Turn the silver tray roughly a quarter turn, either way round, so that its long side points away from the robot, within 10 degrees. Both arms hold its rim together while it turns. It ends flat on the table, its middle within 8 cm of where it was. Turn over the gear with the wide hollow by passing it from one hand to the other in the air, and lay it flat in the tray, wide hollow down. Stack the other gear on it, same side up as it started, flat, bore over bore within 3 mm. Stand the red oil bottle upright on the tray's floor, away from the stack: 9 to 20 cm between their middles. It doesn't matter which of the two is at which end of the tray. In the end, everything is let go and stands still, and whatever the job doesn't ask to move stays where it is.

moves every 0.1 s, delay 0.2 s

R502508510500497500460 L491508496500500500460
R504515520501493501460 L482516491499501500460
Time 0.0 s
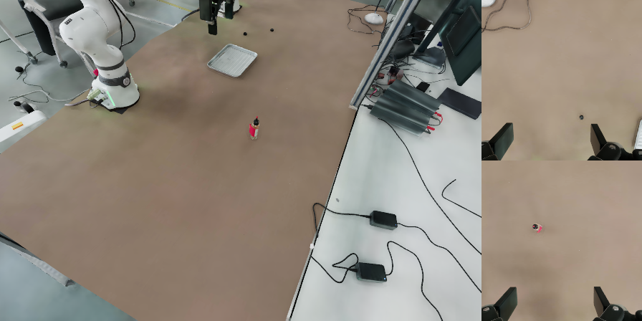C555 R494593415507600498459500409087e389549475 L625589661501600500465501406088e519552708

R507523530501489501460 L472524486498501500460
R508526537501487500460 L464527483498501500460
R508527540502486500473 L457527482497500500471
R505527542502486499483 L455527483497499500483
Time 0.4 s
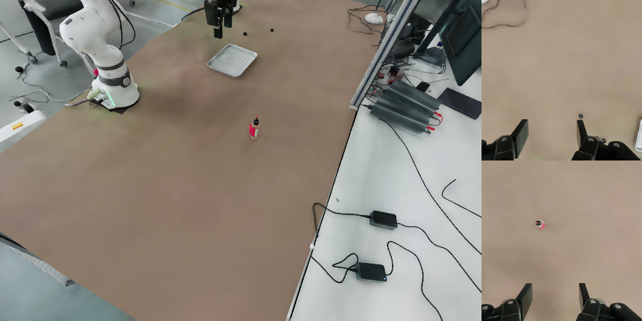C555 R497600422504600499467500406040e389549476 L620597658499600501462500407043e515551709

R503525542502486499500 L455527484496499499491
R503525543503486498500 L456528485496499499500
R503525543503486498500 L457528485496499499500
R503525543503486498500 L457528485496499499500
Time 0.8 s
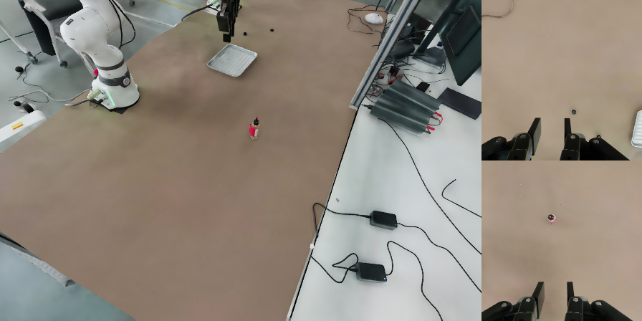C555 R499607431502600500478501402030e389549478 L610604653498600499461499408030e507549711

R503525543503486499500 L458528484496499499500
R504525543503486499500 L458528483496499499500
R504524543504486499500 L458528483497498499500
R505524543504486498500 L458527484497498499500
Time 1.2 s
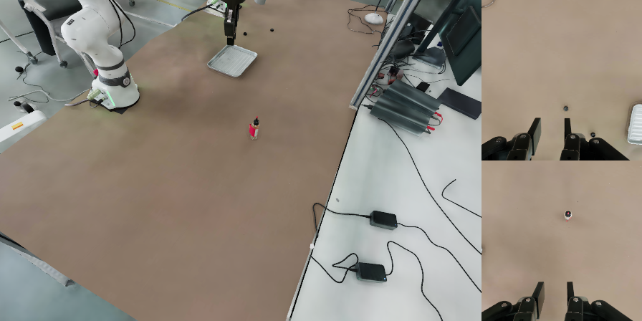C555 R501617444500600502493502400030e388549479 L599614647497600497460497409030e498548713

R505524542504486498500 L459527484496499499500
R505525541503486498500 L460526484496499499500
R505525542503486499500 L460526484496499499500
R506525542504486499500 L460526484496498499500
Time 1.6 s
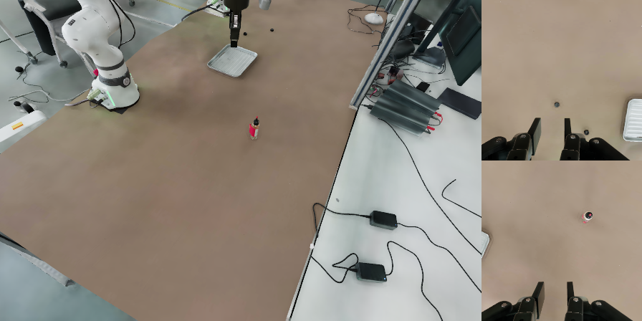C555 R503624453499600504505504400030e388549481 L589622643497600496458495409030e493548714

R507526542504486499500 L460526484496498499500
R509527541504487499500 L460526484496498499500
R510528540504487500500 L461526485496499499500
R511528540504487500500 L461525485496499499500
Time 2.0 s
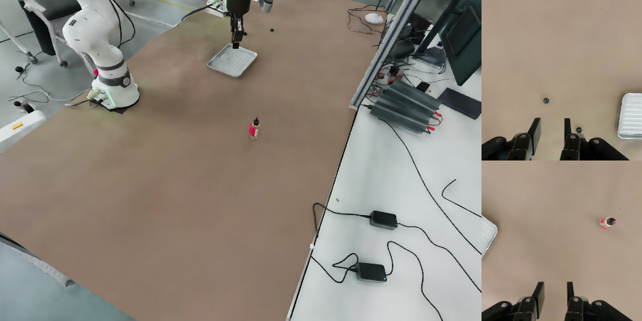C555 R504632465498600505519505402030e389549482 L579631638495600495458493410030e488549716

R512528541504486500500 L461525485496499499500
R512528541505486500500 L462525484496498499500
R511528541505486500500 L462525484496498499500
R511528541505486501500 L462525484496498499500
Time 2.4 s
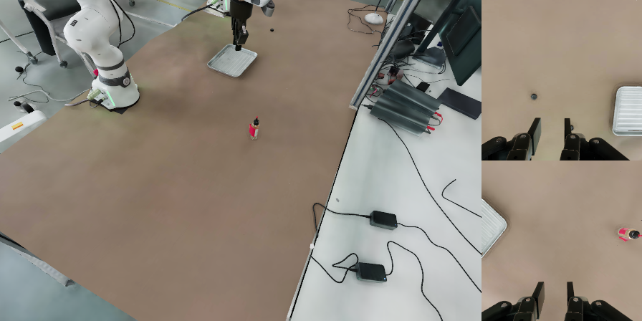C555 R507642477496600507533508406030e394550482 L567642632494600493456491410030e484549717

R511528541504487501500 L462525485496499499500
R512528541504487500500 L462525485496499499500
R512528542504487500500 L463524485496498499500
R512528541505486500500 L463524485496498499500
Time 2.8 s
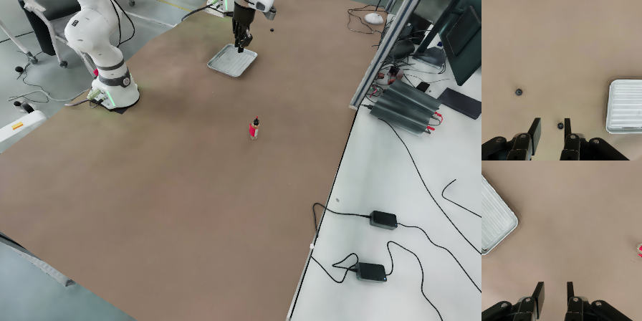C555 R509650487493599508543510410030e398551483 L558650628493599491455489411030e482549717

R511528541505486501500 L464524485496498499500
R512528541505486501500 L464524485496499499500
R513527541504487501500 L464524485496499500500
R515526542504487501500 L464525484496498500500
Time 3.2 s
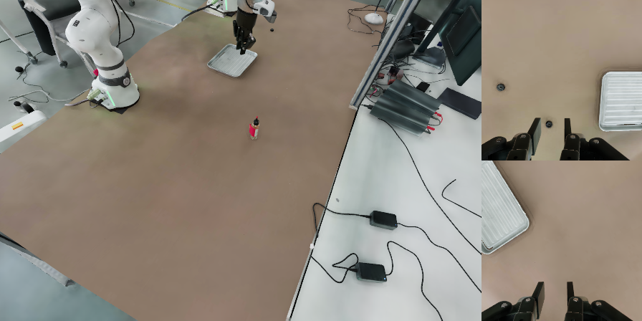C555 R511659497491599508555512418030e404552483 L548658623493599490455487412030e481549717

R516525542504486501500 L465526483496498500500
R517525541504486501500 L465528482496498500500
R517526540504486501500 L465529481497499501500
R518527539503486500500 L465530480497499501500
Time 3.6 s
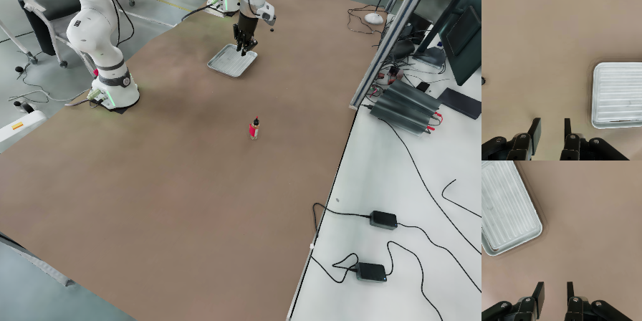C555 R512667509488599510565515426030e411555484 L538666619493599487454485413030e481550717

R518527539503486500500 L465531479497499502500
R518527538502486500500 L464531478497499502500
R518527537502485501500 L464532478497499502500
R518528536501484501500 L465532479497499502500
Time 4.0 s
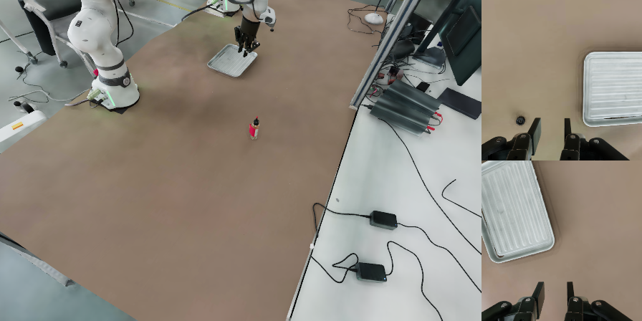C555 R515677522485598512575519436030e420560486 L526676614493599486452484414030e484549713

R517530535502483501500 L466533479497499503500
R517532535502483500500 L467535480496499503500
R515523525502487500500 L477525485497498503500
R513523520501492500500 L480526487498498502500
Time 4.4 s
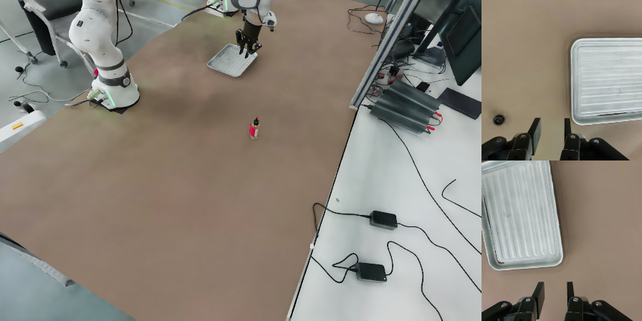C555 R517686532482598511583521448030e428565488 L517685609491598484451481415030e489549707

R511521516500495499500 L484524488498497502500
R510521515500496499500 L485524487
R508515513500497499500 L489518490
R507514510 L492518492
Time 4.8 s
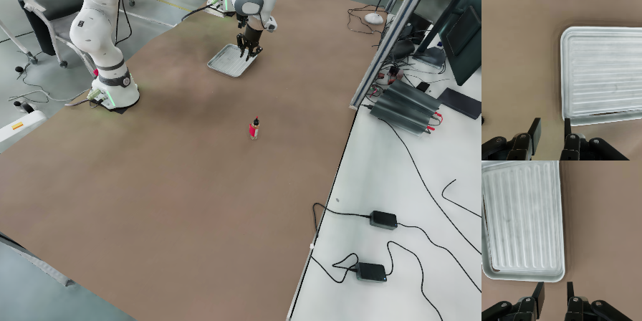C555 R518692535481598511585522452030e432569489 L513691606490598482452479415030e494550702

R507512507 L494515493
R507512506 L495514493
R506511505 L495513493
R506511505 L496512493
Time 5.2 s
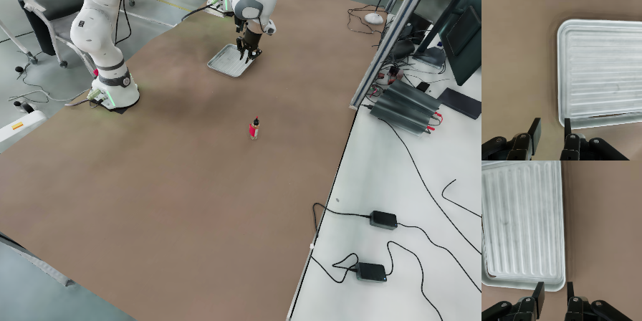C555 R518697537480597511585523453030e435571490 L511696605489598482453479414030e500551697

R505510505 L496511493
R505510505 L497510493
R505510505 L497510493
R505507504 L498507493
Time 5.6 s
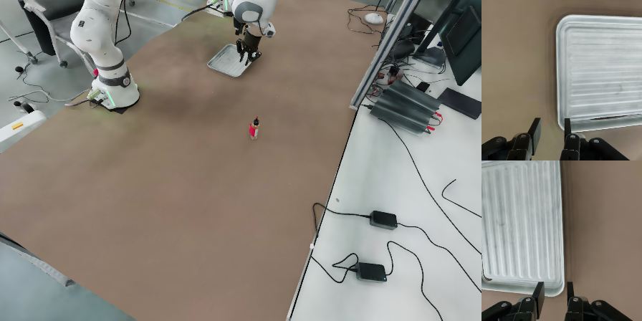C555 R518699538480597511585523453030e436573490 L510699605489598482453479414030e502552695

R505504503 L499504494
R505502503 L499502494
R505500502 L499500493
R505500503 L499500493
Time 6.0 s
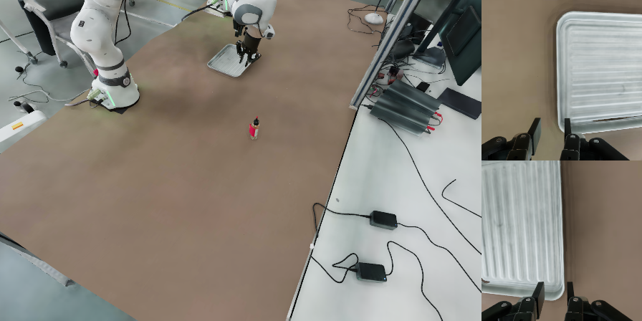C555 R518701538481597511586522454030e437573491 L510701605489598483453479414030e504552693

R504500502 L499500493
R503500502 L499500494
R502501501 L499500496
L500500497
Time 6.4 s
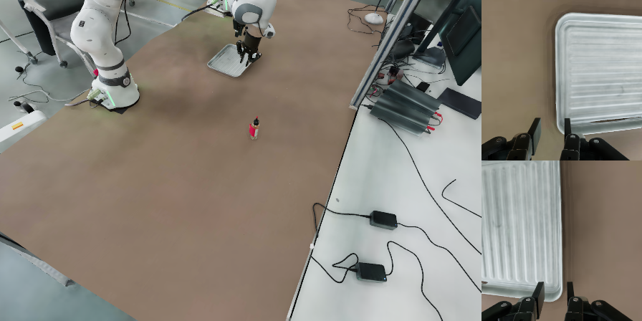C555 R518701539481598510586521454030e437574491 L510701604490598482453479414030e505553693

hold
hold
hold
hold
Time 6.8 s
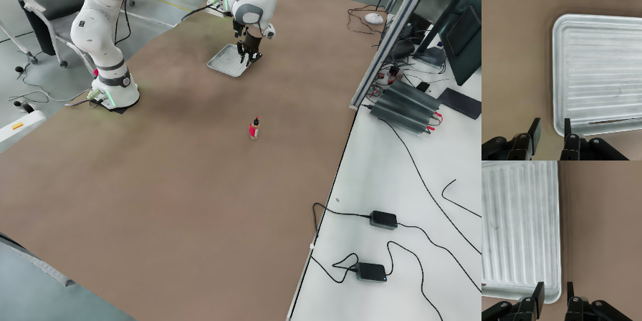C555 R519701539481598510586521454030e437574491 L510701603490598481454479414030e505553692

hold
R498510502 L499511499
R498519503 L499520497
R498520504 L498521497
R498523504 L497524497
R499522503 L497522496
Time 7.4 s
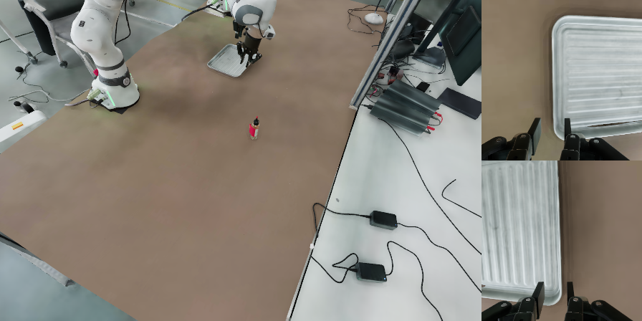C555 R518704540481598510586522454030e438575491 L510704602491598481453479414030e508554690

R499519502 L498519495
R499516501 L498516495
R500511500 L498511495
R500509499 L499509496
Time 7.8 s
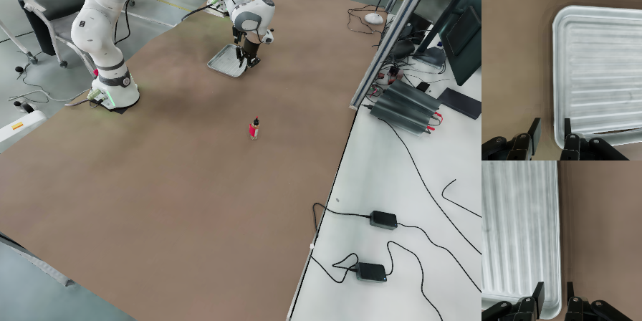C555 R517710541481598510586522454030e441578492 L510710602490598482453479414030e512557684

R500509499 L499508496
R500510499 L499508497
R499511499 L499508497
R499510499 L499508497
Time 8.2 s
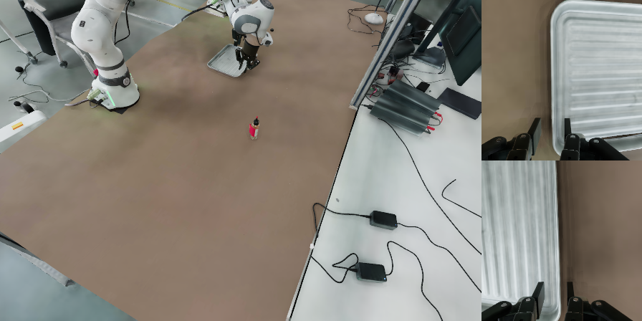C555 R517713541481598510586522454030e442579492 L509713601490598482453479414030e513559681

R499507499 L500505497
R500504499 L500502498
R500502498
R500501498 L501499499
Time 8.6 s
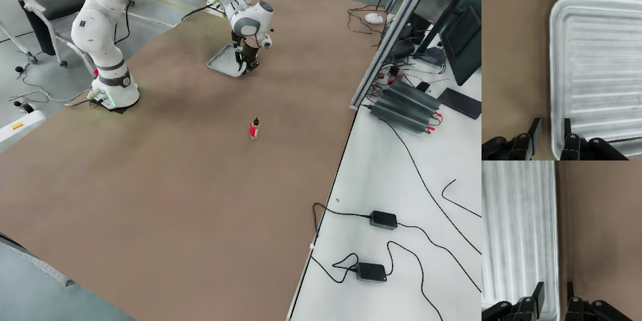C555 R517715542480598511586522454030e442580492 L509716601489598482454479414030e514560679

R500501498 L501498499
R500501498 L501498499
hold
hold
R498500499
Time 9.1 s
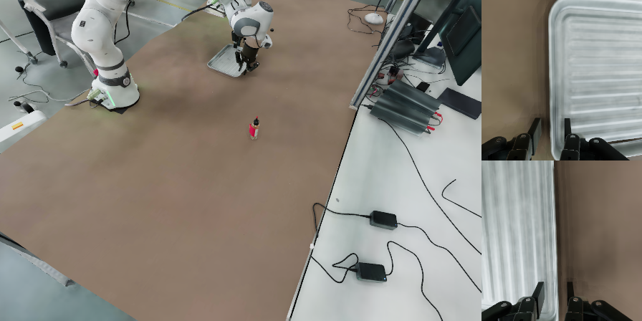C555 R517715541481598510586522454030e443580493 L509715600489598482454479414030e514561679

R498500499
R498500499
R498500499
R498499499
R498499499
R499498499
R499498500
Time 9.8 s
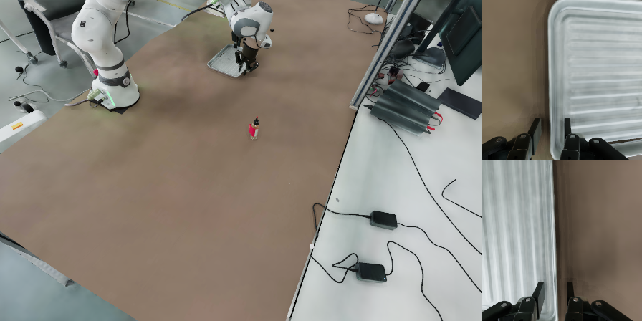C555 R517716541481598510586521454030e442580493 L509715600489598481454479414030e514561678

R500498500
R500498500500499500470 L500499501500499499470
R500498500500499500470 L500499500500499499470
R500498500500499500471 L500499501500500499471
R500498500500499500486 L500499501500500500485
R500498500500500500495 L500498500500500500495
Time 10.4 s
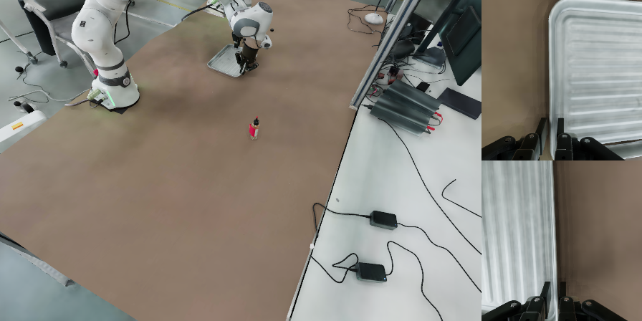C555 R517716541481598510586521454005e442580493 L509716600490598481454479414005e514561678

R500498500500500500495 L500498500500500500495
R500498500500500500495 L500498500500500500495
R499498500
R499491500 L500491501
R499484500 L500484501
R495480499500504500495 L504480501501504500495
R491478498501508500495 L508478501501508500495
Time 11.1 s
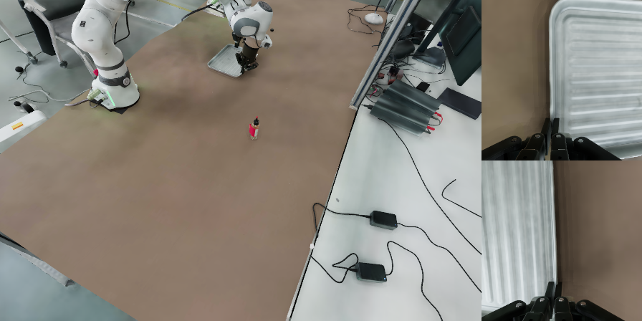C555 R517715541482598510586521454005e441579493 L509715600490598481454479414005e513560680

R482483497501516501495 L516482499501516500495
R475488495501522501495 L522487497501522501495
R471494495502526501495 L525493493501526501495
R469498494502528501495 L526498489501527502495
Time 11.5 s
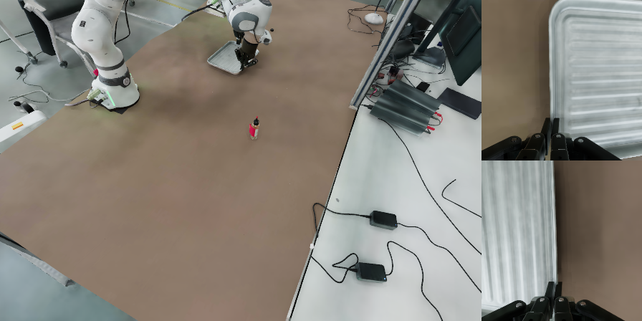C555 R515709540483598510582519445005e437575492 L513709599490598482444480419005e514558684

R467500494502529501495 L524501485501527503495
R465501494501529501495 L522504481501528503495
R465502495501529501495 L521506478501528504495
R465502496501530502495 L520508476501528504495
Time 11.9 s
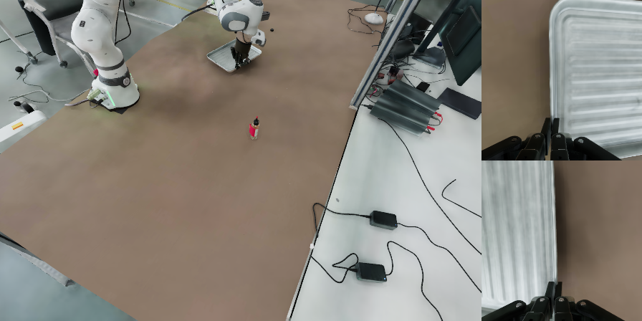C555 R507708539489598516562519424005e431568491 L523706597487598487423482439005e519559685

R465501499501530502495 L519508475501528505495
R465501501501530502495 L518509474501528505495
R466500504501530501495 L517508472501529505495
R467500506501530501495 L516508471502529504495
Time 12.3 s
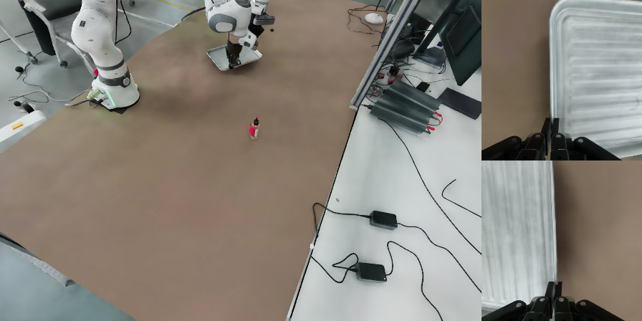C555 R498708540493598519539520410005e425564492 L530706591485598491409482462005e526563683

R468499508501530501495 L514509470502528504495
R469499510501529501495 L512509470502528505495
R471499512501529501495 L510510469502528505495
R472499514501530501495 L509510468502528505495
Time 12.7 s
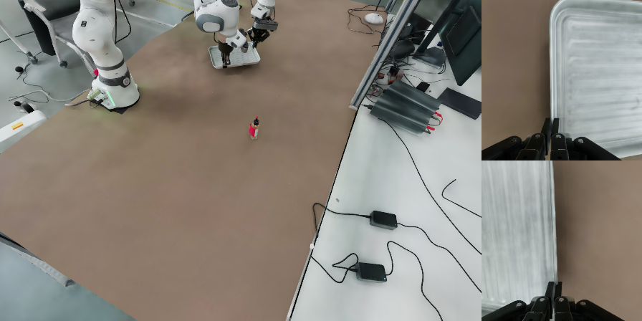C555 R491709543499598520513520403005e420560494 L535706583483599497402483489005e532568679

R473499515501530502495 L507511467502528504495
R474498516501530502495 L505511466502528504495
R476498517501530502495 L502511465502528504495
R478498518501530501495 L501511464502528504495
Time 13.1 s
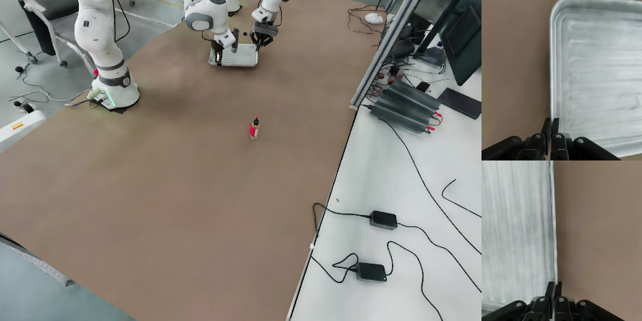C555 R484709548504598520486521403005e415559497 L537706575483599503403483516005e536575673

R484499512500522501495 L500511473502520504495
R488501509500518501495 L499514478502516504495
R491503508500515501495 L499516481501514504495
R495507506501511501495 L501520486501510504495
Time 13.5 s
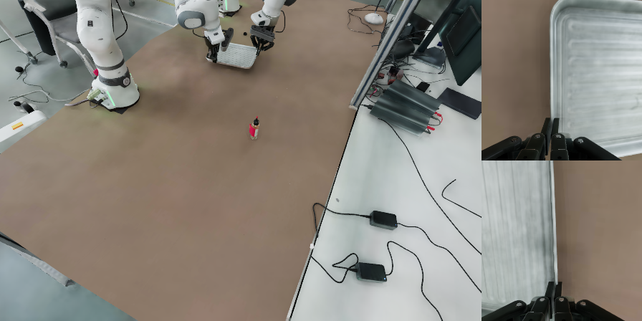C555 R479709552508598519466520408005e413558500 L537706568484598507408483535005e538580668

R497511503501508501495 L501523491501507504495
R499514501501505500495 L502525495501504504495
R501512502501504500495 L503523498502503503495
R501513503501504500495 L503523499502502503495
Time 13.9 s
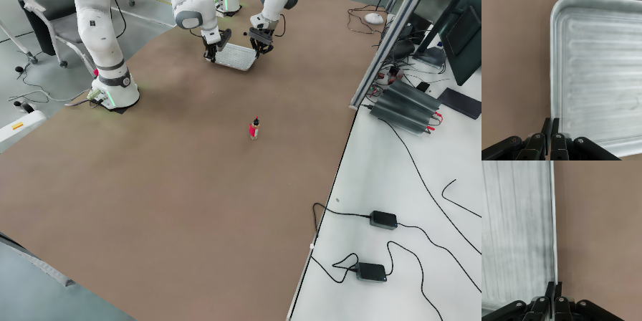C555 R478710553509598518462520410005e412558501 L536708565483598507410482540005e538583666

R501513503501504501495 L503523500502502503495
R501513504501503501495 L503523500502502502495
R501513504501503501495 L503522500501502502495
R501512504501503501495 L503521500501502502495
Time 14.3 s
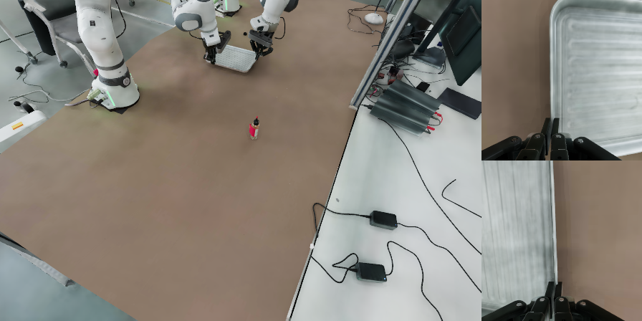C555 R477712552509598518461520410005e414559502 L536710565483598508410481540005e539585665

R502510504501503501525 L504519500501502502525
R502508504501503501525 L504517500501502502525
R502506504501503501525 L504515500501502502525
R502505504501503501514 L502513499501502502515
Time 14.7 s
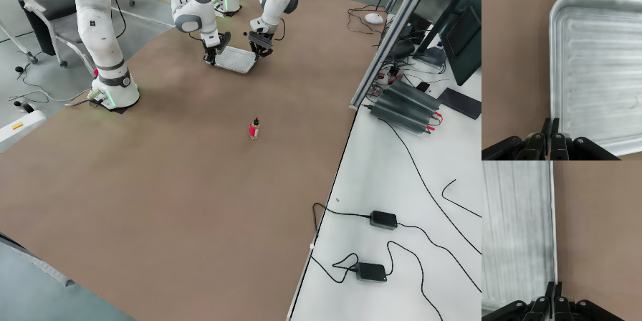C555 R477713552509598518461520410016e415560502 L537711565483598508410481540015e540586665

R502505504501503501500 L500512498501502502500
R502505504501503501500 L499511498500502502500
R502505504501503501500 L499509498500502502500
R502505504501503501500 L499508498500502502500
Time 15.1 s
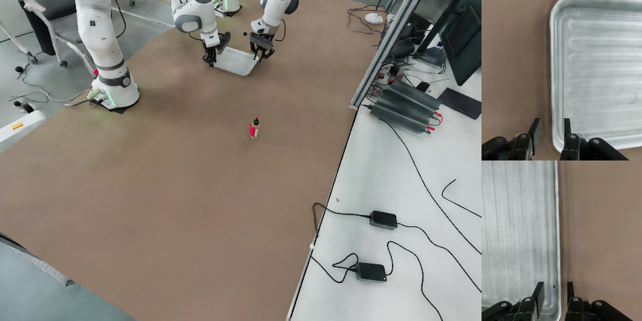C555 R477713552509598518461520410030e415560502 L537713565483598509410481540030e540587664

R502505504 L499508497500502502500
R502505505 L499507497
R503504505 L499506498
R503503505 L500503499
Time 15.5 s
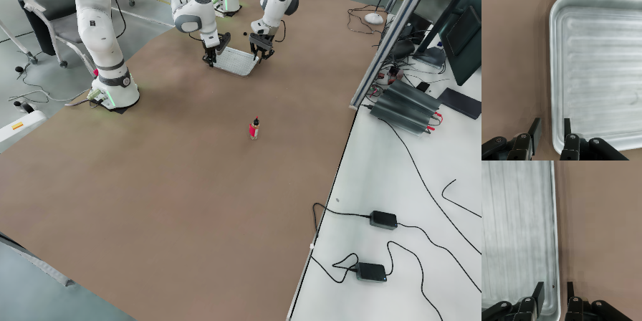C555 R477714552509598518459520411030e415560503 L537714565482598509411480541030e540588664

R503501503
R502500501
L500497501
L500497502
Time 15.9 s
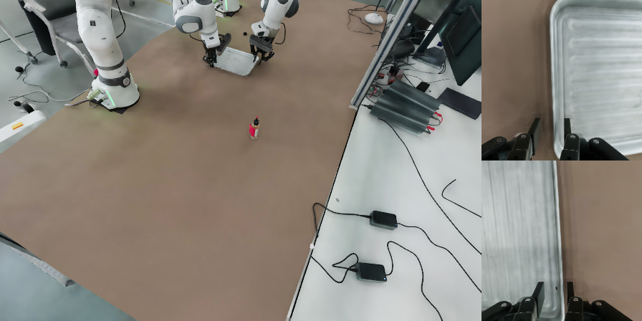C555 R478715554509598518458521411030e416561503 L537715564481598509411479541030e541589663

L499498502
L500498502
L500498502
L500498502
L500498501
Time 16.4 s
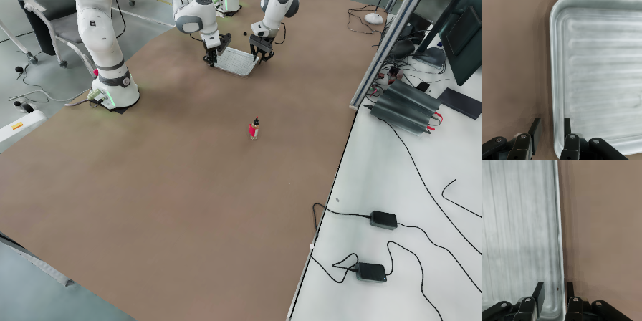C555 R478715554509598519458521411030e416560503 L537715564481598509412479542030e541589663

L500498501
L500498501
R498486496 L502486500
R497474494 L505474499
R497461489500500500514 L503467509502498499510
R494452484500499501514 L500465519504496498510
R492448477499499501514 L494474533506494498510
R492448471 L488484544507491498500
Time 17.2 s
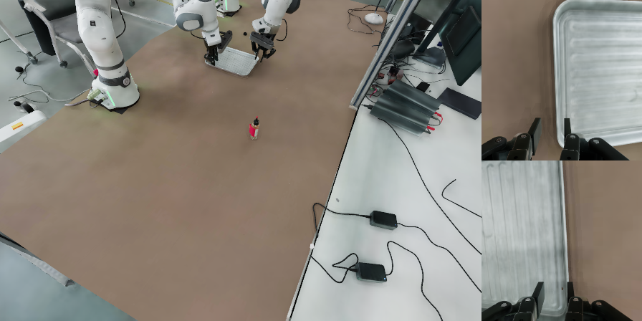C555 R480706553510598519458522412043e410557500 L539707566485598511411481542039e539585665

R492450467 L484493552507489498500
R492453465 L482497556508488498500
R493455464 L483497557508488497500
R494456464498497500500 L483496557507488497500
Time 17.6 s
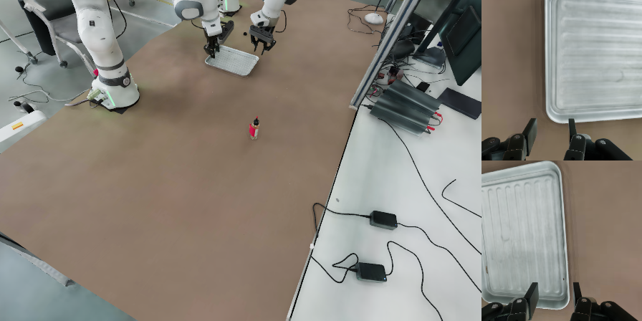C555 R481694548510597520457522413044e400552495 L537704576488598518408482535040e536579669

R493469471498497500500 L484495556507488496500
R492482479497497500500 L484494556507488496500
R490493485497497501500 L484494556507488496500
R491500488497496501500 L484495556507488496500
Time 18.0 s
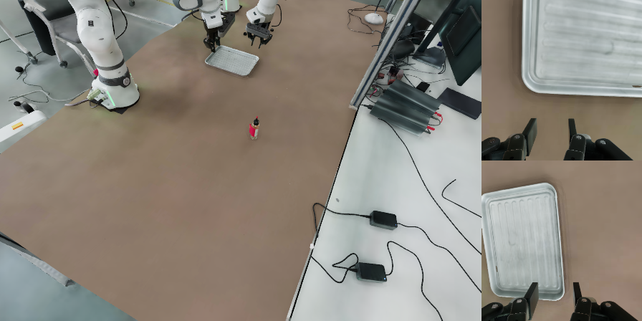C555 R482683542511597521456524413044e390549490 L534703591491596526405484525040e531571674

R492501489497497501500 L485495556508488496500
R493501490497497501500 L485495556508488495500
R494500491497497501500 L485494555507488495500
R496498493 L485494554507488495500
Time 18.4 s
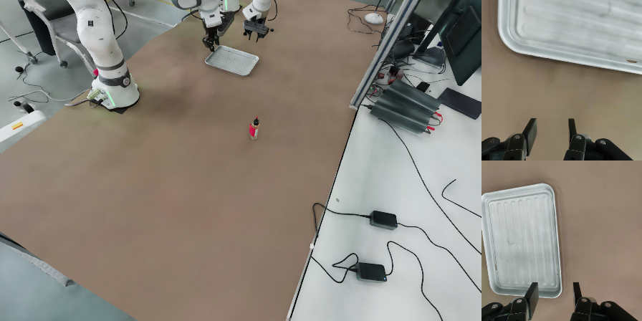C555 R480683541510598520457522412044e388549490 L531703604493594532402487517040e527566678

R498497496 L485494555507488495500
R499497498 L486494555507488495500
L485494555507488495500
L485495554507488495500
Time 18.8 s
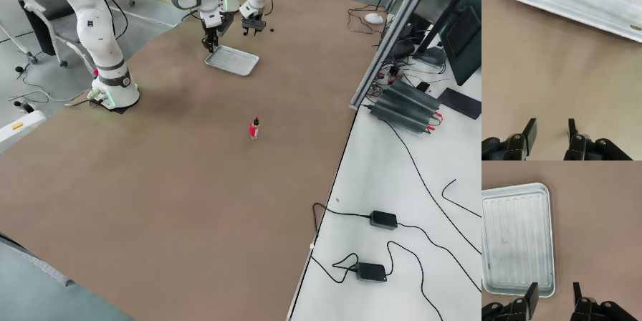C555 R479683539509598518458520411044e387549489 L528701619496591541401492507040e521561683

L488496540504490496500
L489497536504491496500
R501501502 L489498533504491496500
L489499532505490497500
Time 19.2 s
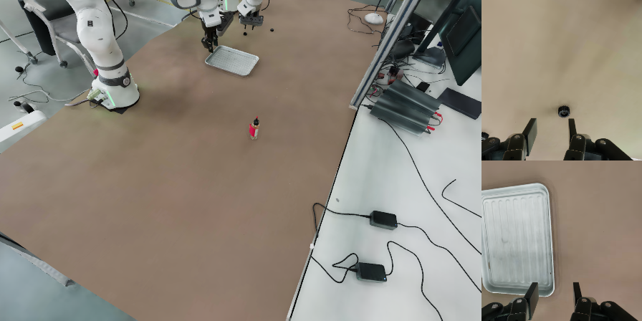C555 R479683539509598518459520411044e387549489 L525701630497589546400496501040e517558686

L489500526503491498500
L491504521502493498500
L492507517500494499500
L493509514500495499500
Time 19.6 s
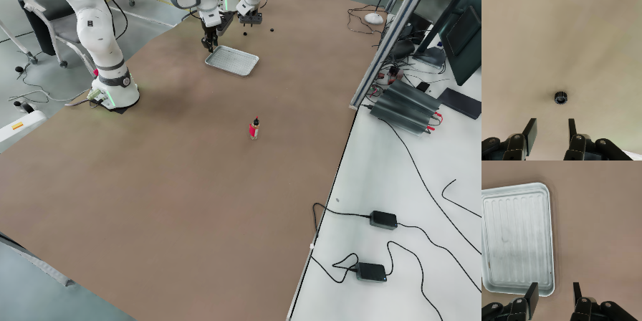C555 R479683539509598518459520411044e387549489 L524701636497587550400499497040e516557687

L494510512499495499500
L495511510499496499500
L495512508498496499500
L496514507498496499500
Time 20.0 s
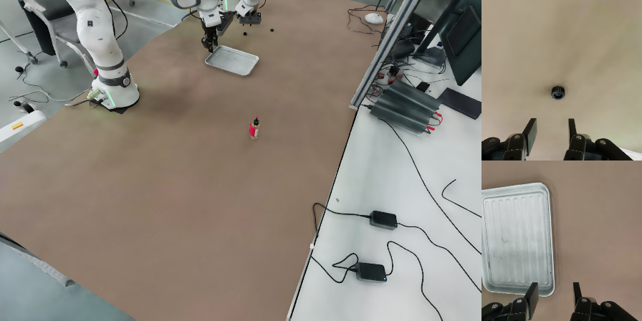C555 R479683539509598518459520411044e387549489 L523702639497585552400499495040e515557687

L497513506497496499500
L498512504497497499500
L498511503497497499500
L499509502498497499500
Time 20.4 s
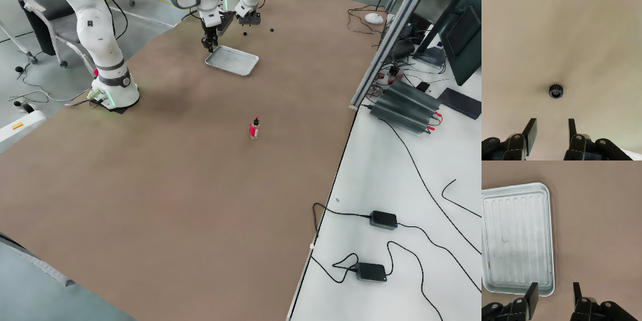C555 R479683539509598518459520411044e387549489 L522703641496585552400499494040e515557687

L499509502498497499500
L499509501498497499500
L499508502
L500506502
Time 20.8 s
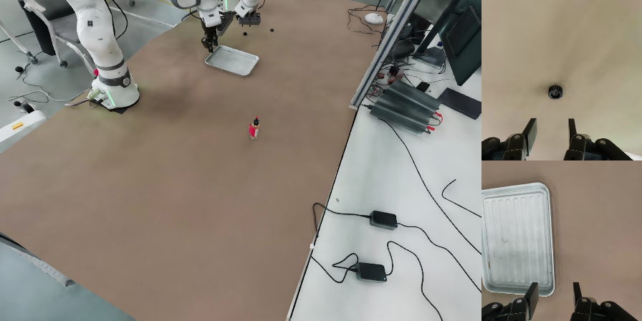C555 R479683539509598518459520411044e387549489 L522704641496586551400500493040e516557687

L500503501
hold
hold
hold
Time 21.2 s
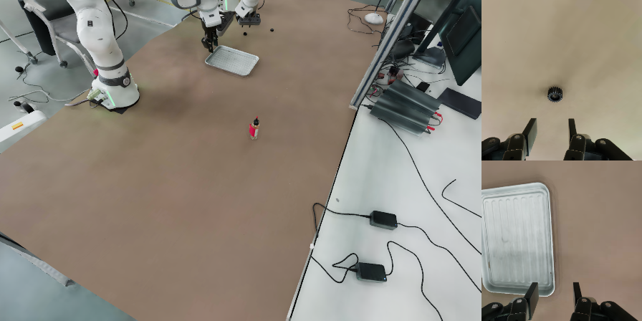C555 R479683539509598518459520411044e387549489 L522706642496586550400500491040e516557688

hold
hold
hold
hold
L499500498
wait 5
L501508499500500500494
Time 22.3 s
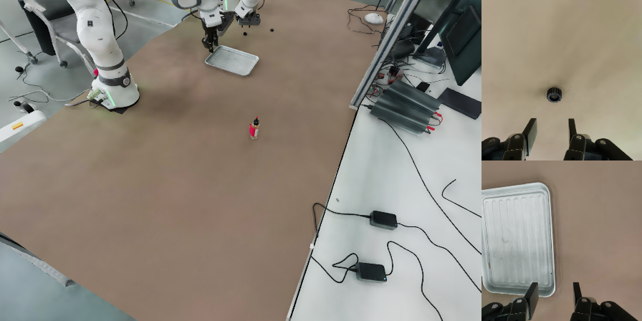C555 R480683539509598518459520411044e387549489 L522706641496586550400500492040e517557687

L501514500500500500494
L500516500500500501495
L499518501
L501516501
L502514501
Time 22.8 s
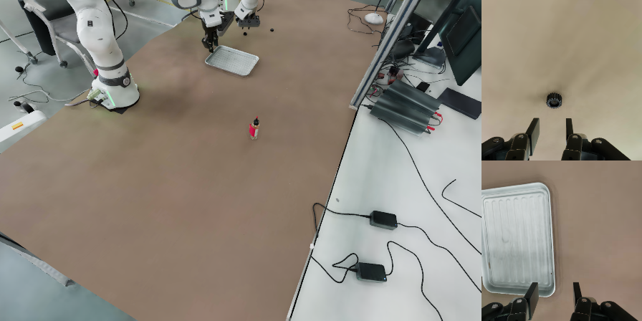C555 R480683539509598518459520411044e387549489 L521710641496587550400500492034e519559685

L502512500
L502511500
L502510500
L502510501
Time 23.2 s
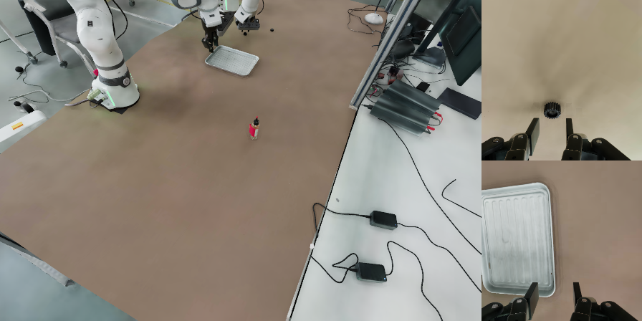C555 R480683539509598518459520411044e387549489 L522713641495587550400499492034e522561683

L501507501
L501505501
L501502500
hold
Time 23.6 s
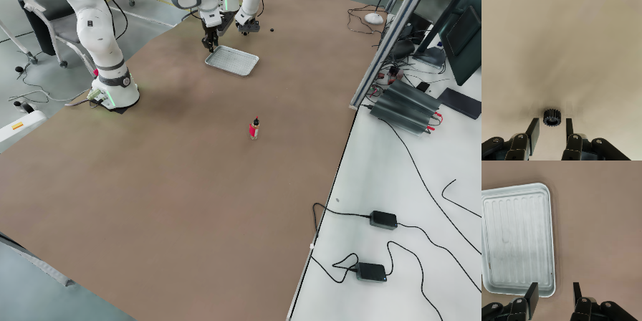C555 R480683539509598518459520411044e387549489 L522716641495586550400499492034e523562682

hold
hold
hold
hold
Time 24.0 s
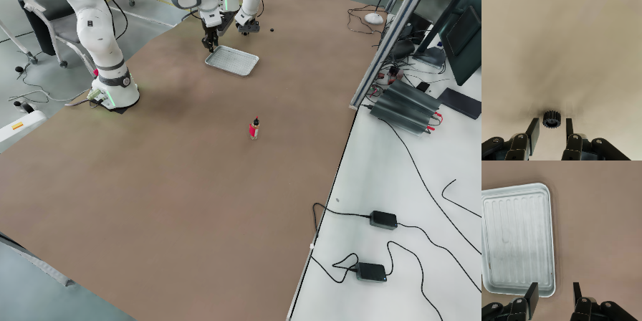C555 R480683539509598518459520411044e387549489 L522716641495586550400499491034e524562682

hold
hold
hold
hold
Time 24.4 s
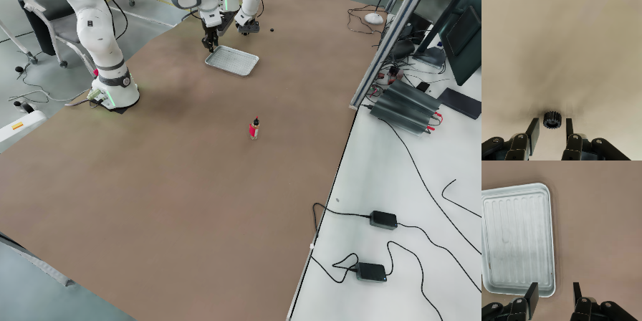C555 R480683539509598518459520411044e387549489 L522716641495586550400499492034e523562681

hold
R504498499504501499500 L501499500500500500466
R510495499507501498500 L500499500500500500466
R515493499511502497500 L500499500500500500466
R518491498513501496500 L500499501500500500480
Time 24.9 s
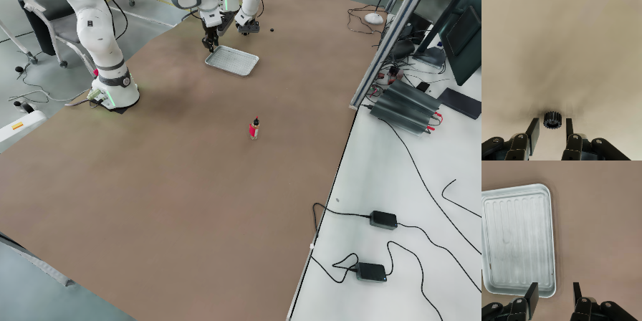C555 R481682539510597521457523413044e388549489 L522716641495586550400499492020e523562681

R519490499514500496500 L500499501500500500480
R519490501515500496500 L500499501500500500480
R520489504515500496500 L500486501
R522488505515500495500 L500473501
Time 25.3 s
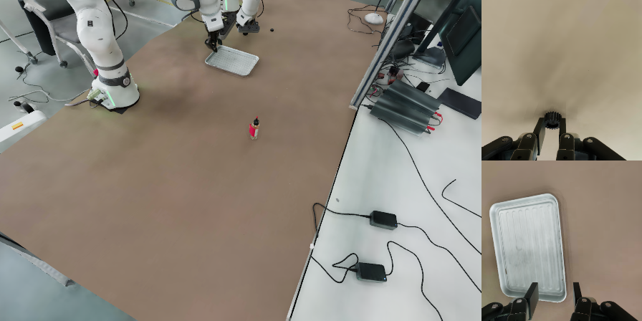C555 R486680538514594531456534417044e388549488 L522716641495586550400499492020e523562682

R523489506515500495500 L501460497
R523490506515500496500 L500449494
R523491507515500496500 L502449486493502503490
R524491507516500497500 L503453480486503506490
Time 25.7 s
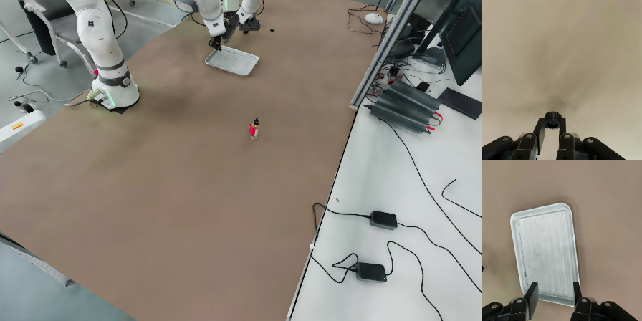C555 R492676537520587544456549425044e389549487 L522708638496587549400501491020e518558686

R525492508516499496500 L505461474480504508490
R526492507516499496500 L507469471477504509490
R527491506515500495500 L508476470476504509490
R528491505515500495500 L507480468476504508490
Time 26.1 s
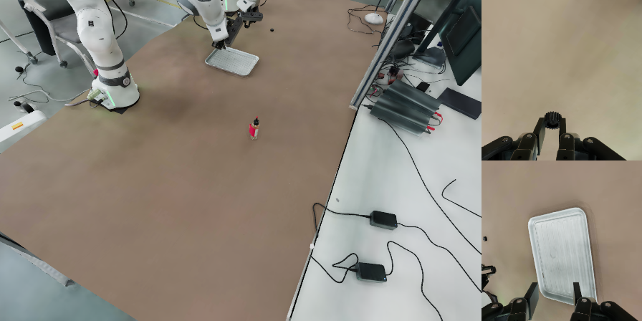C555 R496674538523581554456558432044e391549487 L523697628492594534400493494020e510554692

R529490505516501495500 L506482466476504508490
R529490504516501495500 L506482465475504508490
R530490503516501494500 L506481464475504508490
R530490503516501493500 L508481464476504507490
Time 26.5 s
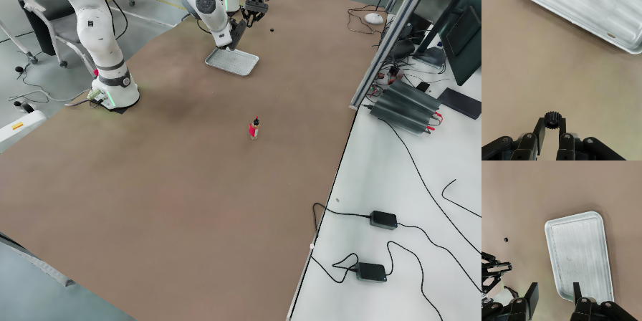C555 R501671538526572564457568441044e394550487 L525691615483598510401483499020e504551698

R531490503516501493500 L510481465476504506490
R531490502515501493500 L510481464476504506490
R532489502515502493500 L510480462475504507490
R532489501515502493500 L510479460475504507490
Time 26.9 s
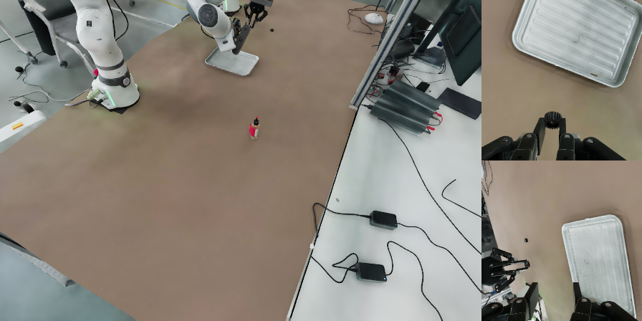C555 R507668538530561573458577452044e399551486 L527686603476596486403477507020e503551699

R532489501516502493500 L510478457475503507490
R532489500516502492500 L510478455475503507490
R533489500515503492500 L510480452475504508490
R534489499515503492500 L511482450475504509490
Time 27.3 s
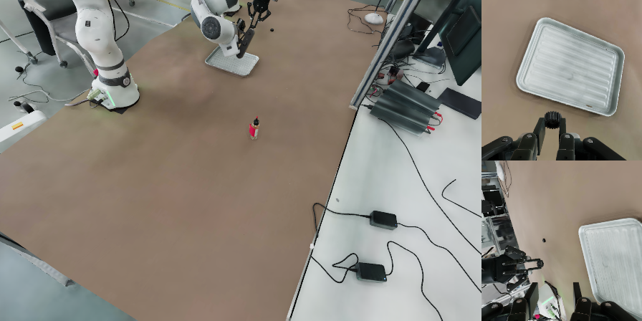C555 R513665539533550580459584464044e404552486 L529679591469588463405473516020e504551699

R534489500515503492500 L512484449474504509490
R534488499515503491500 L511484447474504510490
R533489499515503491500 L510483447474504511490
R533490498515504491500 L510481446473504511490
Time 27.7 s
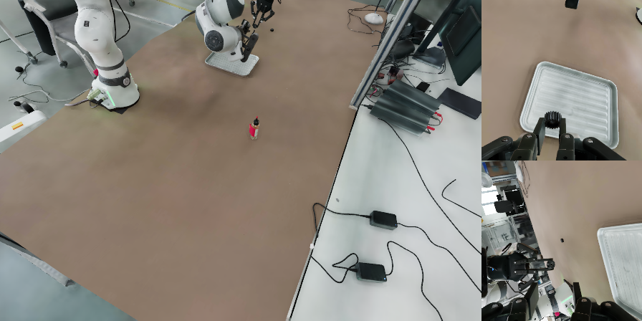C555 R519662539536537586462590478044e410555485 L531673579463574445407473526020e509552696

R531492500513504492500 L510480448474504511490
R529494501511504492500 L510482453476503509490
R526494502508503493500 L509484459479502508490
R522495501506503493500 L507488469484501506490
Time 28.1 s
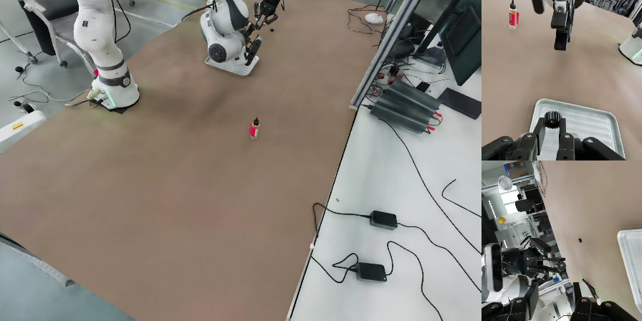C555 R524660539539525589464593490044e415557485 L533668566455557431411472536020e518556692

R520495502504502494500 L506489474486501505490
R518496503503502494500 L505488476487501505490
R517496504502502494500 L505488478488501505490
R516496504502502494500 L506489480489500505490
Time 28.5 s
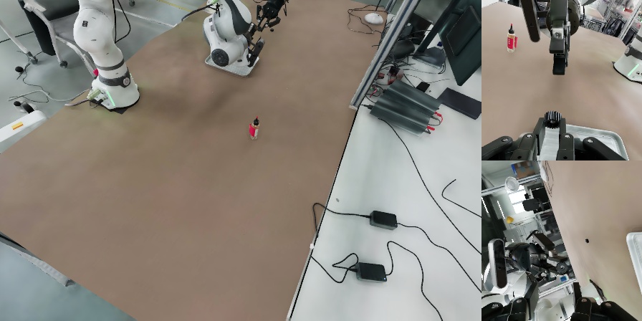C555 R526660540539521589465593493044e418559485 L534666560451547426413473540020e525559690

R516497505502502494500 L506490481489500504490
R516498505502503495500 L506490482489500504490
R516498505502503495500 L505490482489500504490
R515499505501503495500 L505490482490500504490
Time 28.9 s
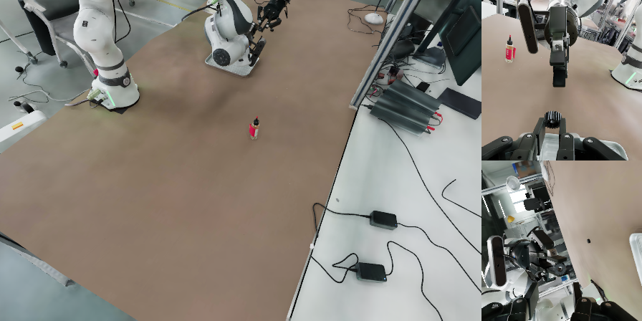C555 R527659542539520590465594494044e419559486 L535664556449541424414474543020e528561688

R515499503501502495500 L505492485491499503490
R514499502501502495500 L505493488492499503490
R514499501501502495500 L504493491493499503490
R513499501501502495500 L504493492494499502490
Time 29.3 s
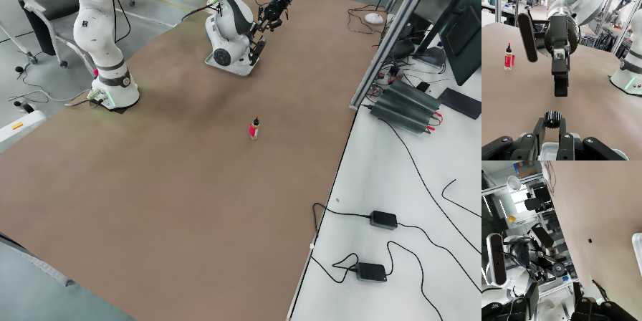C555 R528659542539520590465594494044e420559486 L535663554449538423414474545020e530562687

R513499501501502495500 L504493493495499502490
R511500501501502496500 L504493493495499502490
R507500502500501497500 L503495494496499502490
R503500501 L503498496497500501490
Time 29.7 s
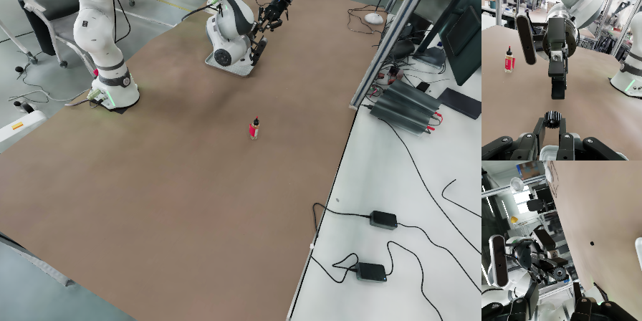C555 R531659543542518589468595495044e421560486 L535662553449535422414475545020e531563687

L501500497
R500498499
R499498498
R499498498
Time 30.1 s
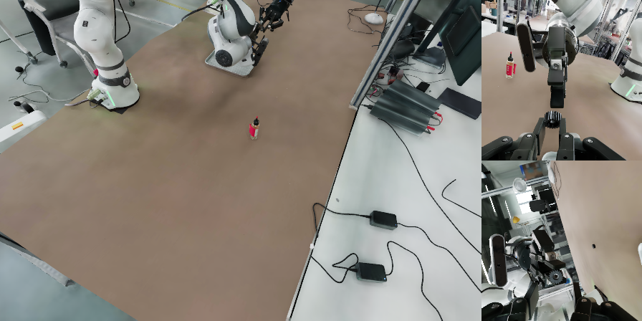C555 R532659543542518589470595495044e422561487 L536662552448533421415475545020e533564687

R499499499
R498499500
R498499500
R498499500
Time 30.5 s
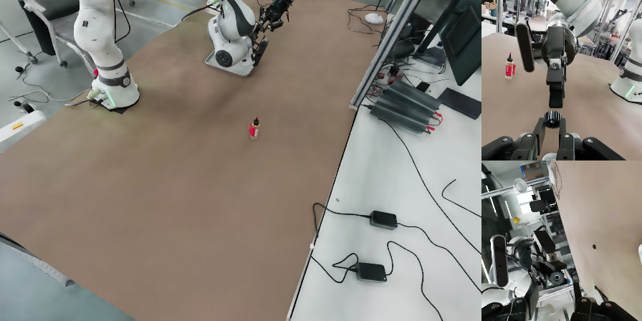C555 R532659543542518589470595495044e422561487 L536662552448532421415475546020e533564687

R498499500
R498499499
R498499499
R502500506500500500492
R504502512500500500492
R506502514500500500492
R508504515
R510505513
R511507511
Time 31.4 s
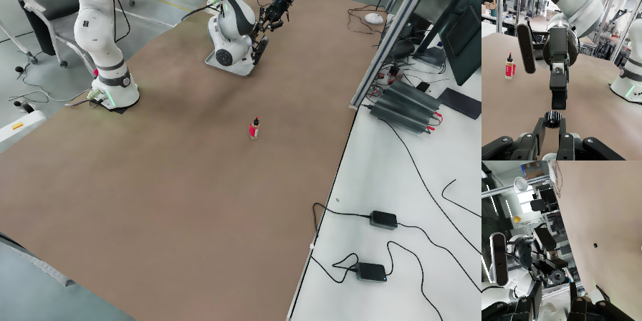C555 R532658546541517589470595496036e422561488 L536662552448532421415475546020e533564687

R512509510
R512510510
R512511511
R512511511
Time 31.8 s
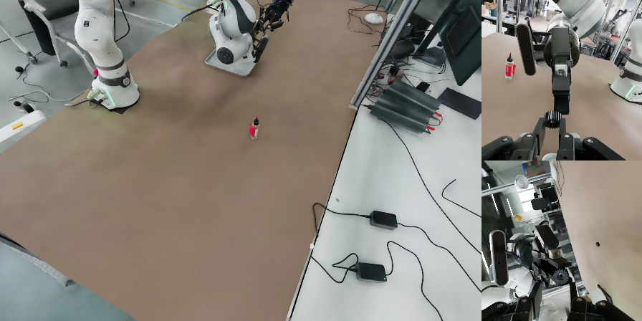C555 R532658548541516590470595496036e422561488 L536661552448532421415475546020e533564687

R511510508 L500501502
R510509505 L500502502
R509508503 L500502502
R508508502 L500502502
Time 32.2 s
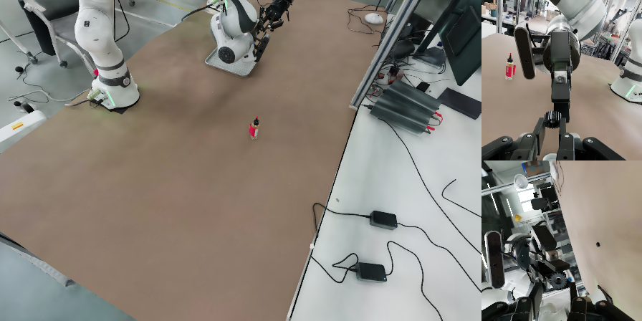C555 R533659551541516590470595496036e423562489 L536661552448533421415475546020e533564687

R508508502 L499502502
R507507502
R505505501
R503502500
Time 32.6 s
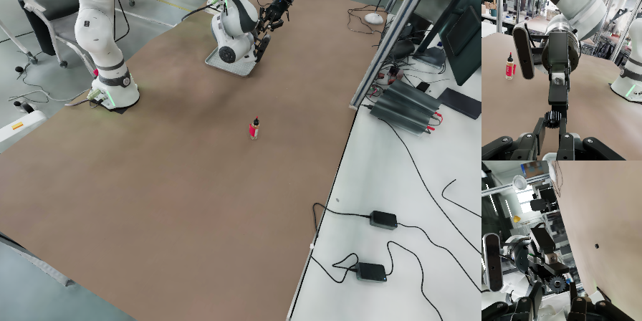C555 R535660551542518589470595495036e424563489 L536662552448533421415475546020e533564687

R501500498
R500499498
R499498498
R499498499
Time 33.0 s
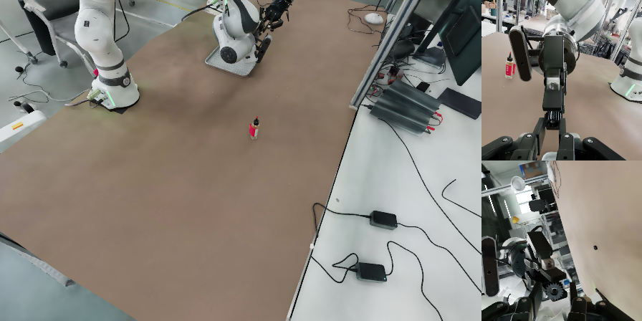C555 R536661551542518589469595495036e425563490 L536662552448533421414475546020e532564687

R498498500
R498498501
R498498501
R498498500
R498499500
R499499499
R499499499500500500464
R499499499500500500464
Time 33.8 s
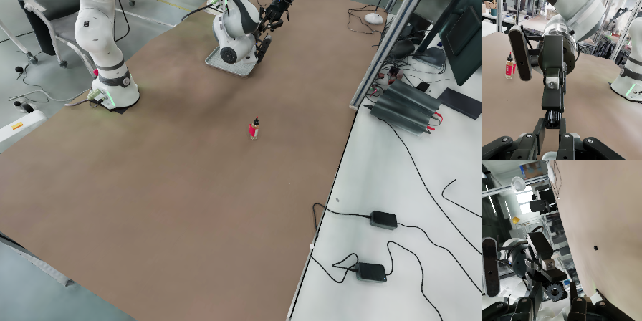C555 R536661551542518589470595495036e425563489 L536662552448533421414475545020e532564687

R499499499500500500465
R498499499500500500479
R498499499500500500480
R498499499500500500480
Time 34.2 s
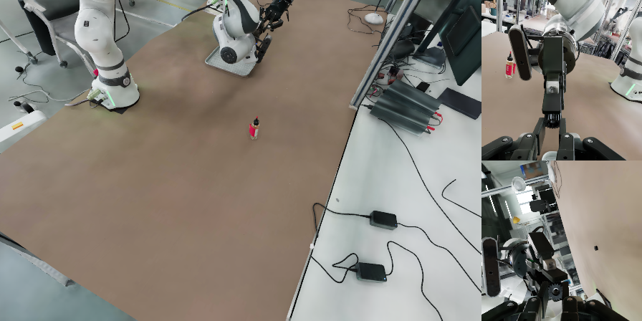C555 R536661551542518589470595495020e425563489 L536662552448533421414475545020e532564687

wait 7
L501499499500500501520
L501499500500500501520
L502499500500500500520
L502499500499500500514
R496501494 L506501511
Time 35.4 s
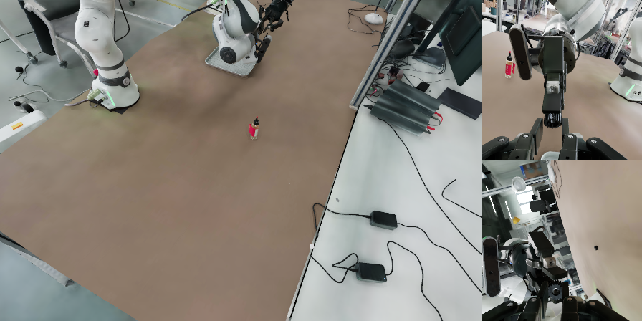C555 R535661551542518589470595495020e425563489 L536662552448533421415474545039e532564687

R492501487 L511504521
R489505487496499502490 L515506534500500500500
R487507489491499504490 L515508543
R487511497487498506490 L513509548505495500500
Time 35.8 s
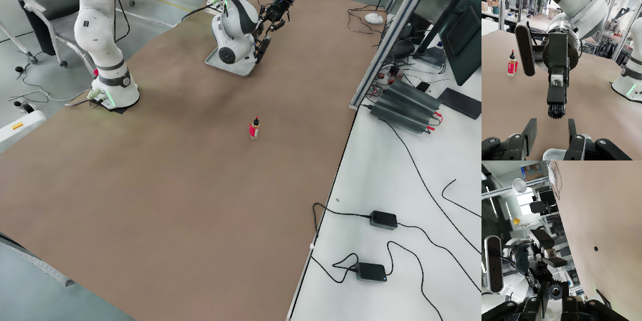C555 R535661548543518588469595495020e423562489 L539663555449534421414474544040e532563689

R488513504483498508490 L510510549509491501500
R489515510482497510490 L506511549513487501500
R489517513482498511490 L505511549516484501500
R490518514482498510490 L506512548517482501500
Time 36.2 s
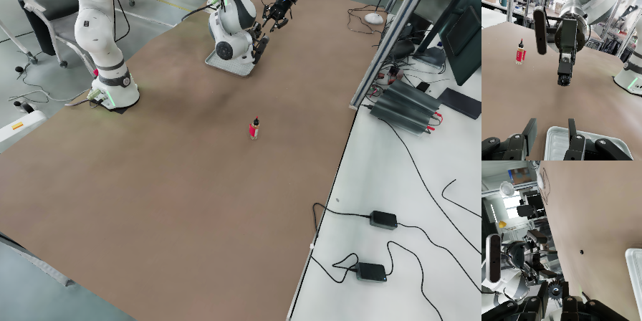C555 R532665546541533585466592481020e420560489 L544668568453539421412469537040e529560693

R492520513482498510490 L507512548517482501500
R493520512482499510490 L508512548517481502500
R496519512482499510490 L509513548517481502500
R498518512482499510490 L509514548517481502500
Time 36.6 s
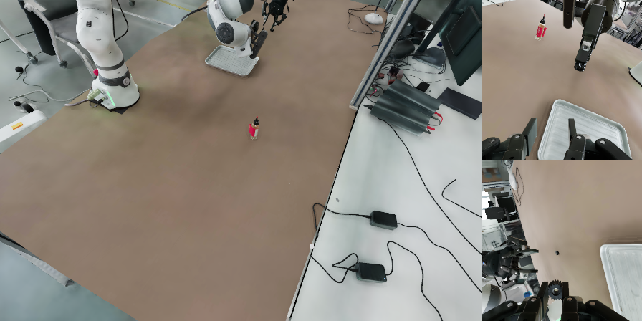C555 R527670549536551578459584464020e416558492 L547672581465553423409463515040e518554697

R500517513482500509490 L509514547517482501500
R502517513483500509490 L507514547517482501500
R502518514483500508490 L506515546517483501500
R502519514482500508490 L504516547518484501500
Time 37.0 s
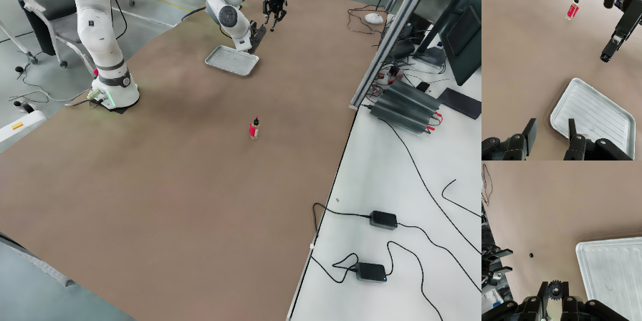C555 R524676550530568567453571449020e415558495 L552677594478566428409459490040e509551701

R504520514482501508490 L503516547518485501500
R505522514482501508490 L504516547518485502500
R506524514482501508490 L504516546518484502500
R507526513482501507490 L504516546518484501500
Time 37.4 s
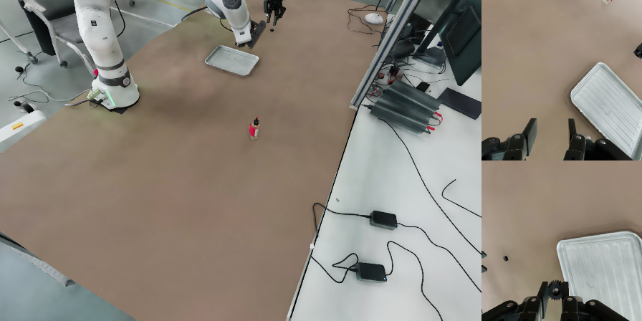C555 R520679553523581554448557436020e414558498 L555682607488578438414461467040e502550703

R509527512482501507490 L504516546518485501500
R509527512482501507490 L504516547518485501500
R510527513481501507490 L505517548518485501500
R509526513481501507490 L507517549518484501500
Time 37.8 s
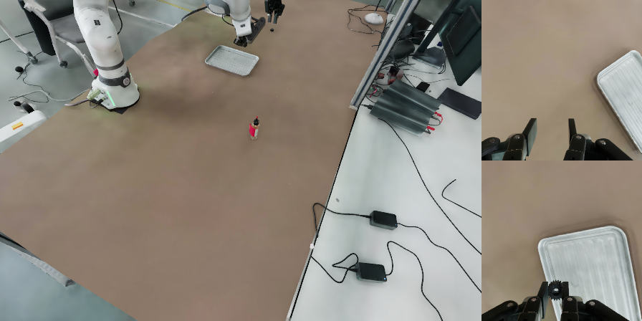C555 R518685555516591539445541427020e415560502 L558687620495588453423467446040e498549704

R508525513481500508490 L507517549518484501500
R508524512481500508490 L507517549518484501500
R508524510480500508490 L508517548518485501500
R509524508480501508490 L508517548518485501500
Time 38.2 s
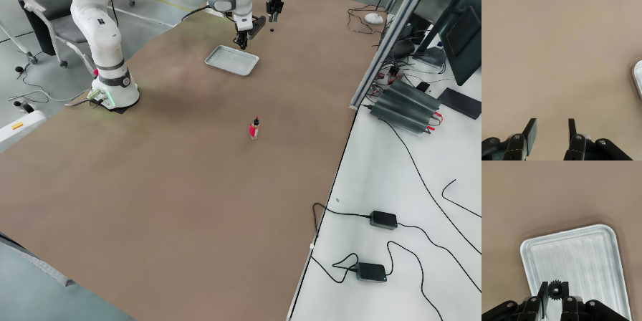C555 R516690557508598520444521420020e417563509 L561693635500596472436478426040e496549705

R510523508480501507490 L507516547517485502500
R512519506484501505490 L503512535512489502500
R512523507489501502490 L501512530512490503500
R511525506492501501490 L499513527513491503500
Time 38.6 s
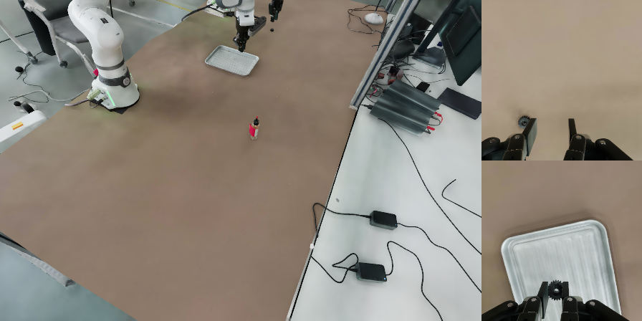C555 R514694559501600507444506418020e419567514 L565696646502599486448489416040e496549704

R509526504493501500490 L498513524513491503500
R509524504494501500490 L498515517509494503500
R510521505495501499490 L497516510504497503500
R512518506496502498490 L496517504501500504500
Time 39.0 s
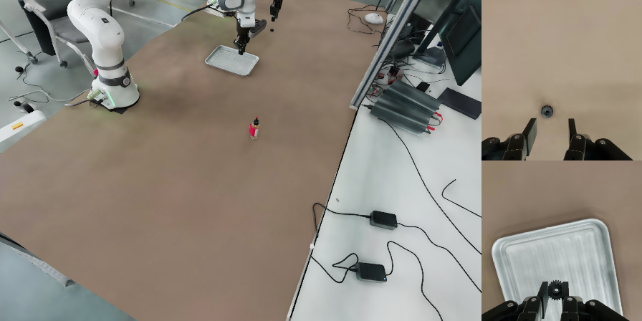C555 R514700559499600503444502417020e421570518 L566699654503600499457500410040e498550703

R512516506496502498490 L495518502500501504500
R512516507496502498490 L495518499499501504500
R511516507497501498490 L495518498498501503500
R512516508497501498490 L495517497498501503500
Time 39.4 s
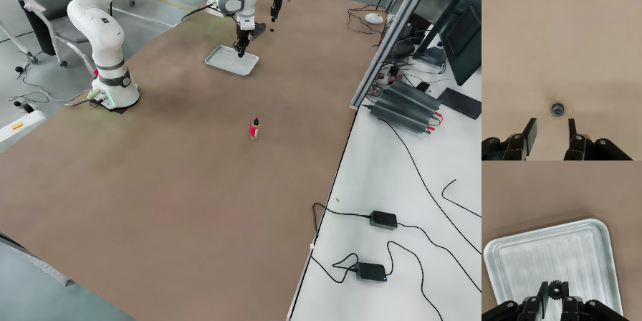C555 R514703559499600502444501417020e422572519 L566702657502600502458502409040e502550703

R511516508497501498490 L495516497498501502500
R511514508497501498490 L495513496498501502500
R511511508497501499490 L495510495498501502500
R511510508498501499490 L495508494498502502500
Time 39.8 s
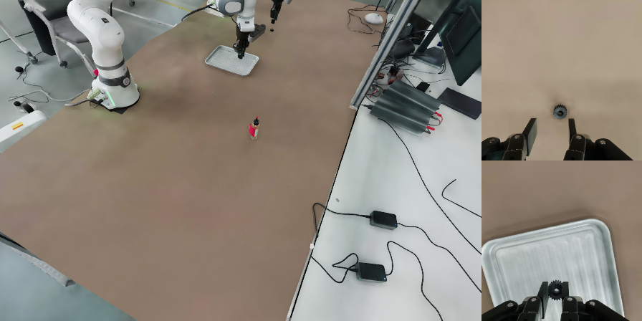C555 R514704559499600502444501417020e423573519 L567705658502600502459502409040e506550704

R511509508498501499490 L495506494498502502500
R511509507498501499490 L495506494498502502500
R510508507498501499490 L495506494498501502500
R508506504 L496505495498501502500
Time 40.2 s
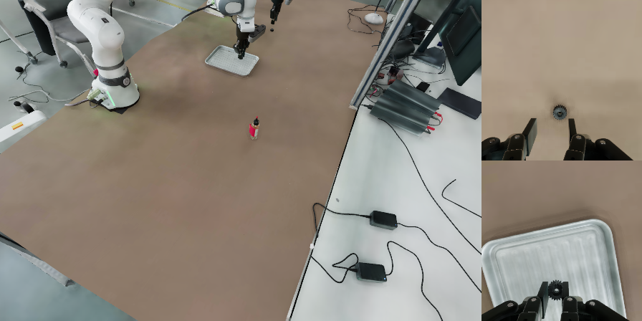C555 R515706560499600501443501418020e424574521 L566705657501600502458502409040e508550704

R505503502 L497504497
R502500500 L499503499
R500497499
R498496498
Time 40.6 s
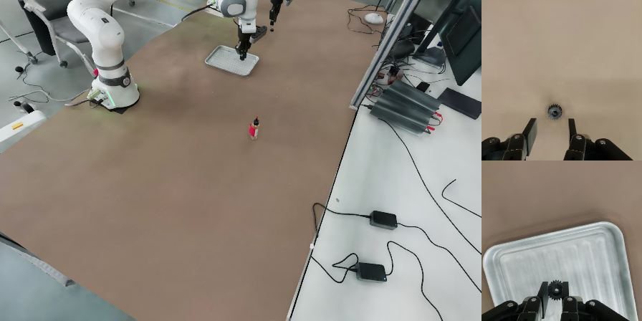C555 R517708561500600500443500418020e425576522 L565707656500600500458500409040e510551704

R497496498 L501498500
R497497498 L502498500
R497497498 L502498500
R497497498 L502498500
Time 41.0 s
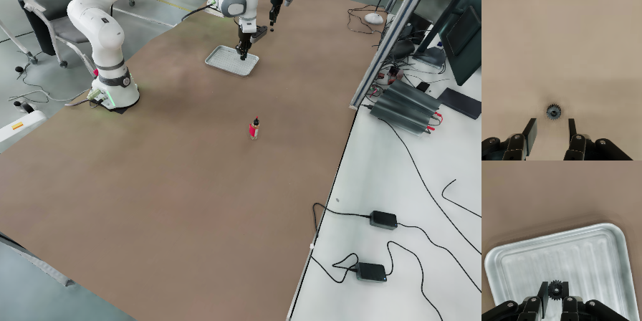C555 R518708561501600500443500418020e425576522 L565707656499600500458500409040e510551704

R497497498 L502498500
R497497498 L502498500
R497497498 L501498500
R497498498
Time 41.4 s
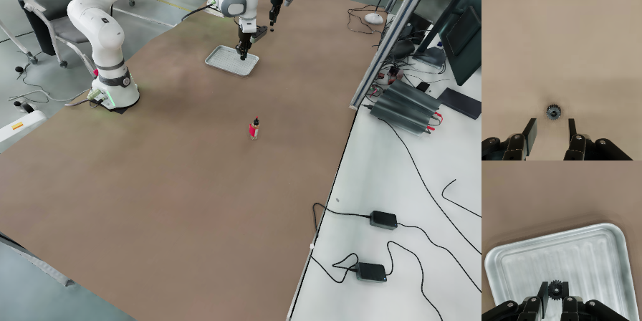C555 R517707561500600500443500418020e425576522 L565707656500600500457500410040e510551704

R497499498
R497501498
R497501498
R498501499
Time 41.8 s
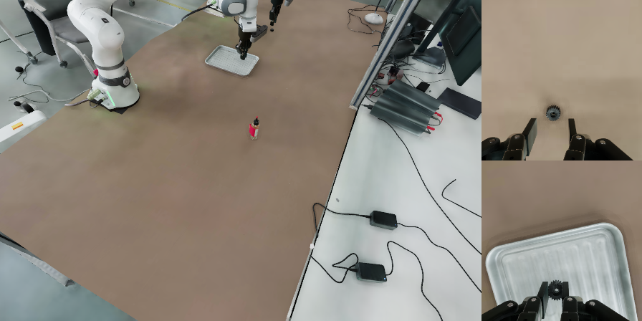C555 R517707561500600500443500418020e425576522 L565707656500600500457500410040e510551704

hold
hold
hold
hold
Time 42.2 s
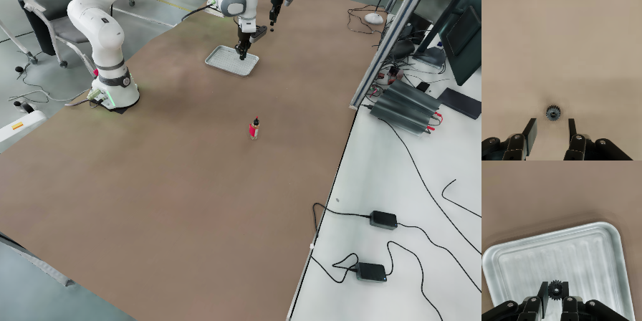C555 R516707560500600500443499418020e425576522 L565707656500600500457500410040e511551705

R501508501 L500507502500500500494
R501514501 L500514502500500500495
R501516501 L500516502500500500495
R503518502 L498521499
R505518503 L496523494497498503500
R506518503 L494523491496497503500
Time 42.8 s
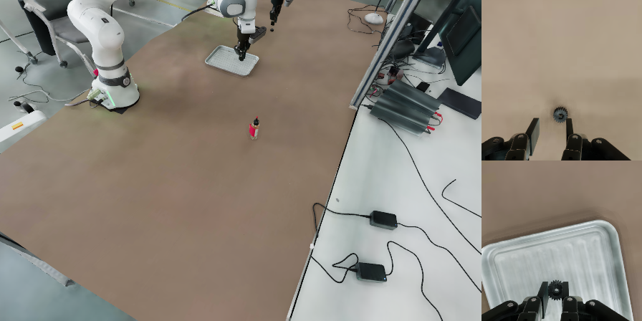C555 R515708560499600499443499418020e425576522 L567708659503600503455504411034e513551706

R507518504 L493521488496498503500
R507518504 L493520487496498503500
R507517504 L493519487496498503500
R508517504 L494519488496498503500
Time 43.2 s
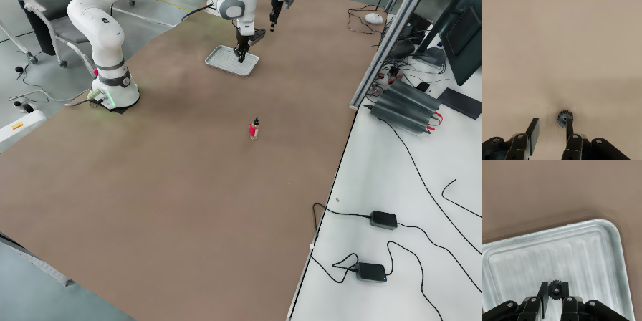C555 R515711560499600499443499418020e425577522 L567712659502600503456504410034e520553707

R508515504 L494516489497498502500
R508513504 L493514489497499502500
R508511505 L493511489497499502500
R508509505 L493510489497499502500
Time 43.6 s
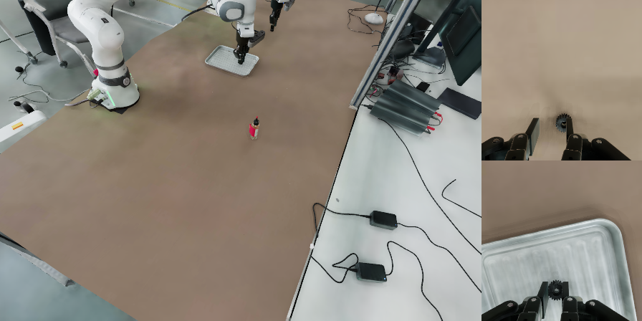C555 R515713559499600499443498418020e426578523 L567714659502600503456503410034e523554708

R507508505 L494509490497498502500
R506506505 L493509490497498502500
R505503505 L494509492497499502500
R504501505 L495507494
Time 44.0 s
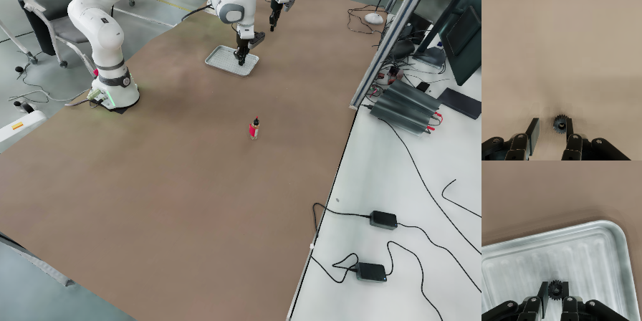C555 R516715560500600499443499418020e427579523 L566715658501600501457502410034e526555708

R502501503 L498505497
R501501502 L500502499
hold
L501497500
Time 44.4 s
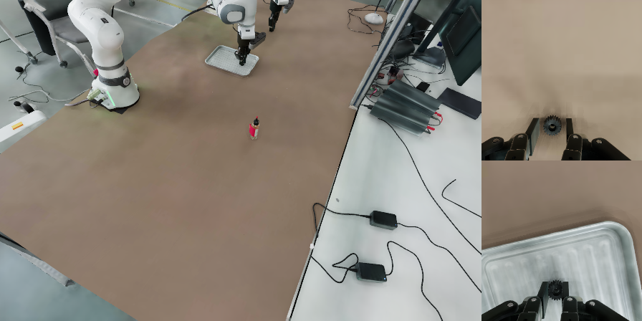C555 R517715560500600500443500418020e428580523 L565717656499600499457499410034e529556708

L501497501
L500497501
L500497502
L500497502
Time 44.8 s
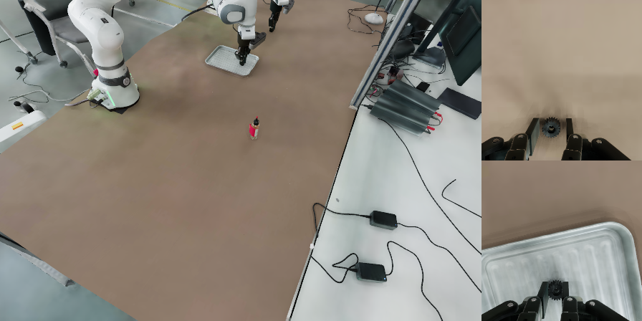C555 R517715561500600500443500418020e428580523 L565717656499600499457499410034e529556708

L501497502
L501497502
L501497502
R499500500500500500520 L500497502501500499466
R499500500500500500520 L500498502501500499466
R499499500500500500520 L499499502501500500466
R499497500499500500514 L498500503501499500480
R500482499 L497501503501499500480
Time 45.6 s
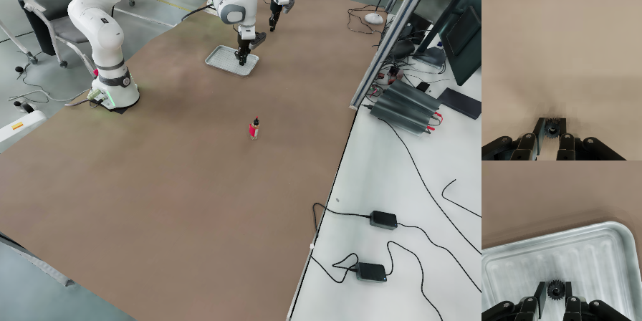C555 R517716561500600500443500418039e428580524 L566716656500600499457499410020e528556708

R500468498 L497501503501499501480
R499457489499501500520 L498490503
R498449479499501500520 L499478502
R496453464499501500519 L500466501
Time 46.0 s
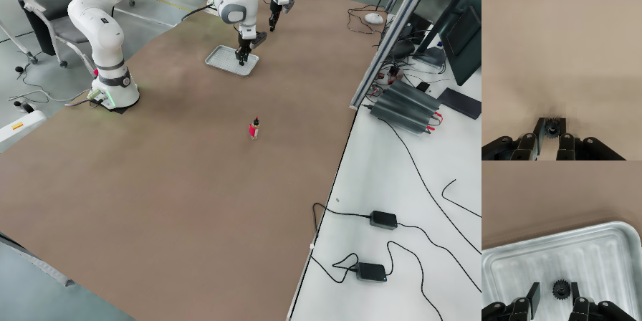C555 R518713562500600501443501418040e428579523 L565716656499600499458499409020e526555707

R495460452498500500507 L502459504501503498490
R491469443 L499461501502503497490
R489476439 L496465495503503496490
R488478438 L492475483502503496490
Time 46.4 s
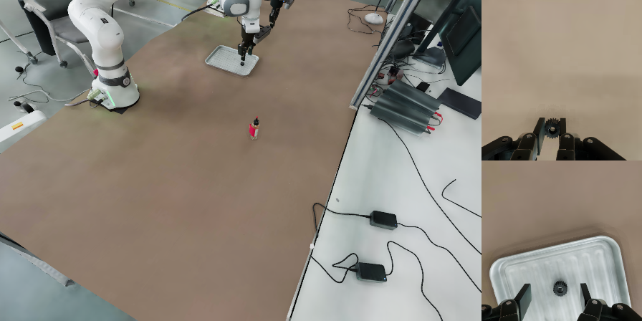C555 R522704555501600502442502418060e426575519 L564707653497600498460497409020e513552705

R488478440 L488484471501503498490
R488477441 L485493463
R487477442 L483497458
R487477443 L485498455498500503490
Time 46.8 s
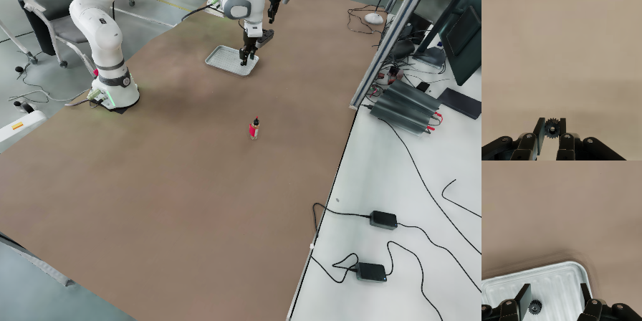C555 R524700538500600501442501419060e425571513 L559701647502600502458503409020e499550701

R486478443 L484499451497500504490
R486478444 L483501449496500505490
R486478444 L482502447496500506490
R486478445 L481502446496500507490
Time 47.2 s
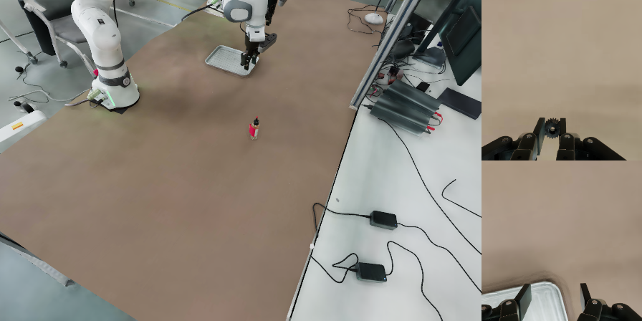C555 R525697525501600501442501419060e425568508 L555700639506600504458506410020e501550700

R485478445 L480502445495500507490
R485478445 L480502445496500507490
R484479446 L481502447496500507490
R484479446 L482503448497500507490
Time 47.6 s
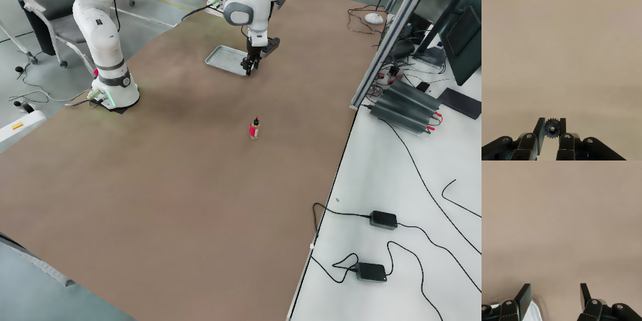C555 R527694511501600501442501419060e425566503 L549700627506600502457505410020e510551700

R484479447 L483503449498500506490
R484479447 L484504450498500506490
R484480448 L485505450499500506490
R484480448 L485506451499500505490
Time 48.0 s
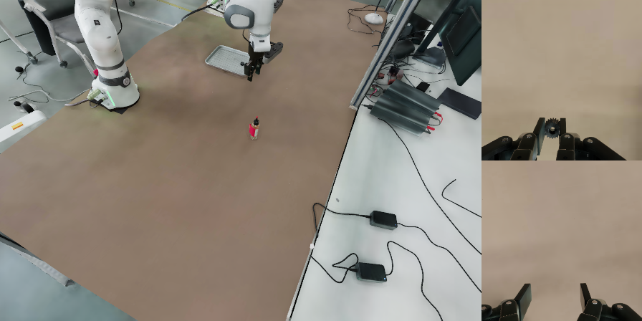C555 R528691496501600501442501419060e424564498 L543700615504600501457503410020e518554698

R485480449 L486507451499499505490
R485480449 L486508452499499505490
R487479449 L486509452500499505490
R488479450 L487510452500500505490
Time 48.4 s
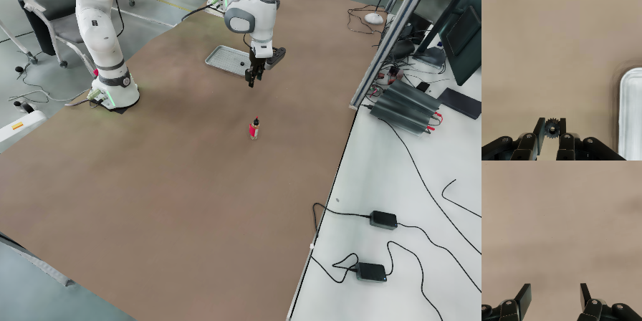C555 R529688482501600501442502418060e424563493 L537699604504600500457502410020e523557693

R490478450 L487510452500500504490
R491478450 L487511452500500504490
R491479450 L488512453501499504490
R491479450 L488513453501499504490
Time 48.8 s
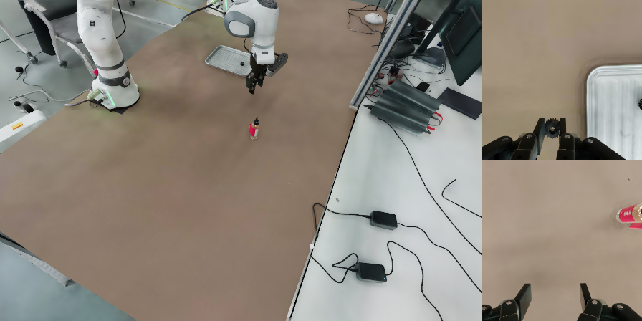C555 R529685468502600501442502418060e425563489 L531698592503600499457501410020e526561687

R492480450 L489514453501499504490
R493481449 L489514453501499503490
R494483450 L490515454501499503490
R494488463 L496516465501499503490
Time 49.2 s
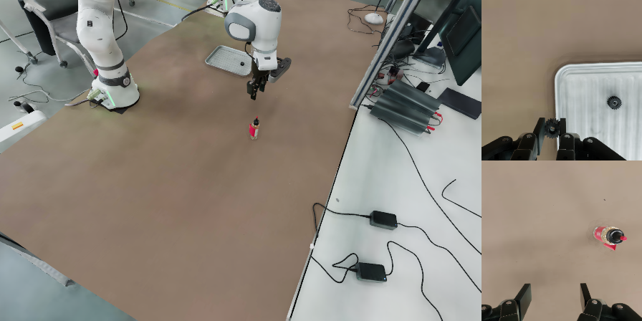C555 R530680452502600501443502418060e425563485 L524698579502600499457500410020e528566679

R494490466 L497516467501499503490
R495492469498500502500 L500516471
R495492470 L501516472
R494493474 L502516476
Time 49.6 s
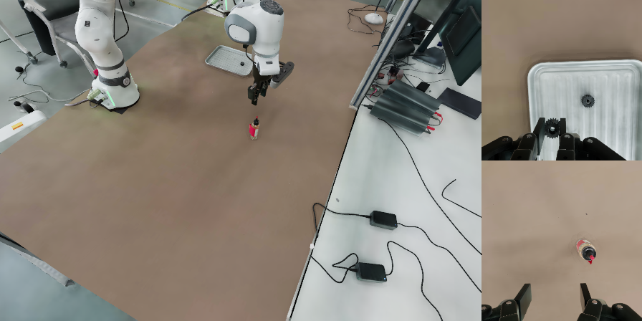C555 R530678443502600501443502418060e426564482 L520698572501600499457499410020e529570674

R494496477 L502516477
R494499481 L503517479
R494500484 L504517481
R494501486 L505517482
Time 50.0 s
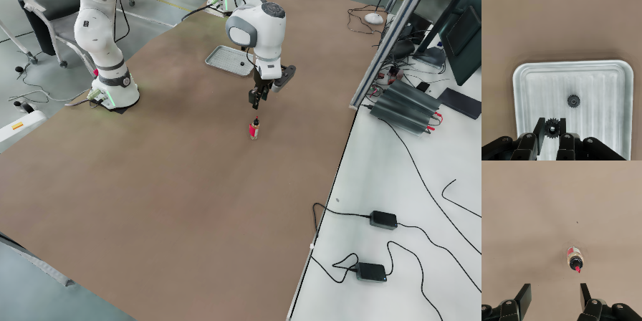C555 R531678438502600500443501418060e427565481 L518698567501600499457499410020e529572671

R494500487 L505517483
R494500487 L505517484
R494499487 L505517484
R494498489 L506517486
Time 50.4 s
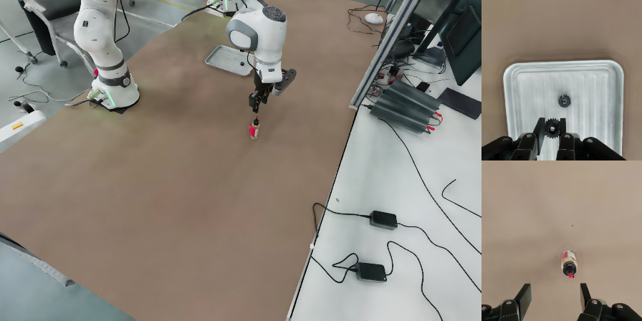C555 R531679435501600500443500418060e429566480 L517698564501600499457499410020e529573669

R494497491 L508517488
R494496494 L509517491
R494495495 L510517493
R494495496 L510517494
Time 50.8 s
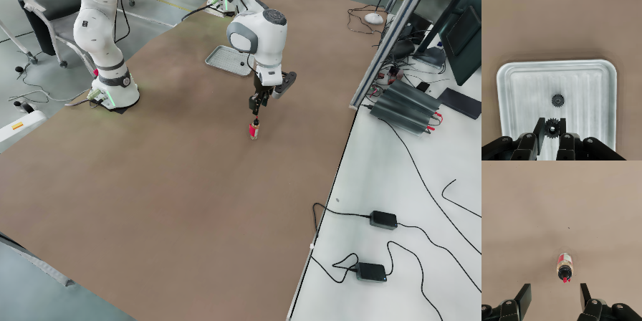C555 R531680433501600499443500418060e429566479 L515698562501600499457499410020e529575667

R494495496 L510517494
R494496496 L508516494
R495496497 L503514496
R496496499 L500510498
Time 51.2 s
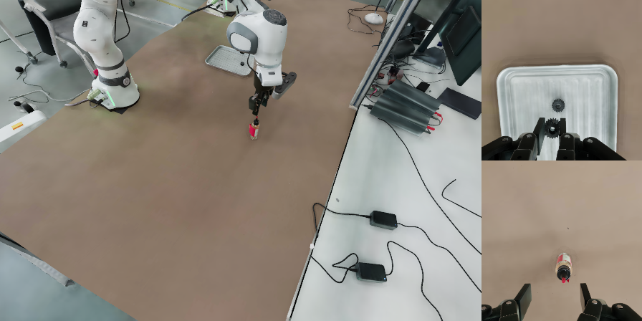C555 R530679433501600500443500418060e430566479 L518700561501600499458500409020e530577666

R497497501 L498505499
R498497502
R498497502 L499496501
R498498502 L500495502
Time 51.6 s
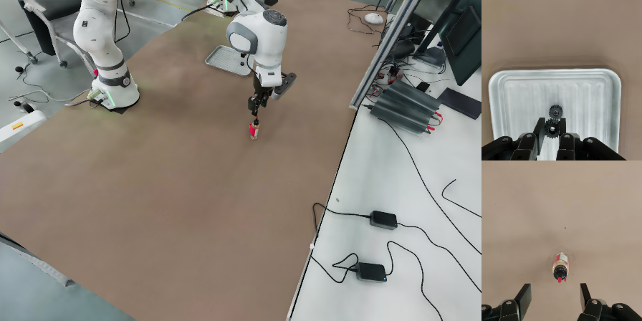C555 R530679432500600500443500418060e429566479 L518703560499600500458500409020e532580664

R498498502 L501496503
R498500501 L502496504
R498501501 L502496504
R498501501 L502496504
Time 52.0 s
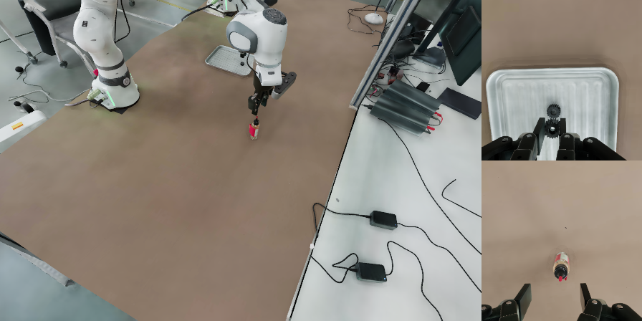C555 R530678432501600500443500418060e429566479 L518703560499600500458500409020e531580664

R498501501 L501497504
R498501501 L501499504
R498501501 L500500504
R498501501 L499501504
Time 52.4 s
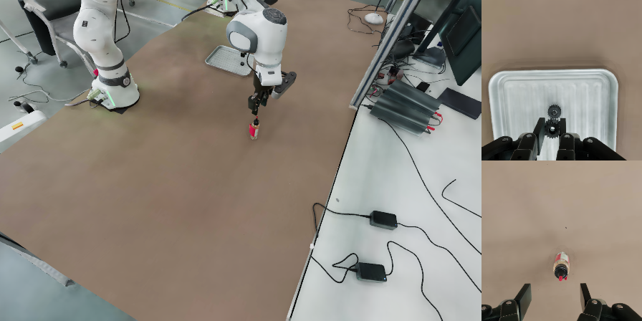C555 R530678432500600500443500418060e429566479 L518702560500600500458500409020e531579665

L499502503
L500501502
hold
hold
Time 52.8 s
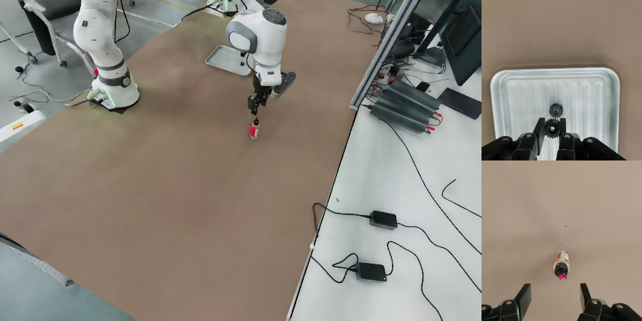C555 R529679433500600500443500418060e429566479 L518702561500600500457500410020e531579665

hold
hold
hold
hold
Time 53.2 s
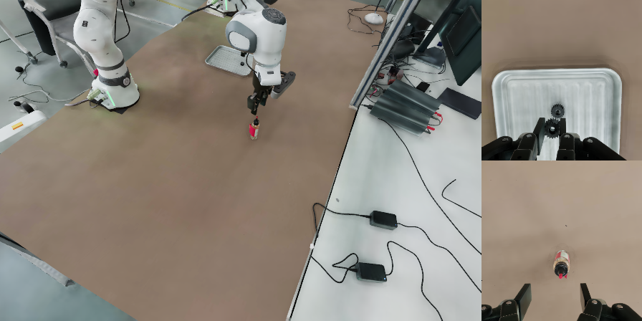C555 R529678433500600500443500418060e429565479 L518702561500600501458501409020e531579665

hold
hold
hold
hold
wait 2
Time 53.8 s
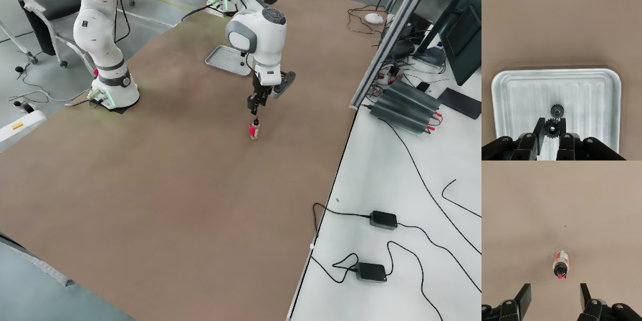C555 R529678433500600500443500418060e429565479 L518702561500600500457500409020e531579665

hold
R500510497500500500490 L499509500
R500520495500500500490 L499518500
R500531495500500500490 L499526499
R502538495 L499531498
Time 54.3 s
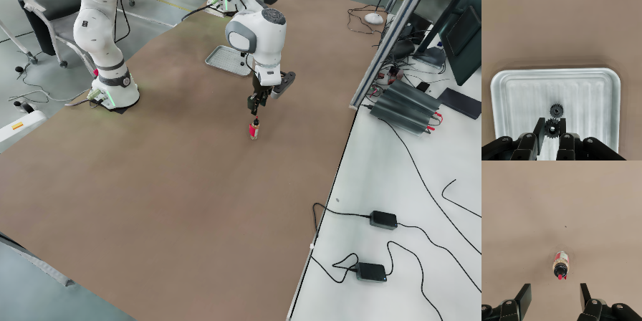C555 R529680432501600499443500418050e429566479 L518703561500600500458500409020e531579665

R503533495 L497527495
R505531496 L497523494
R506527497 L497517493
R507525498 L499514492
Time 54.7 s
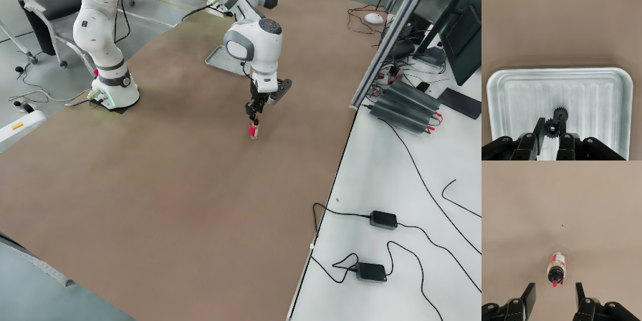C555 R527688432500600498443498418050e431568479 L518709563498600500458500409020e532580664

R507523498 L500512492
R507517498503500499500 L500511492
R506516498503500499500 L500511492
R507515499503500499500 L499511492
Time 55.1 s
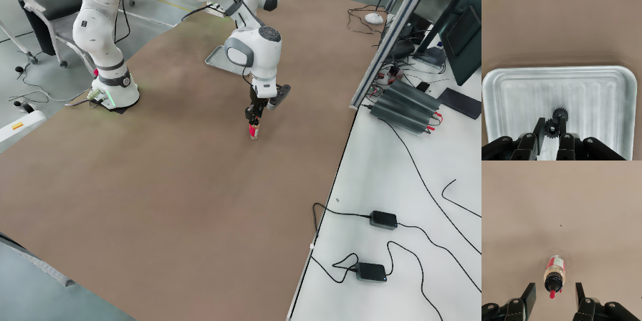C555 R527693432499600497443497418050e433570479 L518710563498600500458500409020e532581663

R507515499503500499500 L499512492
R507517499503501499500 L499512492
R507517499503501499500 L499512492
R507515498503500498500 L500512491
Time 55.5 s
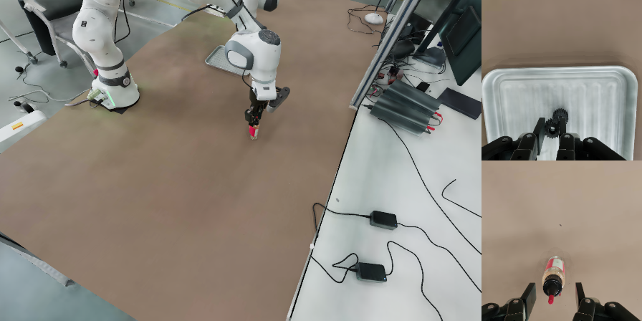C555 R527695432499600497443497418050e434570479 L518710563498600500457500410020e532581663

R507512498503500498500 L500511491
R507510498503500499500 L499509491
R506508499503501499500 L500507491
R506508499503500499500 L501505491
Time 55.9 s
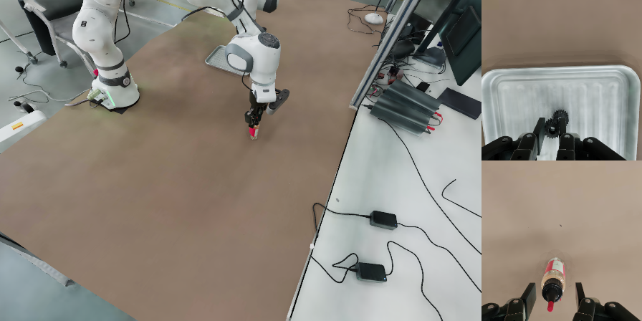C555 R527697432499600497443497418050e435571479 L518712563499600500457500410020e532582662

R507507499503500499500 L501504492
R506507498 L500503494
R506505498 L500502497
R507502498
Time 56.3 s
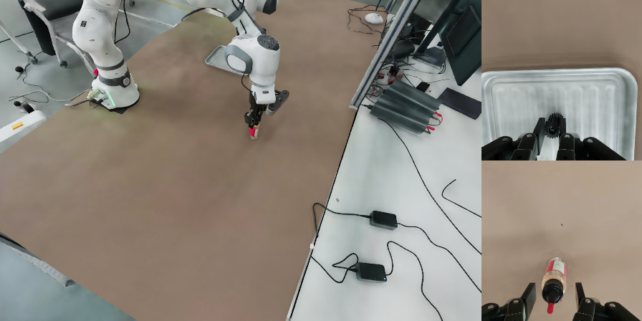C555 R527698432500600499443499418050e436572479 L518713561500600499457499410020e532583661

R506500499 L500502502
R504499500 L500502502
L500502502
R498499501 L500502502
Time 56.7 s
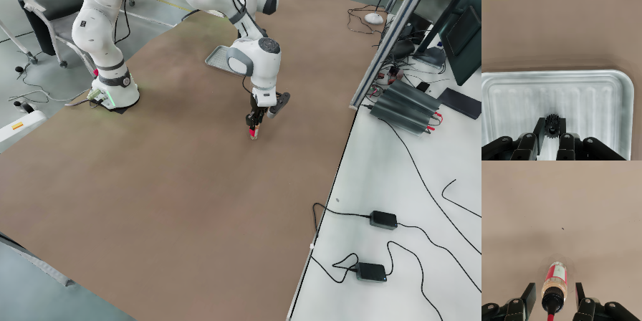C555 R530699431500600499443500418050e437573478 L518713560500600499458499409020e532584661

R497499501 L500502502
R497499501 L500502502
R497499501 L500502502
R497499501 L500502502
R497499501 L500501502
R497499501 L500501502
R498499501 L500501502
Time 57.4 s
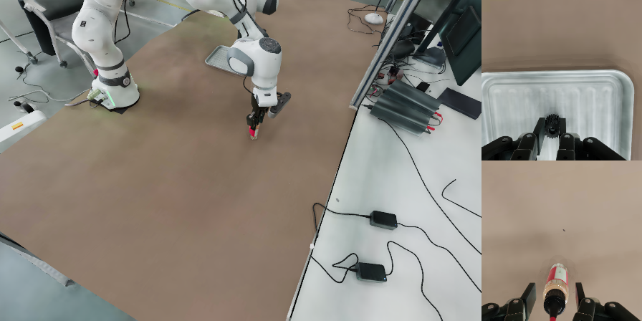C555 R530699431500600500443500418050e437573478 L518713560500600500458499409020e532584661

R498498501 L500501502
R499498500 L500501502
R499498500500501500460 L500501502501500500520
R499498500500501500460 L500501502501500500520
R499498500500501500460 L500500502501500500520
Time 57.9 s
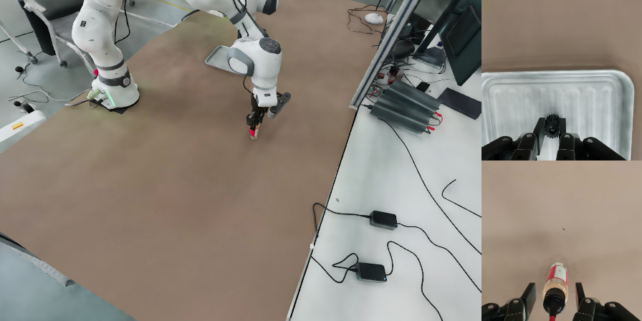C555 R529699431500600500443500418049e437573478 L518713560500600500458500409020e532584661

R499498500500501500466 L500498500500500500514
R499498500500500500471 L500480497
R499498500500500500471 L501464495
R499498500500500500471 L503450497
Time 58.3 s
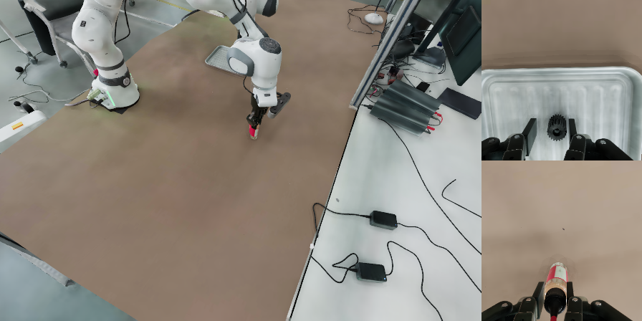C555 R529699431500600500443500418029e437573478 L517716562499600502458501409040e532585660

L504440502
R499486500 L509437512
R499474500 L513438520
R498463506 L517444529
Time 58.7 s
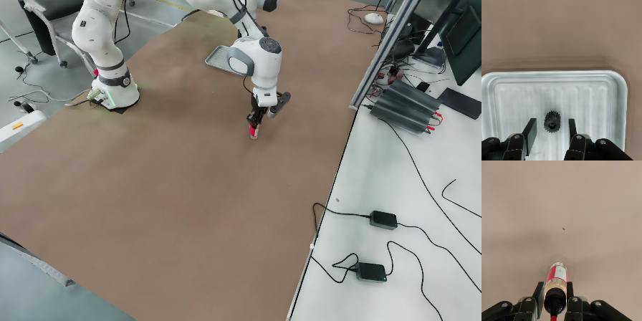C555 R529698431500600500443500418029e436572478 L519704559501600500459501409040e532580664

R496456512 L518450536
R492463524 L519454541
R488473533497500501490 L519456542
R483488541497501501490 L519457543
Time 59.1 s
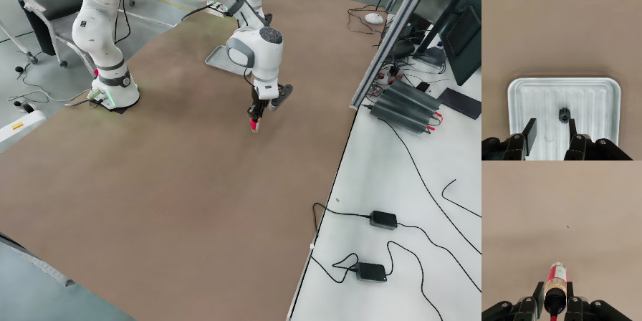C555 R530686435501600503443503418029e431568479 L526692565500600500459500409040e531572672

R479498545496501502490 L518457543
R478502544496501501490 L518457543
R480503543496500500490 L518457543
R482502542496500499490 L519458543
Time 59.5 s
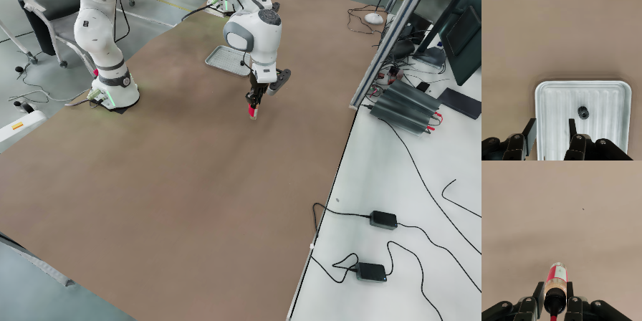C555 R526684448499600503443502418029e426563482 L532683571499600500459499409040e529566680

R483501542496500499490 L519459543
R484500542496500498490 L519460543
R484500543496500498490 L519461542
R484500544496500498490 L520462542500502497500
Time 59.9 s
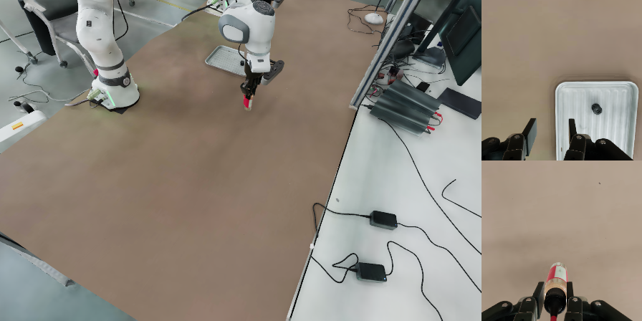C555 R521684463498600503443501418029e420560486 L539671581497600500459499409040e522558690

R484500544497500498490 L520463542500502497500
R485500544497500498490 L520464542500501497500
R486500544497500497490 L520464541500501497500
R486500544497500497490 L514474533500501497500
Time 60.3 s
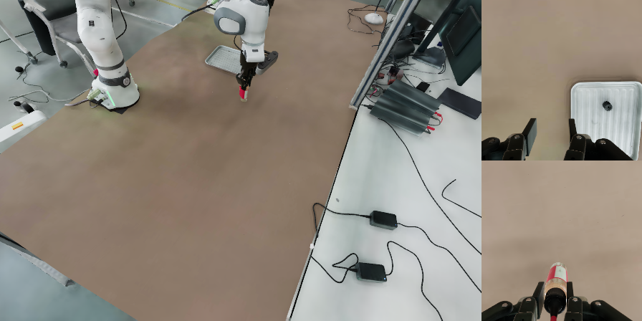C555 R517684476498600503443501418029e416558487 L545662588497600500458499409040e514554695

R486500544497500497490 L507483524500501497500
R486500544497500497490 L501492517
R487499544497500497490 L498497512
R487499544497500497490 L498498511
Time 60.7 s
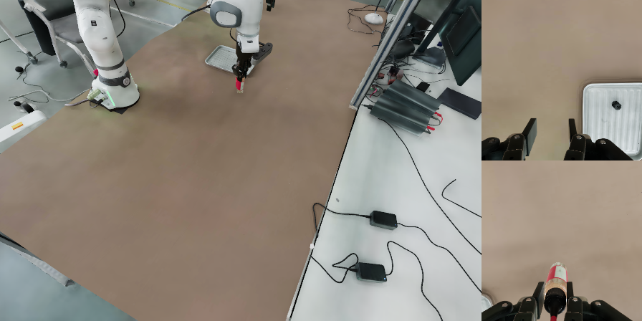C555 R512684492498600503443501418029e412556490 L549656593499600501458500409040e506551699

R487499544497500497490 L498497510
R487500544497500497490 L500496509
R488500544497500497490 L502494507499500497500
R488500544497499497490 L503494503499500497500
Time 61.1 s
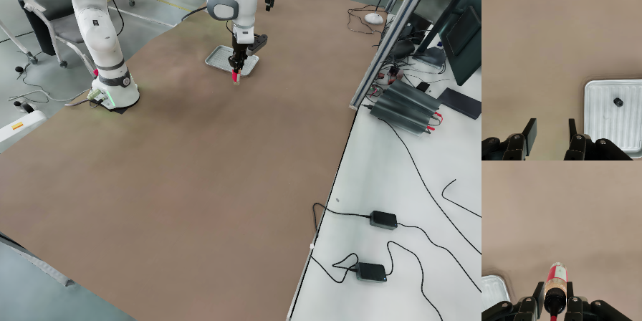C555 R508684506497600502442500418029e409555492 L547657596497600501457500410040e504551699

R488500544497499497490 L502495500498500497500
R488500544497500496490 L501498498
R489500544497500496490 L501500497
R489500544498500496490 L501502497
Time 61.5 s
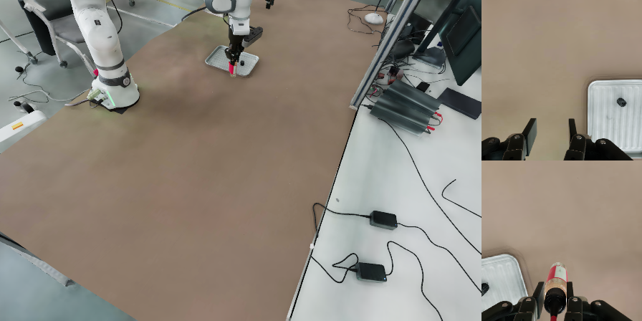C555 R504684518497600502443500418029e407554494 L548655597500600500457501410040e500550700

R489500544498500496490 L501502497
R489500544498500496490 L501502497
R489500544498500496490 L500501497
R490500545498500496490 L499501497
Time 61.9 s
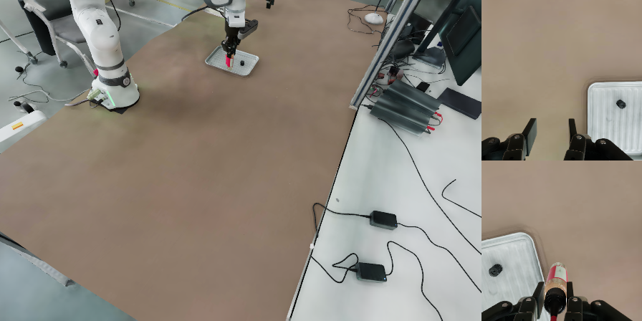C555 R499684534497600502443500418029e406554497 L548655597501600500457500409040e499550701

R491500545498500497490 L498501497
R493500546498500497490 L498501497
R495500547497500496490 L499501497
R496501548497500497490 L498501497
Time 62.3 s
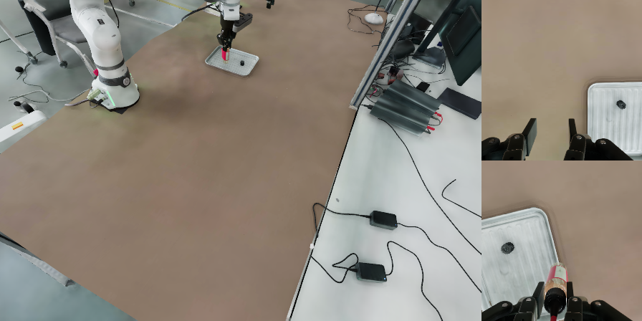C555 R494684546497600502442500418029e405554499 L549655597501600500457500410040e499550700

R497503549497499497490 L499501497
R497507549497499498490 L499501497
R498511549497500498490 L499500497
R500520542497500498490 L499499498
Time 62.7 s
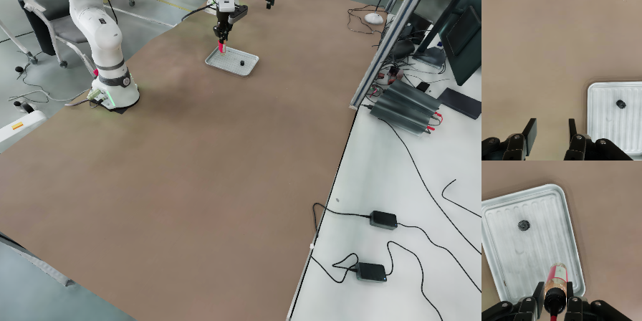C555 R489682561499600503443501418029e405555502 L548656596500600500457500410040e500550700

R502526534496500498490 L499498498
R505529527497500498490 L499497498
R508529519497500497490 L499498499
R510527514498500497490
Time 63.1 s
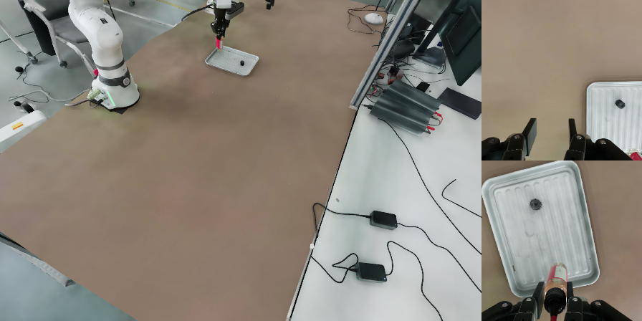C555 R486687570497600501443500418029e407557507 L548656596500600499457499410040e500550700

R511524511498500497490
R510521510499500497490
R510517510499500496490
R509516510499500496490
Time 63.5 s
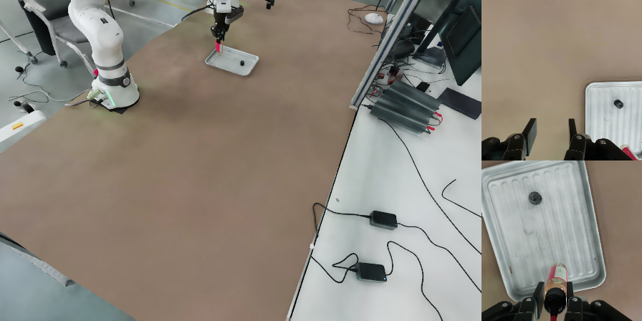C555 R486692570497600500443499418029e409559509 L548656596500600499457499410040e500550700

R508516510499500497490
R508516510499500497490
R508516509499500497490
R508514510499500497490
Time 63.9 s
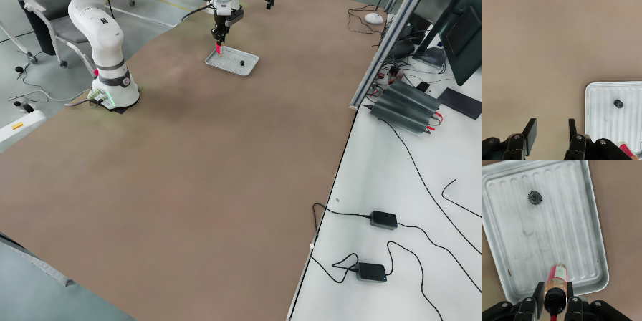C555 R486695570498600500443499418029e410560511 L548656596500600499457499410040e500550700

R508511509499500497490
R508509510499500497490
R508508510500500497490
R508508510500500497490
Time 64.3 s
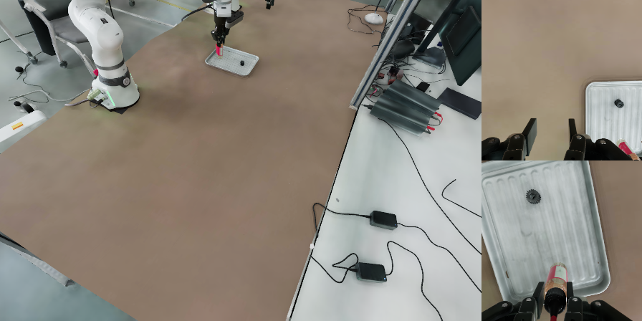C555 R486696570497600500443499418029e411561511 L548656596500600499457499410040e500550700

R508508509499500497490
R507508507
R506506505
R504503503
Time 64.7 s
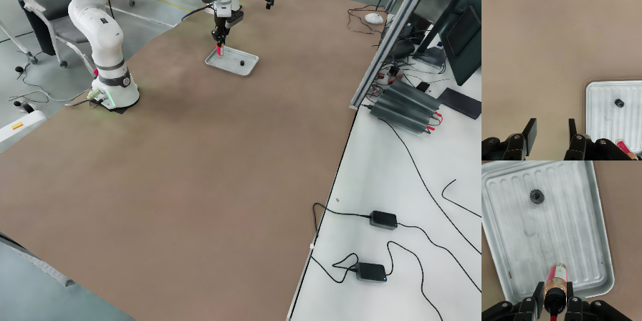C555 R488698572499600500443499418029e412562512 L548656596500600499457499410040e500550700

R502500500
hold
hold
hold
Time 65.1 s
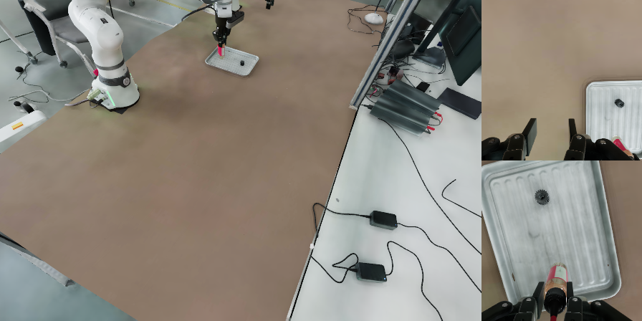C555 R489698573500600499443500418029e413563513 L548656596500600499457499410040e500550700

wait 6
R499499499500500500526
R499499499500500500526
R499498499500500500526
R499498499500500500520
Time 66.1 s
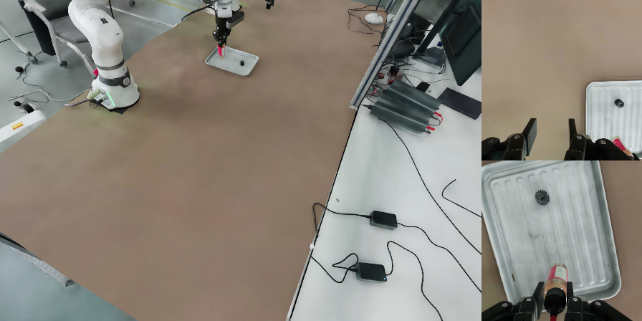C555 R489698573500600499443499418041e413563513 L548656596500600499457499410040e500550700

R499497499501500500508
R499497499
R499486499
R499475499
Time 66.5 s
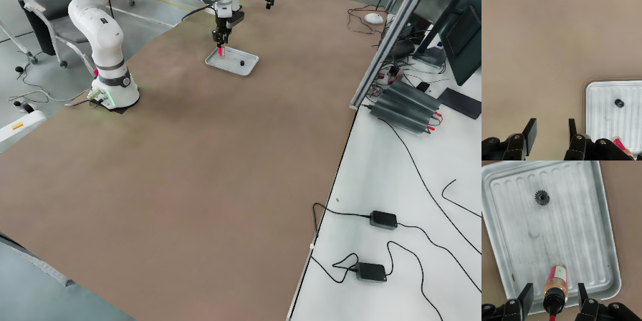C555 R489698573500600499443500418055e412562513 L548656596500600500457500410040e500550700

R499463499
R497455498
R496452497
R496452497
R496453497
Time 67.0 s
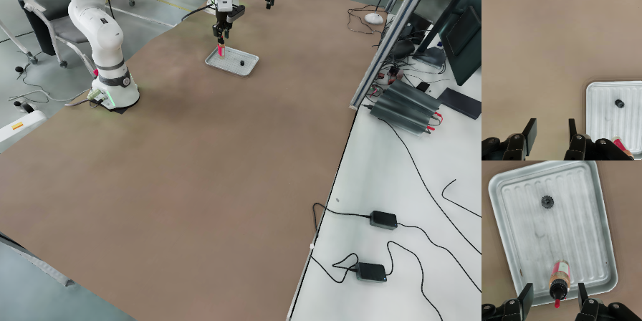C555 R489688574501600500443501418055e409559510 L548656596500600500457500410040e500550700

R497455498
R497455498
R498456499
R498468499
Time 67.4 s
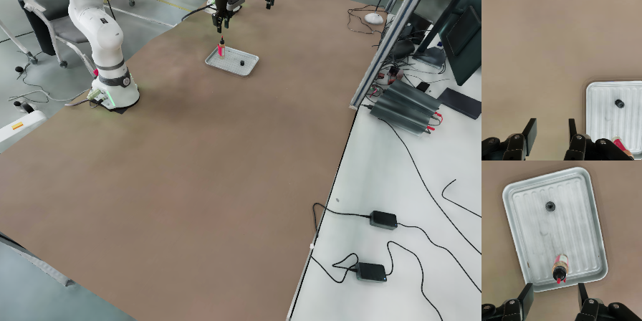C555 R489673573501600501443501418055e404556505 L548656596500600500457500410040e500550700

R497481499
R497492499
R497498500
R497499500
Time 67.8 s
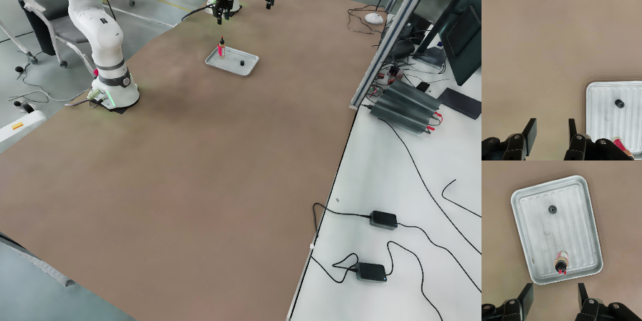C555 R489667573502600501443502418055e402554503 L548656596500600500457500410040e500550700

R497499500
R498499501
R499498501
R500498502
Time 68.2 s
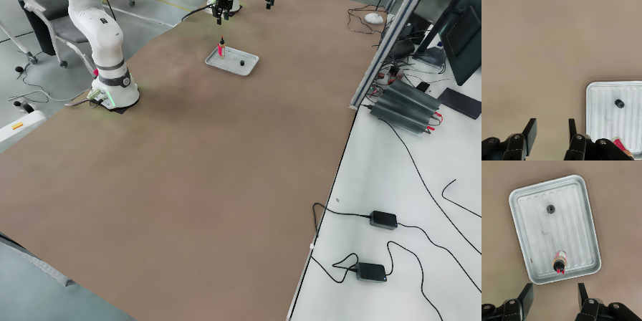C555 R489667572501600500443500418055e402554502 L548656596500600500457500410040e500550700

R500499502
hold
hold
hold
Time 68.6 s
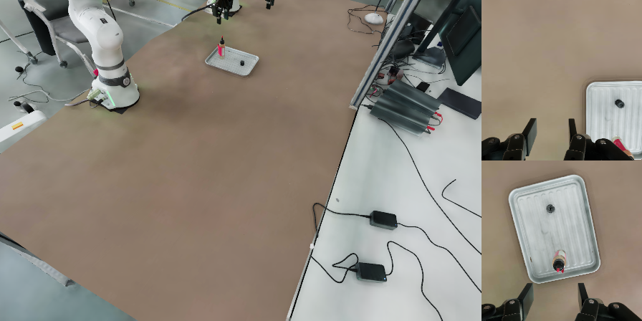C555 R489667573500600500443500418055e402554502 L548656596500600500457500410040e500550700

hold
hold
hold
hold
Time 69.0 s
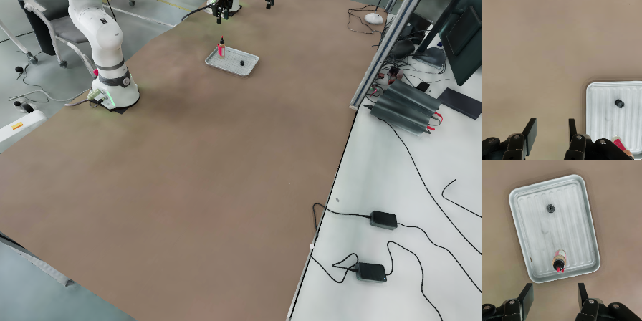C555 R489667573500600500443500418055e402554502 L548656596500600500457500410040e500550700

hold
hold
hold
hold
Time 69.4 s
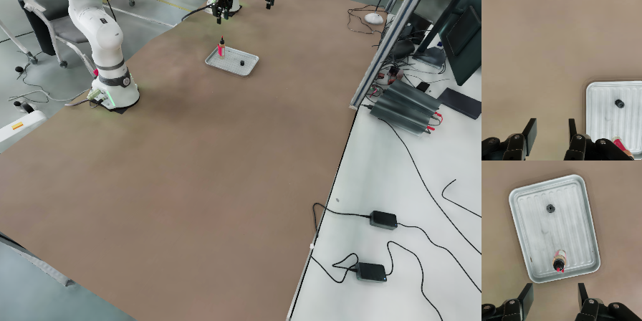C555 R489667573500600500443500418055e402554502 L548656596500600500457500410040e500550700

hold
hold
hold
hold
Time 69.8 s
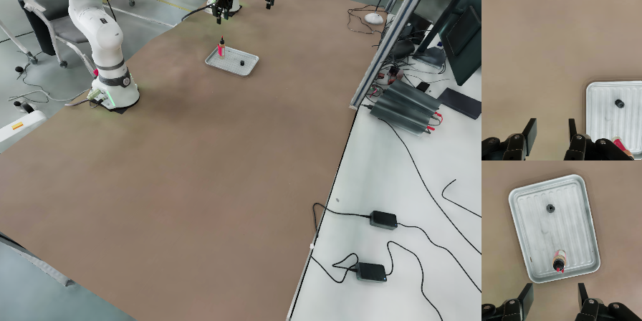C555 R489667573500600500443500418055e402554502 L548656596500600500457500410040e500550700

done
